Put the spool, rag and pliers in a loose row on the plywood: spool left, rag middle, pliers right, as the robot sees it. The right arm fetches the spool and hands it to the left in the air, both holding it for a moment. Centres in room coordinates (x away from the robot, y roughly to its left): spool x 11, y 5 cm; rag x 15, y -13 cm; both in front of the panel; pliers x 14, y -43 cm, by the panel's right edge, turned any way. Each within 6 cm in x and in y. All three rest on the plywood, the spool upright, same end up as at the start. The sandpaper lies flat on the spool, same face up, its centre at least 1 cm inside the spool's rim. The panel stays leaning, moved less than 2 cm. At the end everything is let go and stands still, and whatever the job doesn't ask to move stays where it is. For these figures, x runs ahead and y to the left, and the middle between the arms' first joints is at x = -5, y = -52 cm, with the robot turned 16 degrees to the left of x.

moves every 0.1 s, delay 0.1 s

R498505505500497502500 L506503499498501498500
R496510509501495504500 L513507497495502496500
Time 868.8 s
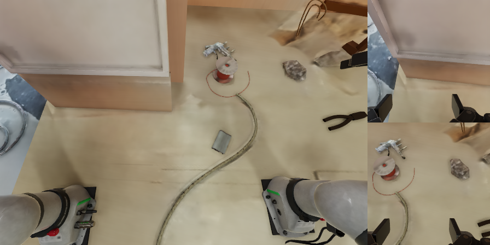C569 R623583323496588547600502505090e614539174 L375585312498588547600499506089e399540163

R489525523502487510500 L532516493489505489488
R482538536503480516500 L550523490484507483488
R475552547504474521500 L569529488478510477476
R472561554505472522500 L579533487473512473487
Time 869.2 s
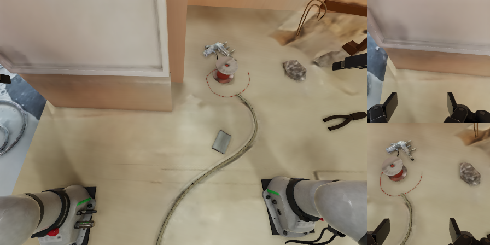C569 R621590328483586548598510517090e621536178 L383591308509593537599490503077e396538166

R472562554506473520500 L585535487470513470475
R474560552507476516500 L586536488469513470487
R477553546509479512500 L586535489471513469478
R479545543511482509500 L585534489473514469490
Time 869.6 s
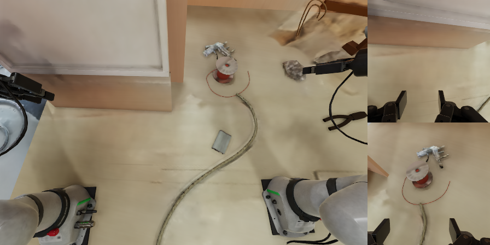C569 R612609342452575545585527545090e643527198 L409603302539592508592461498052e385528178

R481538540513484507500 L585531489478513466484
R481535537514486506500 L585529490481512465493
R481534536516487506500 L586527491486510462489
R480535535517487506500 L587527491490508461495
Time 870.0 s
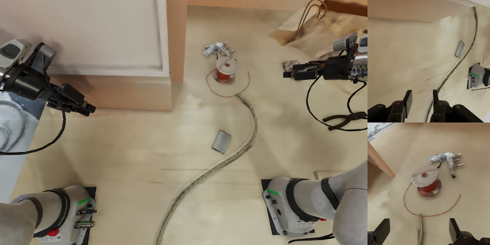C569 R606624352439566544574526562090e660528221 L436613298568571481572431500035e379517201

R475538537519485508500 L586526492495505459494
R469538539521484512500 L584526492499502459500
R462545545525482515500 L575523495502500462500
R458551550527480518500 L566522497503498466500
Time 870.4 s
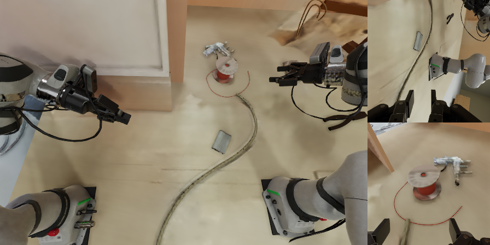C569 R602640361432559543562515577090e675540241 L463619294590534474536407503029e384513227

R453552550525483518500 L552519501503498473500
R450551549521487517500 L542515505504498478500
R451540542515493514500 L530510508504499484500
R456529536510497510500 L522505507503499489500
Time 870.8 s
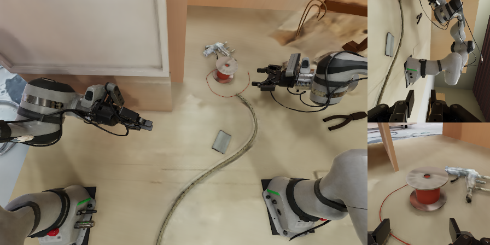C569 R590658372418543539544503590090e688569259 L479625291597507475508400502029e401516250

R468515528506500506500 L514500506503499493500
R479507521504500503500 L508496505503499495500
R490500514503501501500 L505493503503498497500
R497497510503501501500 L504493503502498497500
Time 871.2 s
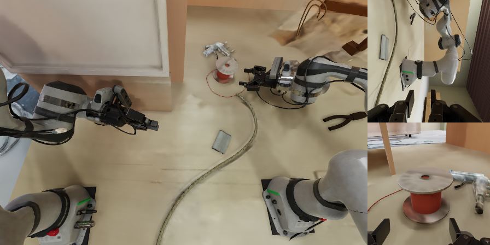C569 R580666378415536539542502591090e688586269 L482628292597502475502400502029e408519257

R499496507503501501500 L504493502502498497500
R499496506503501501500 L504493501502498497500
R498496505 L503495500
R497496504 L502497499
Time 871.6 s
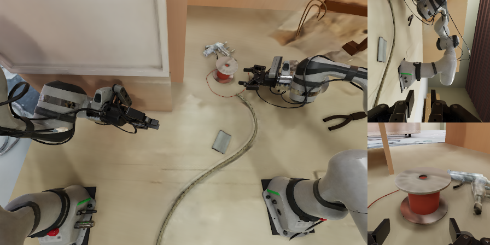C569 R580666379415536539542501591090e688586270 L483627293597500476500400500029e409519257

R497496504 L501498498
R497496504 L500498498
R497496503 L499499498
R498496503 L499499498
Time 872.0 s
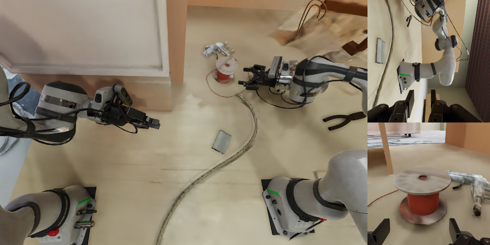C569 R580666380415536540542500591090e688587270 L484626293597500476499400500029e409519257

R500497502
R501498501
R502499500
R502499499 L500498501
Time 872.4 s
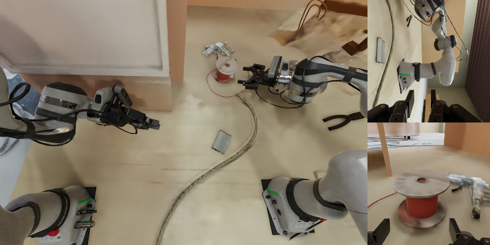C569 R579665381415534541543500590090e688589270 L484626293597499477499400500029e409519257

L500498501
R500500498 L500498501
R499500498 L499498500
R499500498 L499498500
R499500498 L499498500
R499500498
R499500498
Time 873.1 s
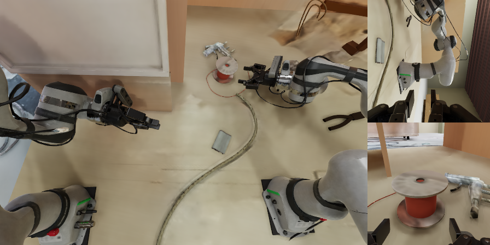C569 R580665381415534541543500590090e688589269 L484626293597499477499400500029e409519257

R499500498
R499500498
R499500498
R499500498
R499500498
R499500498
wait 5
R493501502
R485501505
R473504511
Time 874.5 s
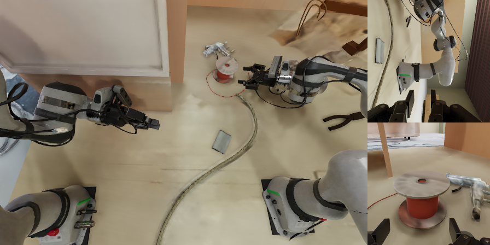C569 R579665381415534540543500590090e688589270 L483626293597499477499400500029e408519256

R463508518
R459513525
R458516530499503501500
R466516530499504502500
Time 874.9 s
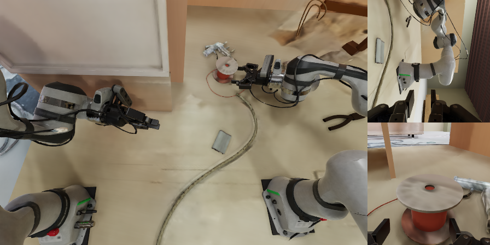C569 R569666381414536538540498592090e684590277 L483626293597499477499400500029e408519256

R476515527499504503500
R489512521499504503500
R497510516499504503500
R501508512499504502500
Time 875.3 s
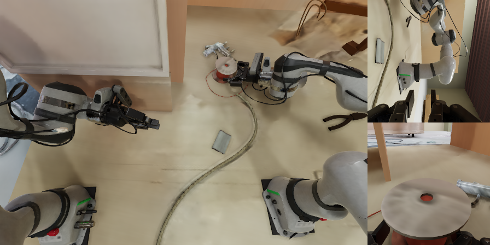C569 R560668386414535537539499592090e679593284 L483626293597499477499400500029e408519256

R502507510499504502500
R502507509499504501500
R502507509499504501500
R501506508499503502460
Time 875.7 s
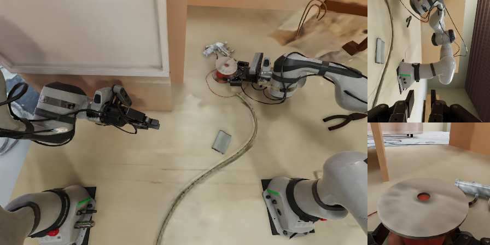C569 R561668387414535538540499592090e679594284 L483626293597499477499400500029e408519256

R499505506499502502460
R499503504500501501460
R499501502500501500460
R500501501500500499460
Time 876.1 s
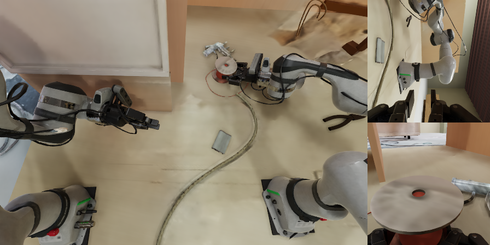C569 R561670389415534540543500591072e679597284 L483626293597499477499400500029e408519256

R500501501500500499460
R500501501500500499460
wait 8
R496500503
R492498505
R488489506
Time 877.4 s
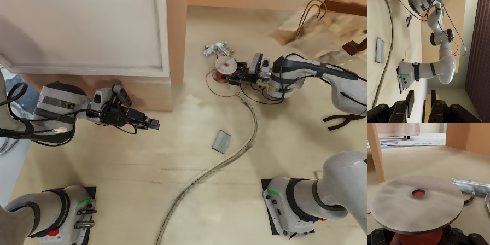C569 R561670389415534540543500590072e679598285 L483626293597499477499400500029e408519256

R486479507
R485461503
R485444498
R483442482500496500490
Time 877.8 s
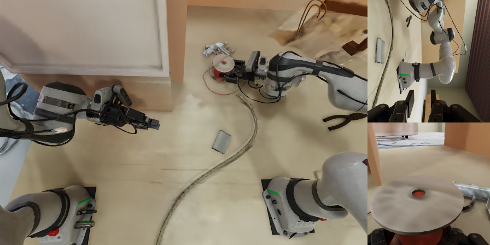C569 R557667392416534542544500590072e677597287 L483626293597499477499400500029e408519256

R481449464500493499490
R475466436499490498490
R470479416499488497490
R467485402499486498490
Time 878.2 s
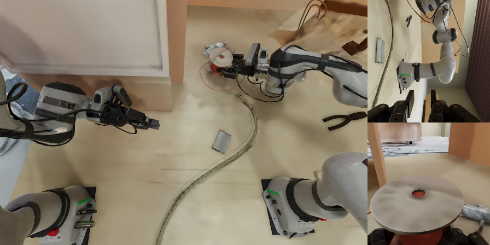C569 R549656386413532538541500591072e676592288 L483626293597499477499400500029e408519256

R465485396499485498490
R467483395501484498490
R469482395501483498490
R470481396502483497490
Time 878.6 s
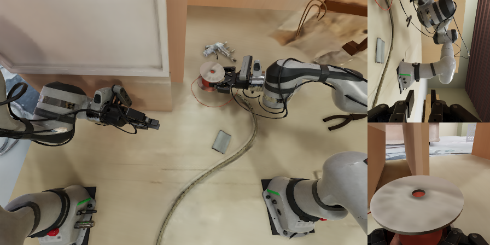C569 R536653361409532526529502596072e678590286 L483626293597499477499400500029e408519256

R472480396502482497490
R472479396502482497490
R472479396502482496490
R472480397502482496490
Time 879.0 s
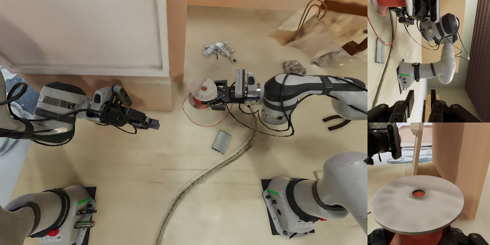C569 R526649338406531514515502599072e678588285 L483626293597499477499400500029e408519256

R471481396502481496490
R472484401502482495490
R474486407501483495490
R480489420501485495490
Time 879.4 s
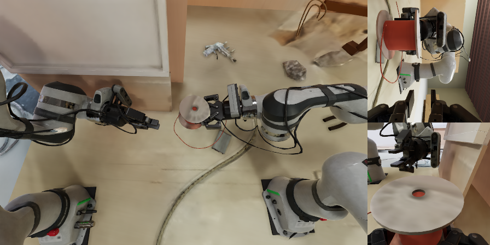C569 R513642309405530498498500600072e674586289 L483626293597499477499400500029e408519256

R485491430501487495490
R492495447501490496490
R498497459501493496490
R504499472500495496490
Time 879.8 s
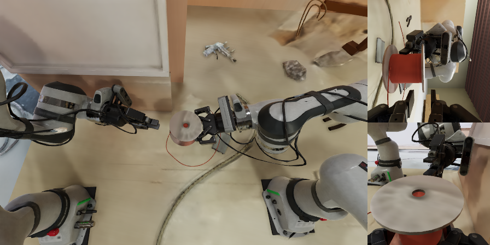C569 R506639293406530488487500599072e668584296 L483626293597499477499400500029e408519256

R507499479500497496490
R509499483500497496490
R509499483501497496490
R509499482501497496490
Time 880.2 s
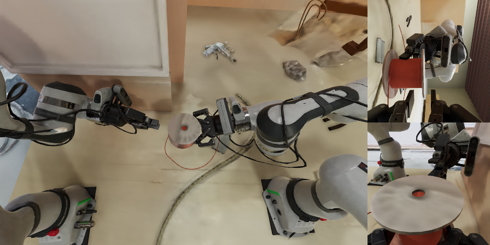C569 R505639291406531487486500599072e666583297 L483626293597499477499400500029e408519256

R509500482501497497490
R509501484501497497490
R508502490501498497490
R506501496
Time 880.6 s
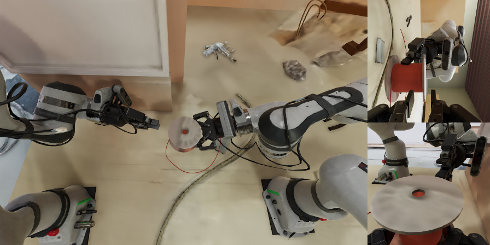C569 R506639287407533485484500599072e666581296 L483626293597499477499400500029e408519256

R503500501
R501500502
R498499502
R497498501
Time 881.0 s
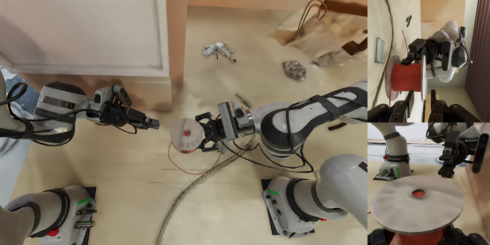C569 R508639286408535485484499599072e667577295 L483626293597499477499400500029e408519256

R497498500
R497498500
R497498501
R497498502
R497498502
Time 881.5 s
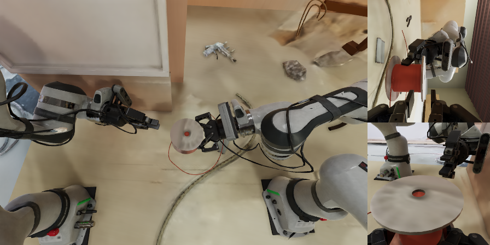C569 R508639286408535484483499599072e667577295 L483626293597499477499400500029e408519256

R497498503
R497498503
R498498502
R498498501
R498498500
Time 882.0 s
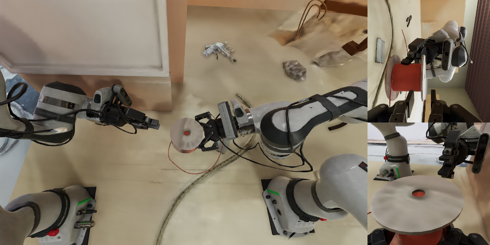C569 R508639287408535484483499599072e667577295 L483626293597499477499400500029e408519256

R498499499
hold
hold
hold
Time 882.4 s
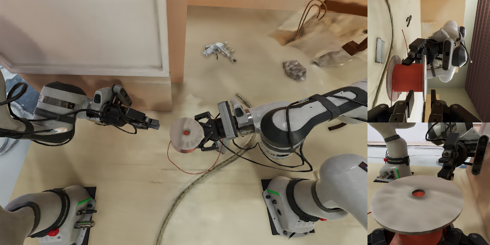C569 R507638286407534484483500599072e667578295 L483626293597499477499400500029e408519256

R501502500
R501503500
R501502500
hold
hold
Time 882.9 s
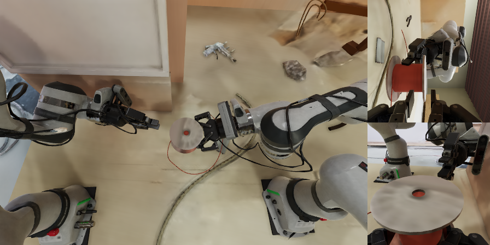C569 R507639286407533484483500599072e667579295 L483626293597499477499400500029e408519256

hold
L505501499
L510501498
L520502495
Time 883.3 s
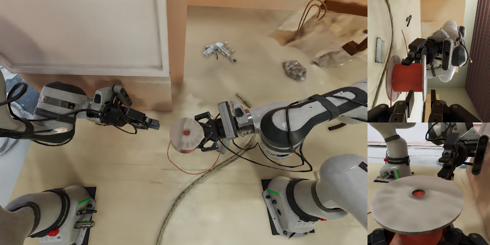C569 R507639286407534484483500599072e667579295 L484626292597499476499400500029e408519256

L529503495
L535503495
L538503495
L532503496
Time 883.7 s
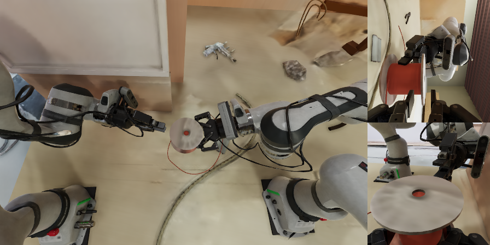C569 R507639286407534484483500599072e667579295 L490626290597499475499400500029e410519256

L525503499
L515503502
L509503504
L506503505500497501500
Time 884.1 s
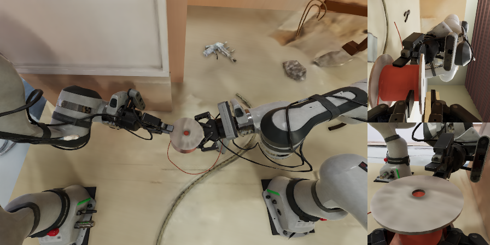C569 R507639286407534484483500599072e667579295 L496626288597499474499400499029e412519255

L506504505500497501500
L505503502
L504502501
L501502500500499500471
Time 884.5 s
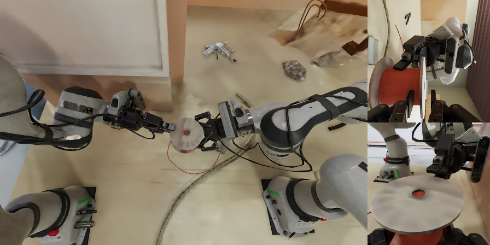C569 R507639287407534484483500599072e667579295 L498626289597500476500400499029e412519255

L499501501500500500471
L498501501500500500472
L498501500500500500488
L499501500500500500494
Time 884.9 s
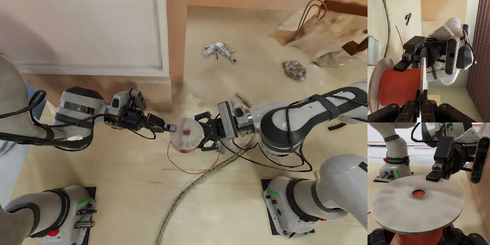C569 R507639287407534484483500599072e667579295 L498626289597500476500400499005e413519254

L499501500500500500494
L499501500500500500494
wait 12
R500501500500500500519
R500500500500500500519
R500500500500500500519
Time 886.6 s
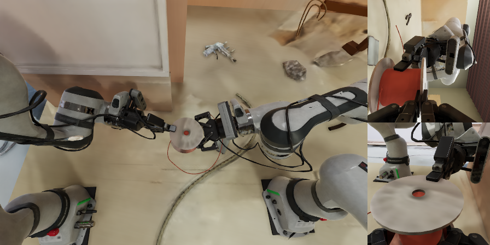C569 R507639287407534484483500599074e667579295 L498627289597500476500400499005e413519255

R500500500500500500514
L502494498
L504489497501501497495
L504488497501501497495
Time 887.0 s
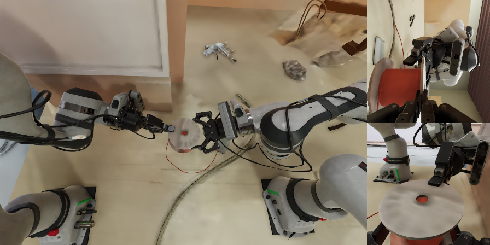C569 R507639287407534484483500599090e667579295 L497629290597502478502400500005e414520256

L504489498
L503491499
L502493500
L501494500
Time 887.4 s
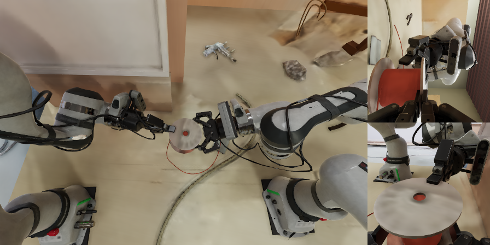C569 R507639287407534484483500599090e667579295 L497628289597500477500400500005e414520256

L500495500
L499497500
R506498501 L499498500
R511496502
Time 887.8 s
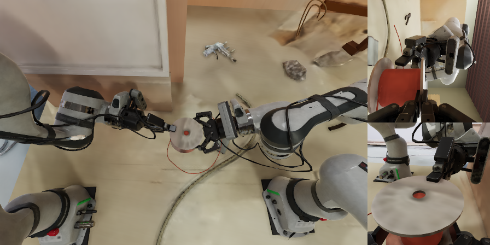C569 R507639287407534484483500599090e667579295 L498627289597499476499400499005e413519255

R527491504
R542486506 L498501499
R559484511500500497500 L491503500
R572487515500501493500 L484504500
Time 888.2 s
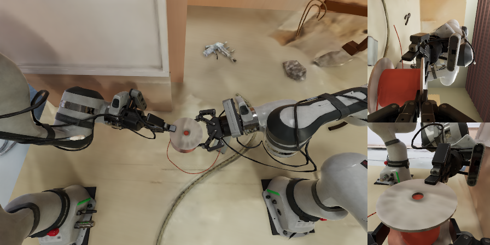C569 R510636288406532485484500599090e671578291 L498626289597499476499400499005e413519255

R581500526501505481500 L463507502
R584513534501507469500e472361382 L445510502
R586527541501509457500e433353390 L424513503501499499495
R587542545499510449500 L411516504
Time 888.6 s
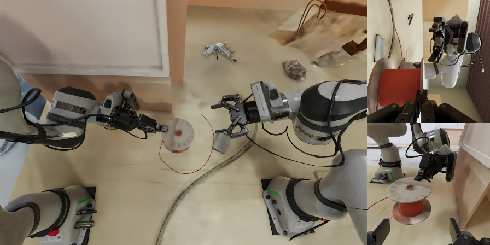C569 R531626301408538493491498600090e681556257 L488629290597501477501400500005e410519257

R587549549496512446500 L405518505500497499495
R586545557495513448500 L405521505499497499495
R584535563495514451500 L405522506499497499495
R583528567496515454500 L406523506499498499495
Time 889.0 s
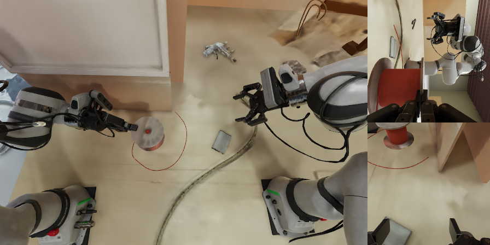C569 R556635315436577505504497600090e657524233 L460631291598501481500400499005e401520261

R583523568495515458500 L405523509499498499495
R583521567495515460500 L403523511499498500495
R585518567494516464500 L402522511498498500495
R585517567494516467500 L401521510498498500495
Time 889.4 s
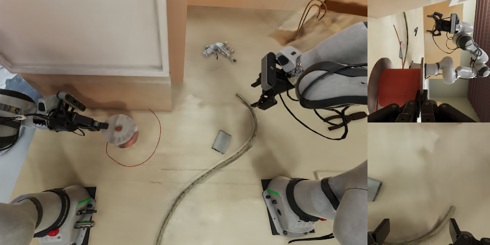C569 R580640333473596512517493598090e633514234 L433634294599500488500400498005e393525270

R586515566494517472500 L400519509498498499495
R588514565494517476500 L399518507498498499495
R589512564494518481500 L399518506497498499495
R592510563494518484500 L399518505497498499495
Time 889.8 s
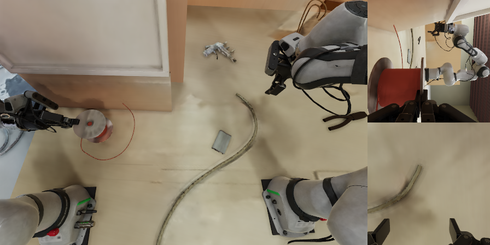C569 R603644351499599512529489595090e620513246 L404637299600501495501400497005e382532278

R595508562494519488500 L403518504497499498495
R594507560494519492500 L407517503497500498495
R593506559493519498500 L422520500497501497495
R592506558493518502500 L435524499497503497494
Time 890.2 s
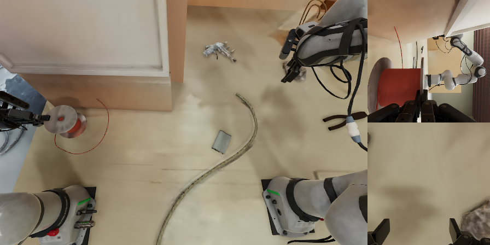C569 R625645365509599509544488589090e613515260 L378638302600502503502400497005e369540282

R590505556494517504500e501538573 L458534496496504496495
R587505555494516506500e512543571 L475544494496506496495
R572507548495514507500 L490543493496506496494
R560509543495512507500 L497538492496506496494
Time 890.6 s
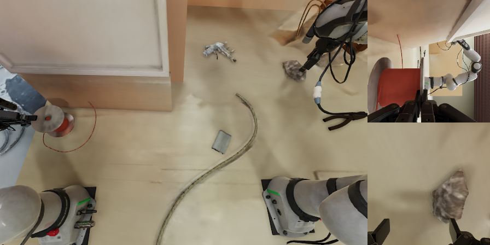C569 R655646381506600504561494579090e612525279 L361644304600503507503400497005e358550284

R540519533496508505500 L500528492497506497495
R523529525496505504500 L499519493498505497495
R510531516497502503500 L498513494498504498495
R503527510497500502500 L498511494498503498495
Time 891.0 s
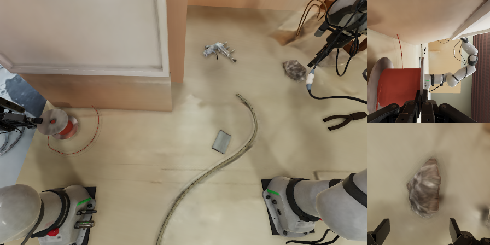C569 R668651389501600502569498573090e617533290 L361650304600502504502400498005e356556287

R502516508 L498510493498503498494
R503506508 L499510492498503497494
R504501508 L499510492498503497495
R505499507 L499508493498502498495
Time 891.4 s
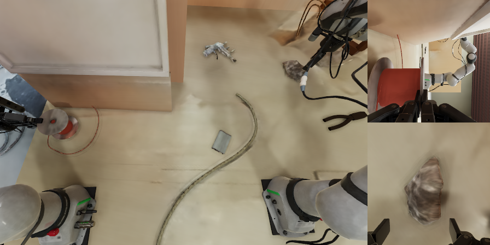C569 R668656389501600500568499573090e617537294 L361651304600501503501400498005e356557287

R505500506 L499506494
R505501504 L499502496
R503502502 L499498497
R501503500 L500496499
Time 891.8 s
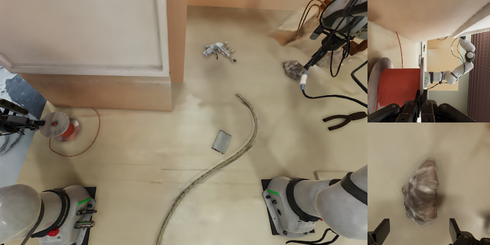C569 R669656391500600501568499573090e617537294 L361654303600499502499400500005e355560289

L500496500
L501497500
L502497500
R500498499 L503497501
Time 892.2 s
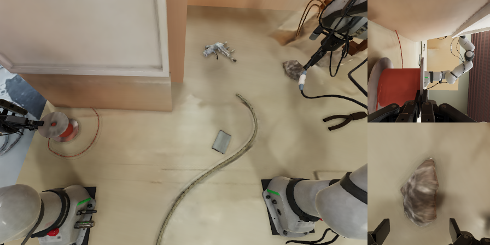C569 R669657391500600500568500573090e618539296 L360653302600500501500400500005e355560289

R500498499 L503497501
R500498499 L503497501
R500498498 L503498501
R500498498 L503498500
R500498498 L503499500
R499498499 L503500499
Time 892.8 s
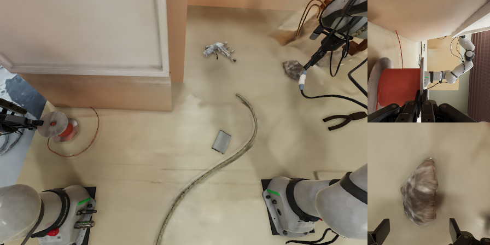C569 R669656391500600500568500573090e618539296 L360653303600500501500400500005e355560289

R498499499 L503501500
R498499499 L502502500
R498499499 L501502500
R499499499 L500502500
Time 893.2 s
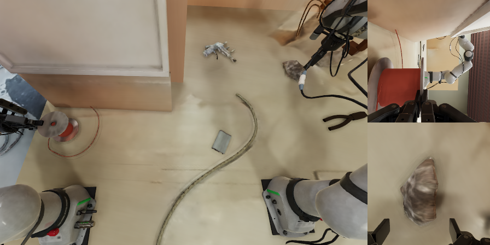C569 R669656391500600500568500573090e618539296 L361652302600499501499400500005e355559289

R499499499
hold
hold
hold
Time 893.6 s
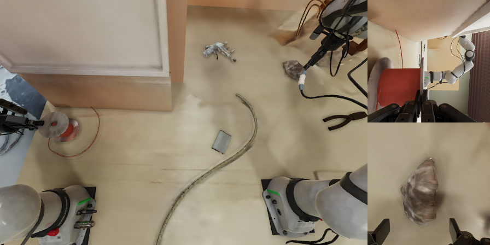C569 R669656391500600500568500573090e617539296 L361653302600500501500400500005e356559289

R498507498500502500500 L499501501
R496514498500503500500 L499503500
R496532497500504500500 L499506500
R496549498500504500500 L499509500
R500556501500503498500 L499512500
R502557503501502498500 L498513500
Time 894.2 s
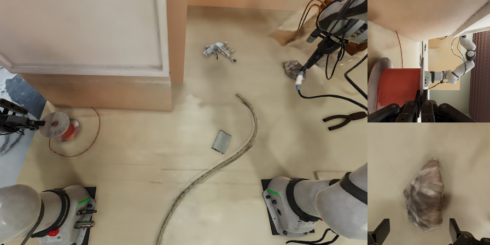C569 R667660390498600499570502571090e617539296 L361654302600501501501400500005e356559289

R504545505 L497513500
R505533506 L496512499
R505519506 L496511499
R505510508 L495510499
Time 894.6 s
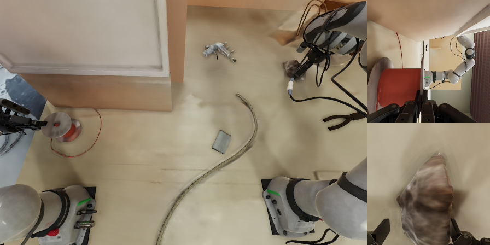C569 R667674389499600498571502570090e616545301 L362655303600502501502400499005e355559289

R504507508 L496509499
R504507508 L496509499
R504507508 L496509499500500498524
R504507508 L496508499500500498524
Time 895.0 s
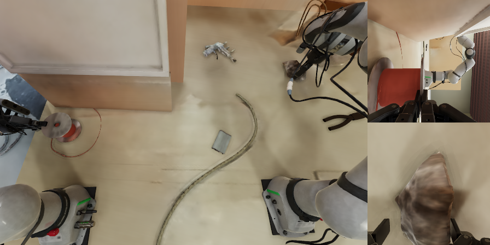C569 R667674389499600498571502570090e617546301 L362656302600501501501400500005e355560289

R504506506 L495506501500500498524
R503505505 L496504502501500499512
R502504503 L496505502
R501503503 L498505502
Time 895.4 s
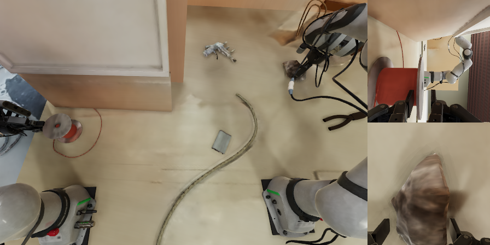C569 R668675390499600500571501570090e618546302 L361657302600499501499400500029e354562289

R500502502 L500503502
L500502501
hold
hold
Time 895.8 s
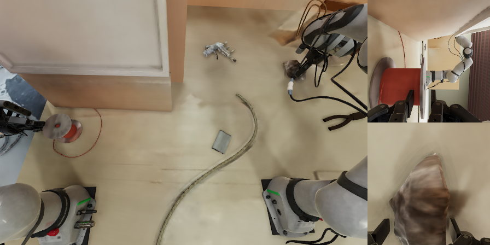C569 R668676391499600500571501570090e618547302 L361658302600499501499400499029e353563289

hold
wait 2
R500499499499500499460 L496499501
R500499499499500499460 L491498500
R500499499499500499460 L478495500
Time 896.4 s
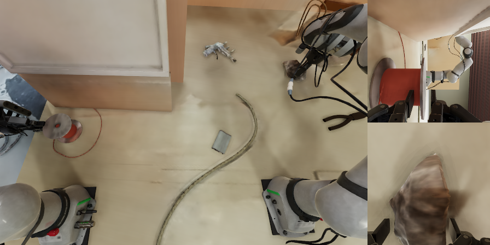C569 R668676391499600500571500570085e618547302 L361658302600500501500400499029e353563289

R500500498499500500460 L466492499
R500501496499501500460 L463482498
R500501496499501500460 L465473497
R500501496 L473467495497502500500
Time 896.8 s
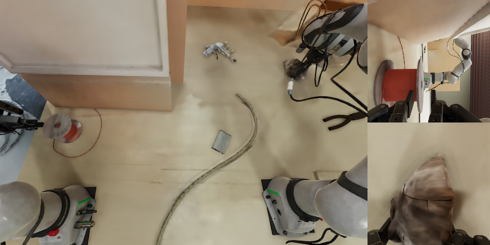C569 R668676392499600501571500570080e618547302 L353654304600499504500400497029e350563287

R500501496 L480463494496503500500
R500501496 L488468495496504501500
R500501496 L493472495497504501500
R500501497499500500460 L496480495497503502500
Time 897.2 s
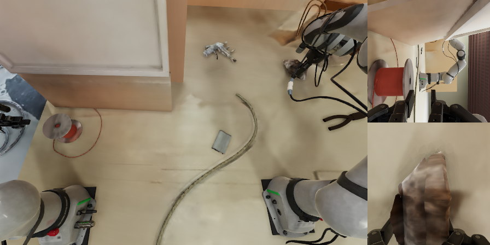C569 R668676391499600500571500570072e618547302 L347647304600498504498400497029e348562285

R500499498499500500460 L498485494497503501500
R498500499499500500460 L499489493497502501500
R497500499499500500460 L500491493497502501500
R497501499499500500460 L500491493497502501500
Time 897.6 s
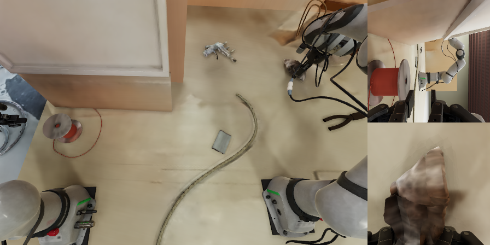C569 R669676391500600500572500570057e618547302 L346645304600498503499400497029e348561284

R498501499500499500460 L500491493497502501500
R498501499500499500460 L500492495497502501500
L501493498
L502496499
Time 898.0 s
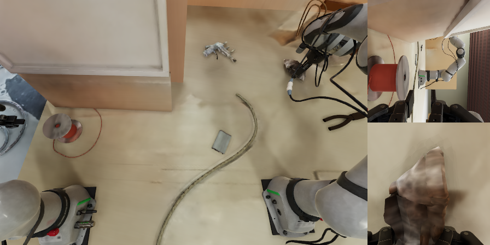C569 R668676391500600500572500570057e618547302 L345643302600499501499400499029e348560284

L503499500
L503502500
L502504499
L501504500
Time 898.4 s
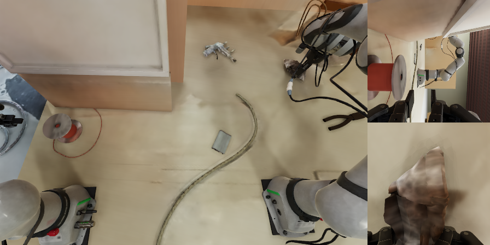C569 R668676391500600500571500570057e618547302 L346642302600499501499400500029e348558283

L500503500
L499502500
hold
hold
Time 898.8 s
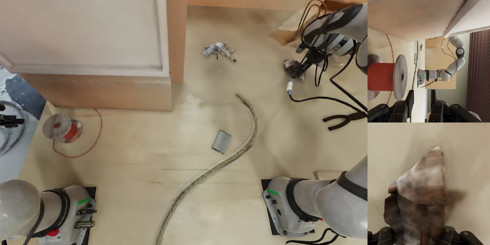C569 R668676391500600500571500570057e617547302 L346642302600499501499400500029e348558283

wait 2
R499493499 L500499500503502502500
R499485499 L500499499506504504500
R497468497 L501497497513509508510
R494451495 L502495495519514512510
R483446486501500501490 L503493495525519517520
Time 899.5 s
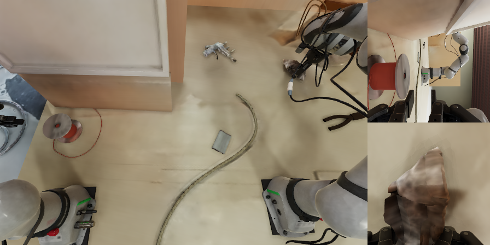C569 R667674391500600499570501571057e617546301 L345643301600504497504400494034e349556282

R472447477501499501490 L505491495529523520511
R453458461502497501490 L508489495532525521519
R439469448502496500490 L510488494533525521510
R430476441502496500490 L511488493533525520517
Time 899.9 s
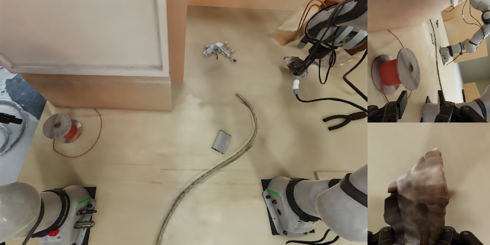C569 R658664385500600497568502574057e613536293 L344642300594528479519409464055e357545279

R426479438503495500490 L511488493533525519509
R426478439504495501490 L512488494532526518515
R428477440505495501490 L513488496532527518507
R429476441506495502490 L514487499531528518511
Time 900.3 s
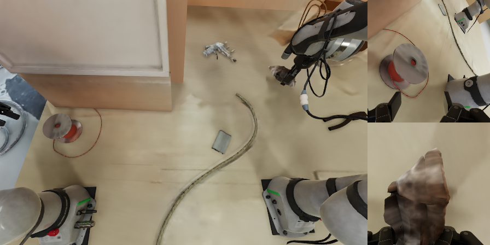C569 R634662367502600494562503578057e608524278 L345639299577555469522431431071e369529268

R429476443506495502490 L515487502531528518505
R428476444506495503490 L516485505530529517507
R427477446506496504490 L517484507530530517500
R424477449506496504490 L517484509529532517500
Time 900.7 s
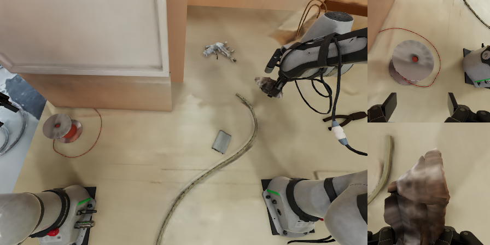C569 R612659347504600494556503583056e610516261 L347637301554578469509458410080e379517249

R423478452506496504490 L517484512528532517500
R421479456506496504490 L517484513526531516500
R420481459505497504490 L516484513524530515500
R418483463505497504490 L514486511520526512500
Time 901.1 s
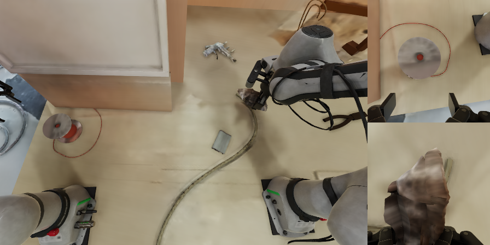C569 R588656330503600495550503587056e614513248 L351633306528594480484484403081e385512228

R417484466505498503490 L511488509517522510500
R415486469504499503490 L507491505512516507500
R412487472504500504490 L505493503508511505500
R409489475503501505490 L503495501505507502500
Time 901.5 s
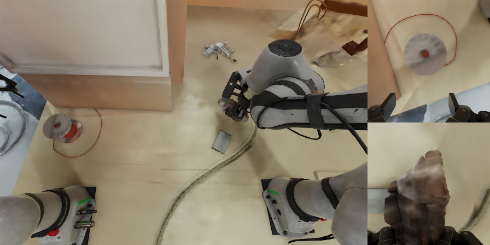C569 R563655316504600498545500589056e612512244 L354630309514599492465497406081e387513214

R405490480502501505490 L501496501502504500500
R401493486501502504490 L500497500501503500500
R397497490501503503490 L499497500
R395502493500504502490 L499497500
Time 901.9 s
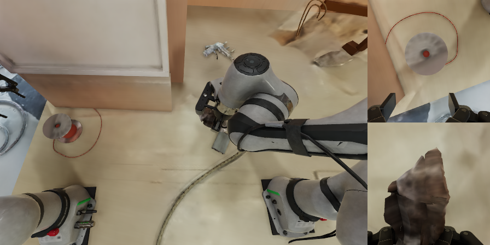C569 R538653305502600500542499591056e606512243 L355630309512599495462500408081e388513211

R393505494499504502490 L499497500
R391506496498505501490 L499497500
R390506498498505501490 L499497500
R389506501498506501490 L499497500
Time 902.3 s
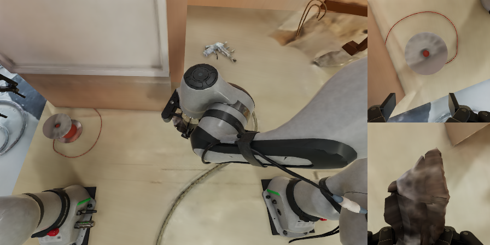C569 R510654299501600502543498590056e591516249 L355630309512599495460500408081e387513210

R389507503498506501490e434540534 L499498500
R389507505498506501490e434547534 L499498500
R388508508499506501490
R391507512499506502490
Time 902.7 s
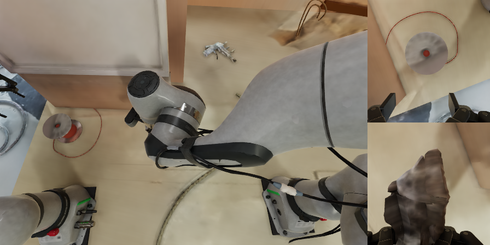C569 R481657295502600501545499589056e573526256 L354629309512599495460501408081e387513210

R393507513499506501490
R400507512500506501490
R404506511500506501490
R415507511500505502490
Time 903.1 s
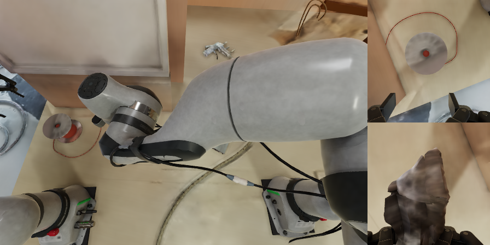C569 R458659294502600499548500588056e559539261 L354629309512599495460500408081e387513210

R424508512501505502490
R443517514501504502490
R458525515501504502490
R472524516501503502490
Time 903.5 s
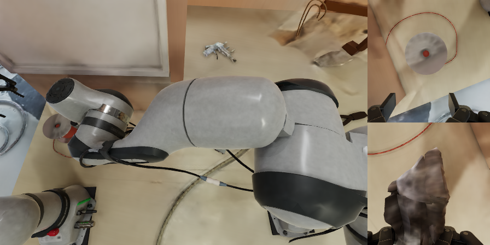C569 R437665293502600498550500587056e546558262 L354629309512599495460500408081e387513210

R481518516502503502490
R485506515502503502490
R486495514502503502490
R486490513502503503490
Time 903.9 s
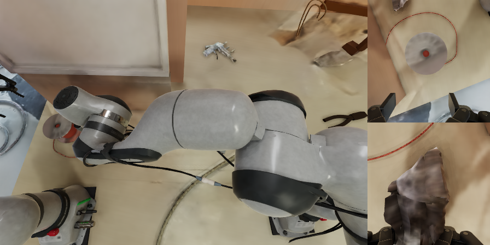C569 R435673293503600498550501586056e542566263 L354629309512599495460500408081e387513210

R488489513502502502490
R489490512502502502490
R490491512502502502490
R491492510502502502490
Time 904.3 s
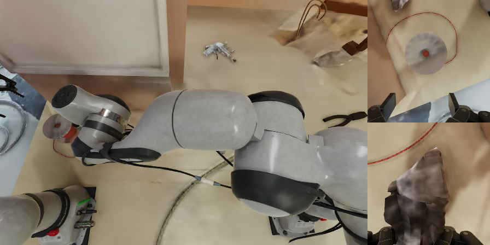C569 R434672294502600499551500586056e542567263 L354629309512599495460500408081e387513210

R492494508
R495497504
R497499502
hold
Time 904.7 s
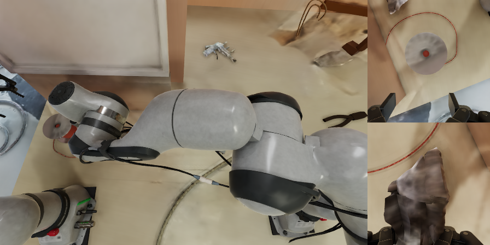C569 R432671297500600500552500585056e542568263 L354629309512599495460500408081e387513210

hold
hold
hold
hold
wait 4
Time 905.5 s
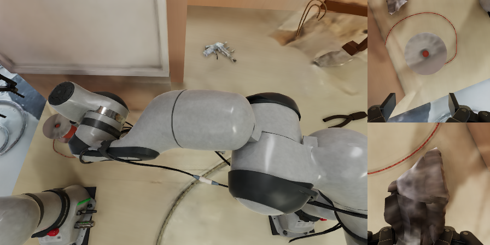C569 R431671297500600500552500585056e541569263 L354629309512599494460500408081e387513210

R501502500
R501505500
R501509500
R501512499
R500514499
R499514500
R498510500
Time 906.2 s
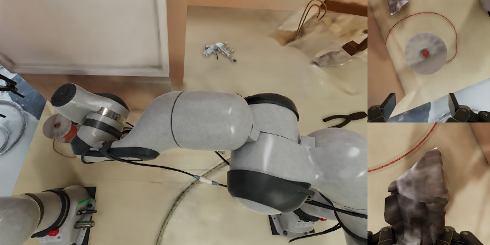C569 R432673297501600500552499585056e541570263 L354629309512599494460500408081e387513210

R496507501
R495504501
R495503501
R495503501500500502534
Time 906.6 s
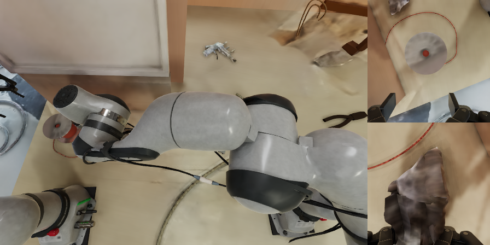C569 R433675296502600500552499585056e541570263 L354629309512599494460500408081e387513210

R495503501500500502534
R496503501500500502534
R497503501500500501526
R498502500500500500513
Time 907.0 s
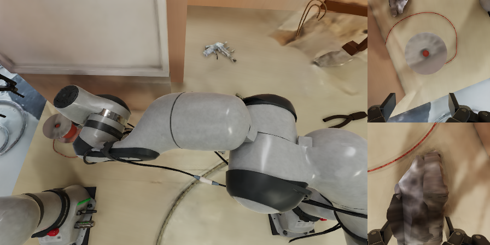C569 R432675297501600500552500585084e541571263 L354629309512599494460500408081e387513210

hold
hold
hold
hold
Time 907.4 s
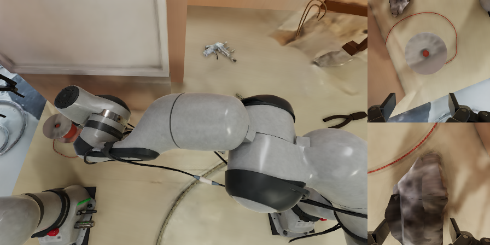C569 R431676297500600500552500585090e541571263 L354629309512599494460500408081e387513210

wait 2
R502500500
R503500500
R503500500
R502491500
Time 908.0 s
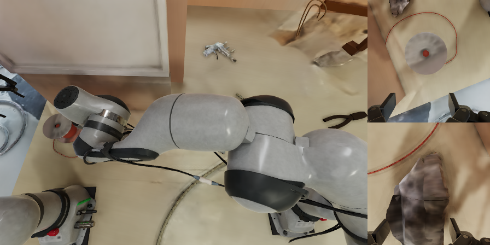C569 R431676297500600500552500585090e541572263 L354629309512599494460500408081e387513210

R501482500
R501461500
R502442499
R514438497499501499500 L507501499499502500500
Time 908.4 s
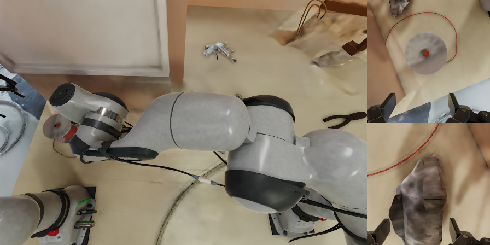C569 R431671297501600500552500585090e541570263 L354629309512599494460500408081e387513210

R525441496499501497500 L515503499498504500500
R553461494497503494500 L536506498496511500500
R579481493496505490500 L555510495494517500500
R603495492495507487495 L575514492492523500500
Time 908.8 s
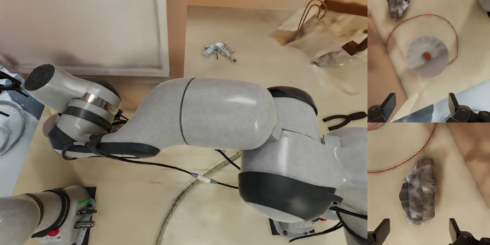C569 R435656298503600501553498585090e545561262 L359629310511599492455498411081e387513211

R619500490494508485495 L587516489491526501500
R626499487494509486493 L593517488491528501500
R628497484494510486500 L595517487490528500500
R628495483494511488500 L595518487491527500500
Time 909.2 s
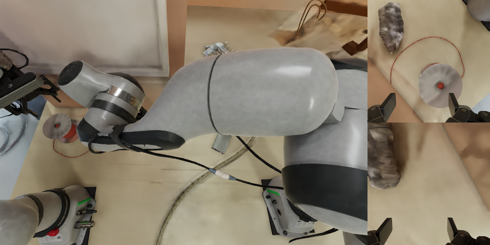C569 R463657299519598497558491581084e554545262 L385633309504598482432490428081e388513214

R627495482495512489500 L593518488491526500500
R626496483495513490500 L592517488492525500500
R624496483496515491500 L591516491493524499500
R622497484497517493495 L592515493494524499500
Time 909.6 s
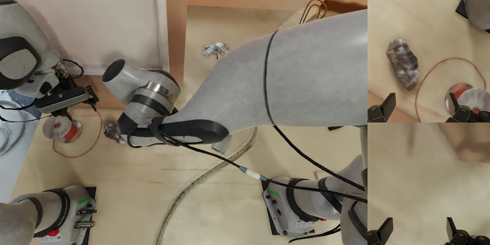C569 R496657299532594491565485574083e567532260 L414639306496597475414484452081e391512222

R621497485498518495495 L592515494495524498500
R619498486499520497494 L593516495497523498500
R617498486500521498500 L593516495497523497500
R616499487502523499500 L593516494498522496500
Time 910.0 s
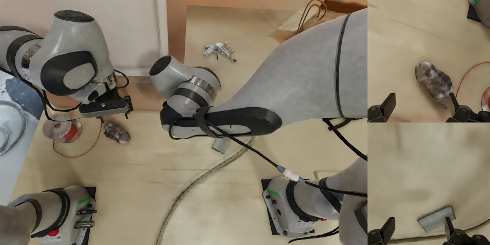C569 R530657300540590484575478562078e581522258 L443643303489596475404483477081e399512232

R614499489503524500500 L593515494499521495500
R613500491505526501500 L593515494500520494500
R613500493507526501500 L593514493501520494500
R612500493509528502500 L593514493502519493500
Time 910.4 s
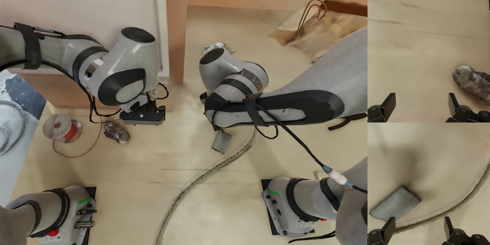C569 R562657303539589475587473541077e596516254 L471647300486597479401486499081e410515242

R609500493510529503500 L592513494504519493500
R606500493511530504500 L591514496505519494500
R602501493512531505500 L590514497506519494500
R598501494513532506500 L591514498507518495500
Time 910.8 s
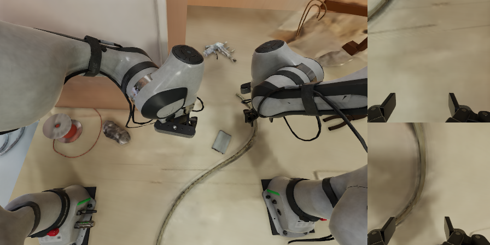C569 R597656307533590472594468510077e611513248 L501651295491598485402494519081e422520249

R595502494514533506500 L592514498507517495500
R592503496515534506500e528500460 L590514498507516495500
R589504497515534506500e520500469 L589514499507516494500
R587504499514533505500 L577514501506514495500
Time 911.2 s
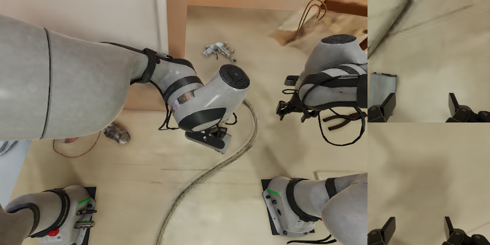C569 R630655311521594473592471472077e622512241 L528654292495600494407498537081e434529255

R586505501514532504500 L567514502505512496500
R586504506513532504500 L546521505504508497500
R588505511513532503500 L530528507503505498500
R590507514512532503500 L515527508502502499500
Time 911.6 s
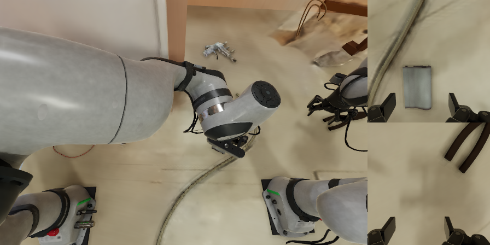C569 R657655312511597480578479441077e625512238 L547658289499600498412500548081e445538258

R592510516511532503500 L506523509
R592512517509531502500 L502512509
R593513517508530501500 L500503509
R584515515507526500500 L499497509503500500500
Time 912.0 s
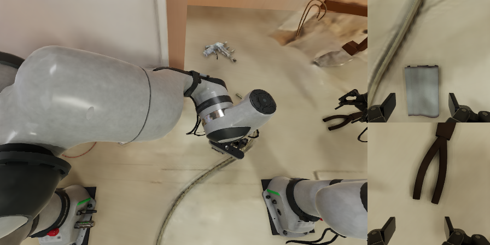C569 R689653317501600493548494412077e628514250 L551667289500600497413501550081e449544261

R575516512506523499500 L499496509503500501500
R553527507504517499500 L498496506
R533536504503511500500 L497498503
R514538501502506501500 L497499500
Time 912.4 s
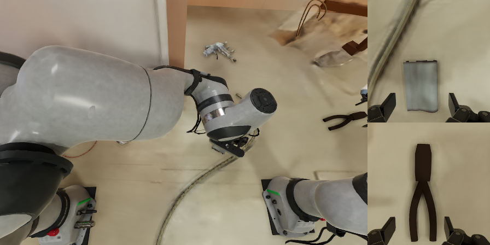C569 R711654321501600499527499404077e630520267 L551667291500600499413501550081e449544261

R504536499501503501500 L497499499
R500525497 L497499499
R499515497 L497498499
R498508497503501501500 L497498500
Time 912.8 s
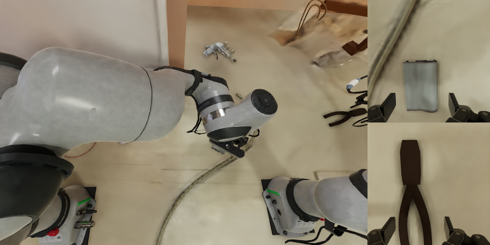C569 R715664322500600497522497403077e633525276 L551667291500600500413500550081e449544261

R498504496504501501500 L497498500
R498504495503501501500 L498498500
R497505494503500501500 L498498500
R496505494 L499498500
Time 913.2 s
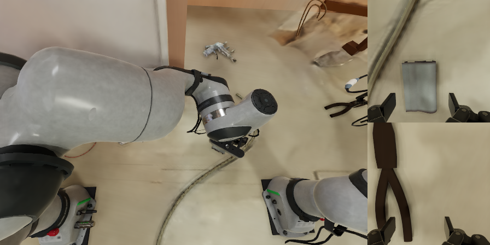C569 R715664323500600498522498402077e633526277 L551667291499600500413499550081e449544260

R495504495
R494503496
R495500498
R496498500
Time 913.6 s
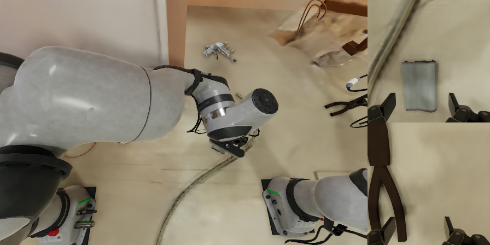C569 R715666321500600499522499402077e634526277 L551666291499600500413499550081e449544260

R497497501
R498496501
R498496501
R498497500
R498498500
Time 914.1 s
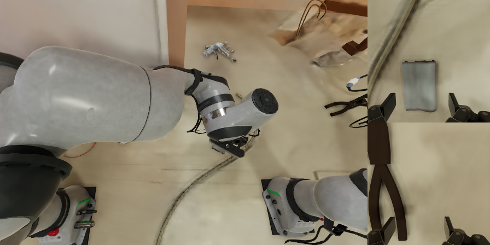C569 R715666321500600500522500402077e634526277 L551666291499600500413499550081e449544260

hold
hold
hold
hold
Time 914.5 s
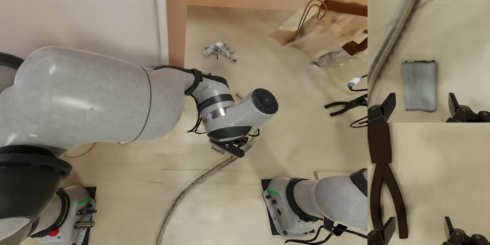C569 R714665322500600500522500402077e634525276 L550666291499600500413499550081e449544260

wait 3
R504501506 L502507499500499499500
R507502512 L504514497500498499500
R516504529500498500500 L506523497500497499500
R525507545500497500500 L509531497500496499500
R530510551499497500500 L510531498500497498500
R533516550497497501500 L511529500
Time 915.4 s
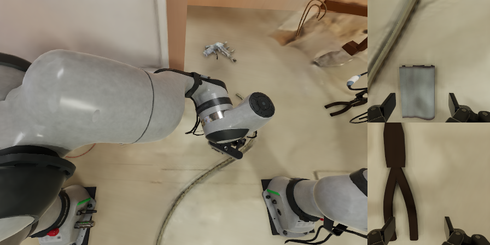C569 R716663329501600503524503403077e634527278 L549670290498600500412498547081e450545261

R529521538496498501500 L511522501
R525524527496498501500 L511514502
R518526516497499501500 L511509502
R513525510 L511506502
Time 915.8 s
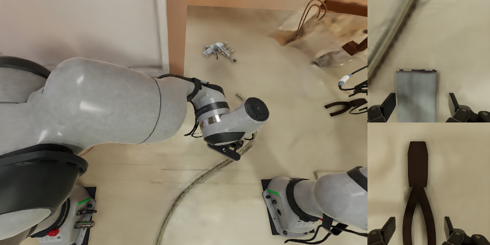C569 R722666340501600502527501404077e637533285 L549675290498600499411499546081e451547261

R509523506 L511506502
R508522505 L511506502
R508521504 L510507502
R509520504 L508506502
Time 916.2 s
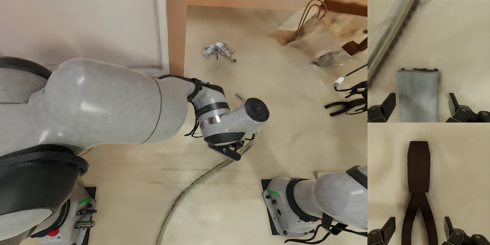C569 R722671340500600501528500404077e639537288 L550675290499600500411500546081e452547261

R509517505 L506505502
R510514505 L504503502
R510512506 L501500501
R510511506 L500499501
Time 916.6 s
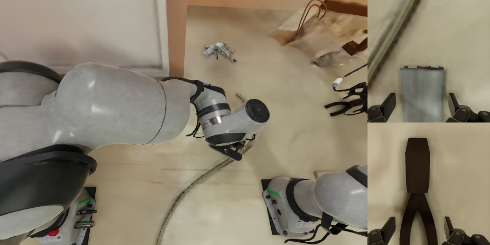C569 R722673340500600500528500404077e640538289 L552677290500600500411500546081e453549262

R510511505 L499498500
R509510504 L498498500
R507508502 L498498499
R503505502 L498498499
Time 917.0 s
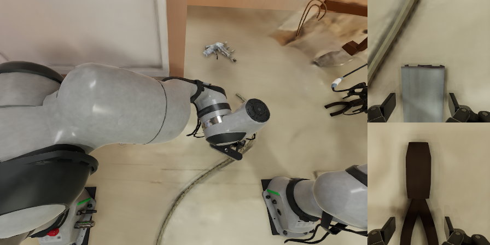C569 R724675341500600500527500404077e641540291 L552677290500600500411500546081e453550262

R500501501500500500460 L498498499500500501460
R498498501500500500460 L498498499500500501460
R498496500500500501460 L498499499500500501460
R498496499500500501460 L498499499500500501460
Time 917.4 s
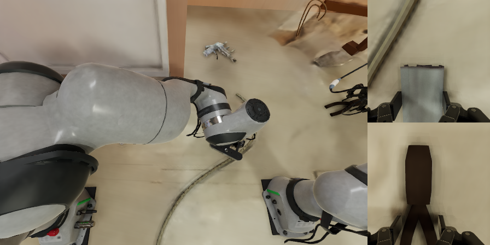C569 R725676342500600500527500404054e642541292 L552677290500600500411500546063e453550262

R497496498500500501460 L498499499500500501460
R497496498500500501460 L498499499500500501460
R497496498500500501460 L498499499500500501460
R497496498 L498499499
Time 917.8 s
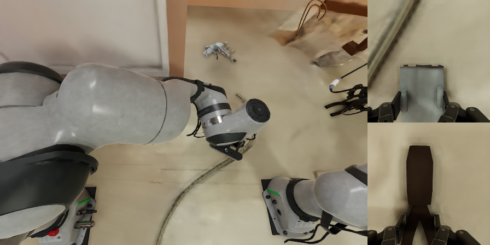C569 R725676342500600500527500404048e642541292 L552677290500600500411500546061e453550262

R498496498 L498499500
R498496498
R498496498
R498497498
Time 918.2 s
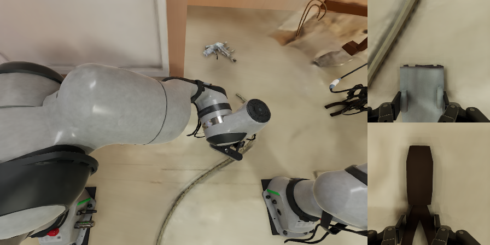C569 R725676342500600500527500404048e642541292 L552677290500600500411500546061e453550262

R499497499
R500498499
hold
hold
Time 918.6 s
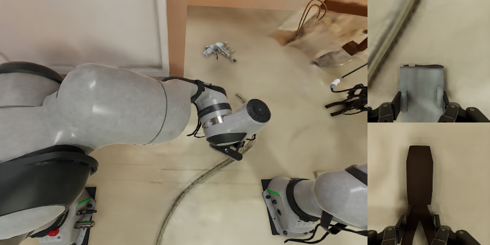C569 R724675342499600500527500404048e642541291 L552677290499600500411500546061e453550262

hold
hold
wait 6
R500492500 L499492499
R500484500 L499485499
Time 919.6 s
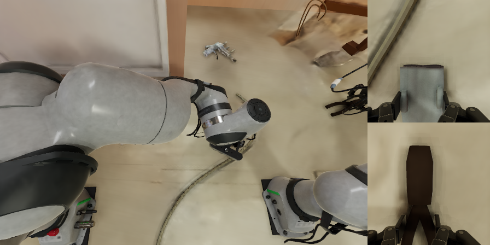C569 R724675342499600500527500404048e641540291 L552676290499600500411499546061e453549262

R497468499 L495468499
R492455498 L491454499500498500490
R473456496 L473455499499494500490
R456463494 L456461500498489500490
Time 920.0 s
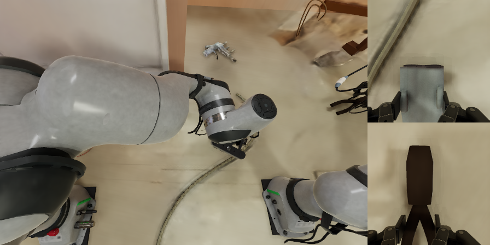C569 R725667341500600501529501404048e639536288 L552668292499600502411498545061e450545260

R431477491 L430474501497483499490
R413489488 L412484501497478499490
R403495486 L403489501497475498490
R401496485 L399489500497474497490
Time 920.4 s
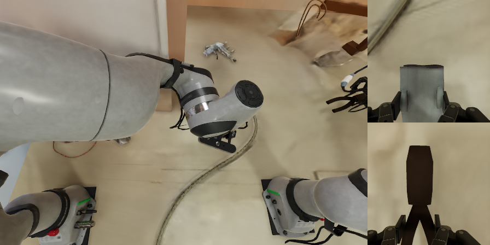C569 R706660339498600499529500404048e631526279 L533660295497600502405496530061e439533257

R401494485 L399488500498473496490
R403492486503502499490 L400486501499473496490
R405490486503502499490 L402485502500473496490
R407489486504502499490 L404484503501473497490
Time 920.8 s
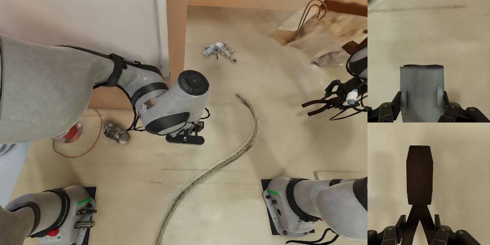C569 R676661335499600496529497405048e623518265 L502658298496600499400496503061e423521250

R408489487504502499490 L407483503501474496490
R407490488505503500490 L409482504501475496490
R407490488505503500490 L410482504502477496490
R408491488505503500490 L410482504502479496490
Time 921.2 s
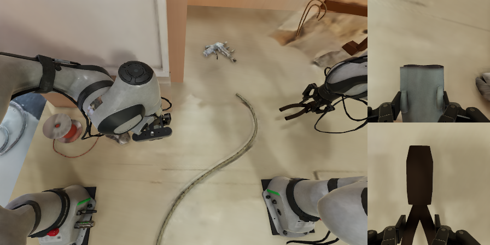C569 R646660329500600496530496405048e622513249 L471656300496600498403495477061e408514238

R409491487504502500490 L411482504502481496490
R409492486504502500490 L411481503502483495490
R410492486504502500490 L411480503502486495490
R410493485504503499490 L411479502502488496490
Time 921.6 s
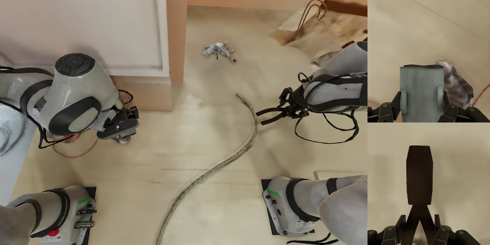C569 R617659322499600497530497405048e621512239 L442653302496600498410496456061e396512225

R409494483503503500490 L410479501503491497490
R408495482503503500490 L409478502503493498490
R406495481503504501490 L408478502503495498490
R406496480503504502490 L407478502503496498490
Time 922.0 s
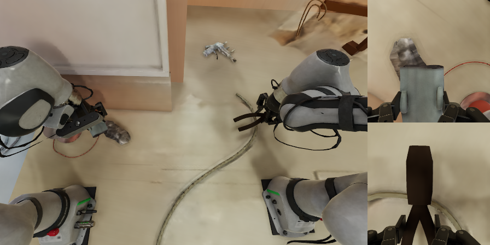C569 R590659315501600498531498405048e619512236 L413650301498600497417497445061e388513211

R405497478502504502490 L411478503504497498490
R405499477501504502490 L414479503504497499490
R403500478501504502490 L428484504503498500490
R400503479500504501490 L439488504
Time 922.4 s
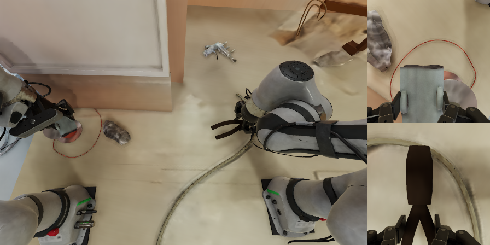C569 R564657305501600500531500405048e614511235 L386646301500600497420498440061e386515202

R397506478499504501490 L457501506
R394509476498504501490 L470513509
R393511474497504501490 L481517511
R392512472497504501490 L486520512e493492533
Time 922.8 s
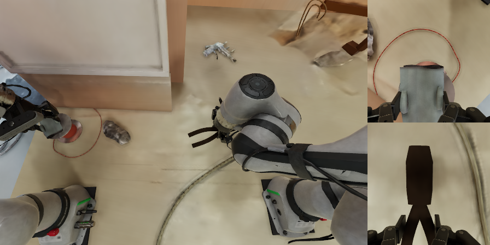C569 R538656296500600503530503405048e606512239 L375647299501600499421500439061e386516201

R395513472497503501490 L488515511e492493529
R399512473497503500490 L490508512
R413514477497503499490 L492502513
R424516481497503499490 L493499514
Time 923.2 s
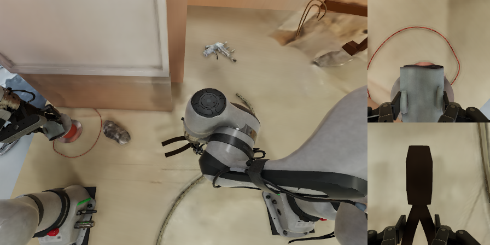C569 R511658286498600502530503405048e594515246 L373652298501600498420499440061e384515205

R444527489498503499490 L492498515
R459536494498503498490 L493498513
R473537498498503498490e464523528 L494499509
R479533501499503500490 L496500505
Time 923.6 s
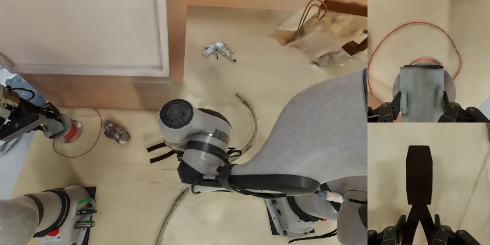C569 R499663281500600501530501405048e584519251 L372652301500600500420500440061e384514206

R480523502499503501490 L498501502e495500503
R481514502499503502490 Le495501499
R482507501499503502490
R482505501499503502490 L502499499
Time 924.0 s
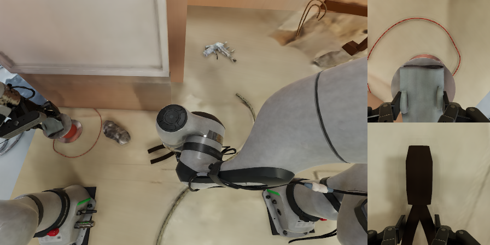C569 R498669281501600501530500405048e579522255 L371652302499600499420499440061e383514209

R483505501499503502490 L501498499
R483505500499503502490 L501498499
R485506500499503501490 L501498499
R490506500 L501498499
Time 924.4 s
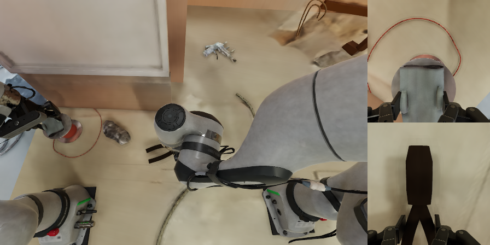C569 R496668282500600501529501404048e578523256 L371652302499600499420499440061e383514209

R494505500 L501498499
R498503501 L501498499
L501498499
R502498500 L501498499
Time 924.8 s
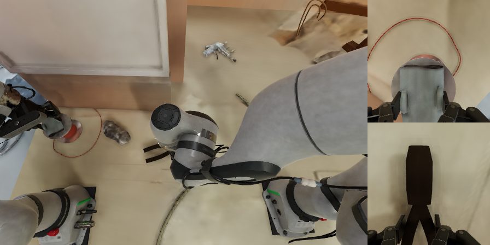C569 R493671282500600500527500404048e576524257 L371652302499600499420499440061e383514209

R502497499 L501498499
R502497499 L501498499
R502497499 L501498499
R502497500 L501498499
R502497500 L501499499
R502497500 L501500498
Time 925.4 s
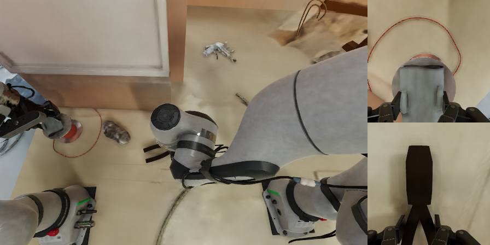C569 R493671282500600499527500404048e576525258 L371652303499600499420499440061e383514209

R502497500 L502501497
R502497500 L502501497
R503497500 L501501498
R503498499
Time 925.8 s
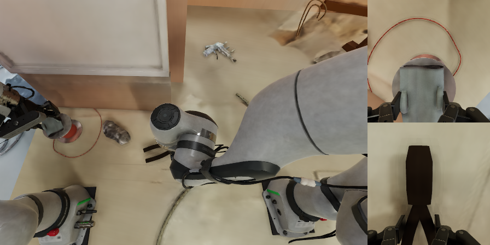C569 R493670282500600500527500404048e576524258 L371652302499600499420499440061e383514208

R504499499
R504500499
R504500499
R503500499
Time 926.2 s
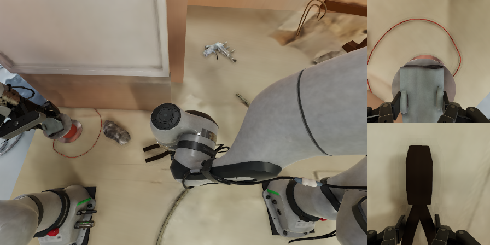C569 R493670282499600500527500404048e576524257 L372652302500600499420499440061e383514208

R502500499
hold
hold
hold
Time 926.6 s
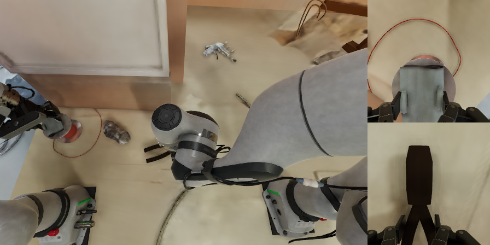C569 R494670282500600500527500404048e577524257 L372652302500600499420499440061e383514208

hold
R500503500 L500503500
R500506500 L500506500
R499510500 L500510500
R499514500 L500513501
R498515501 L499515502
R496517501 L498516503
R494516502e486508501 L497515504
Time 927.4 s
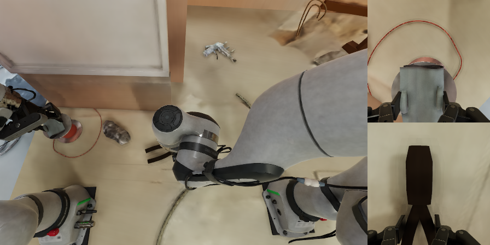C569 R495671281501600500527500404048e577524257 L372653301500600500420500440061e382514208

R493515502e487508501 L496513504
R493513501 L495512504
R492511499 L495511505
R492510500499500502522 L495510505500500501522
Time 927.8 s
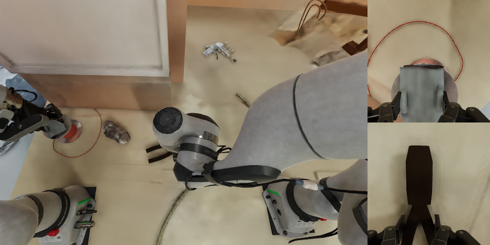C569 R496672282501600501528501404048e576524256 L373654301501600500420501440061e382514209

R493510500499500502522 L495510505500500501522
R494510500498500501522 L495510502499500501522
R496508500498500500516 L496509500498500501515
R497506500 L497506500
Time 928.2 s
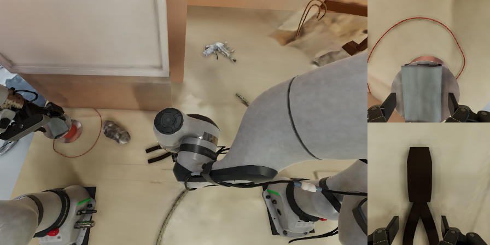C569 R495673282499600501527501404069e575525257 L372656302500600501420501440081e382514211

R497504501 L497503501
R497502501 L498499502
R498501500 L499498502
L500498501
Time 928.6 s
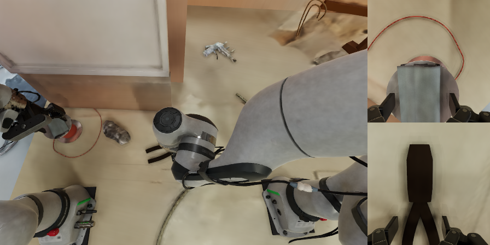C569 R494675282500600500527500404070e573526257 L371657302499600500420499440083e383513214

L501498499
L501499498
L501499498
L501499498
L501499498
R502490500 L501490498
R502482500 L501481498
R502458500 L501458499
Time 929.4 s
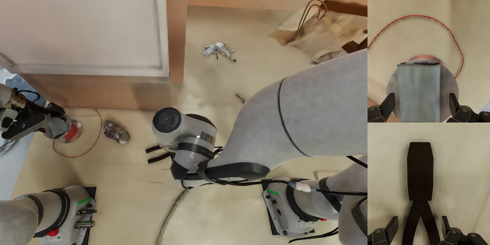C569 R493675282499600500527500404070e574526257 L371657302499600499420499440083e383513213

R504436500 L503436500e491520428
R505425498 L504425501e490525421
R507422498 L506423500504499499500
R510439498 L507440498504499499500
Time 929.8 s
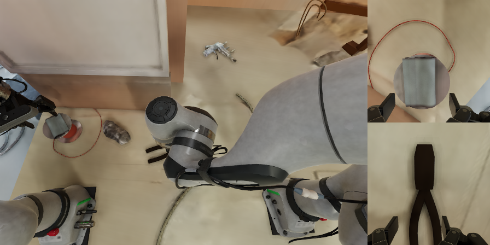C569 R491661282500600499527499404070e579522253 L370643303499600496419497441083e382516203

R511457499 L507457497503498499500
R511477500 L507477498502498499500
R510491500 L507489499
R510498500 L507494499
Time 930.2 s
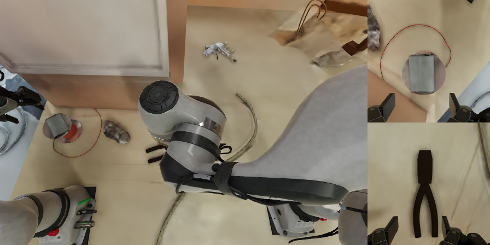C569 R491648282499600500528500404070e587517248 L370630302499600499419499441083e380521191

R509499500 L507495499
R509499500 L507495499
R509499500 L506495500
R508499500 L504496500
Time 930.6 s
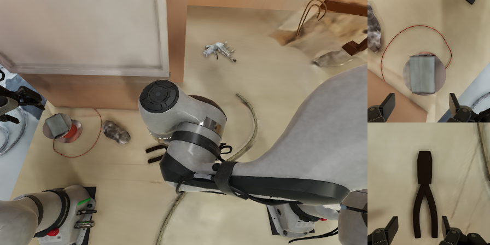C569 R492648282499600500527500404070e587517248 L371630302499600499420499441083e380521190

R507498500 L502496500
R505497500 L501498499
R504496500
R503496500
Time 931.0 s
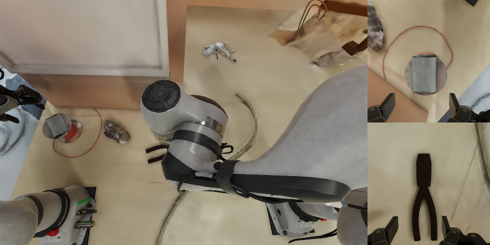C569 R493648282500600499527499404070e588517248 L371629302500600499420499440083e380521190

R502497500
hold
L500502499
L500502499
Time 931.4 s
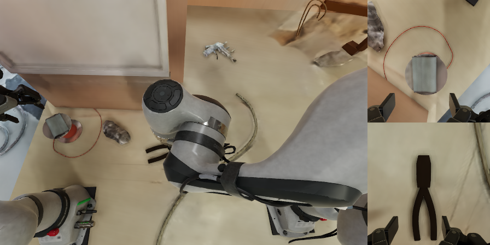C569 R494647282500600500527500404070e589516247 L371629302500600499420500440083e380521189

R499502500 L500502499
R498501500
R498501500
R498501500
R498501500
R498501500
R498501500
R498501500
R498501500
R498501501
R498501501
R498501501
R498501501
R498501501
R498501501
R498501501
R498501501
R498501501
R498501501
hold
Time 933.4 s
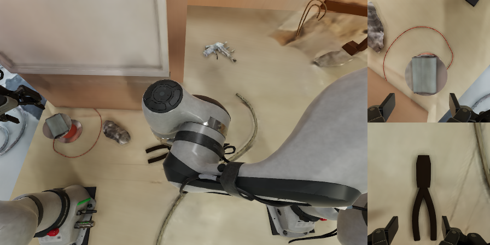C569 R494647282500600500527500404070e589516247 L372629302500600499420500440083e380521189

done
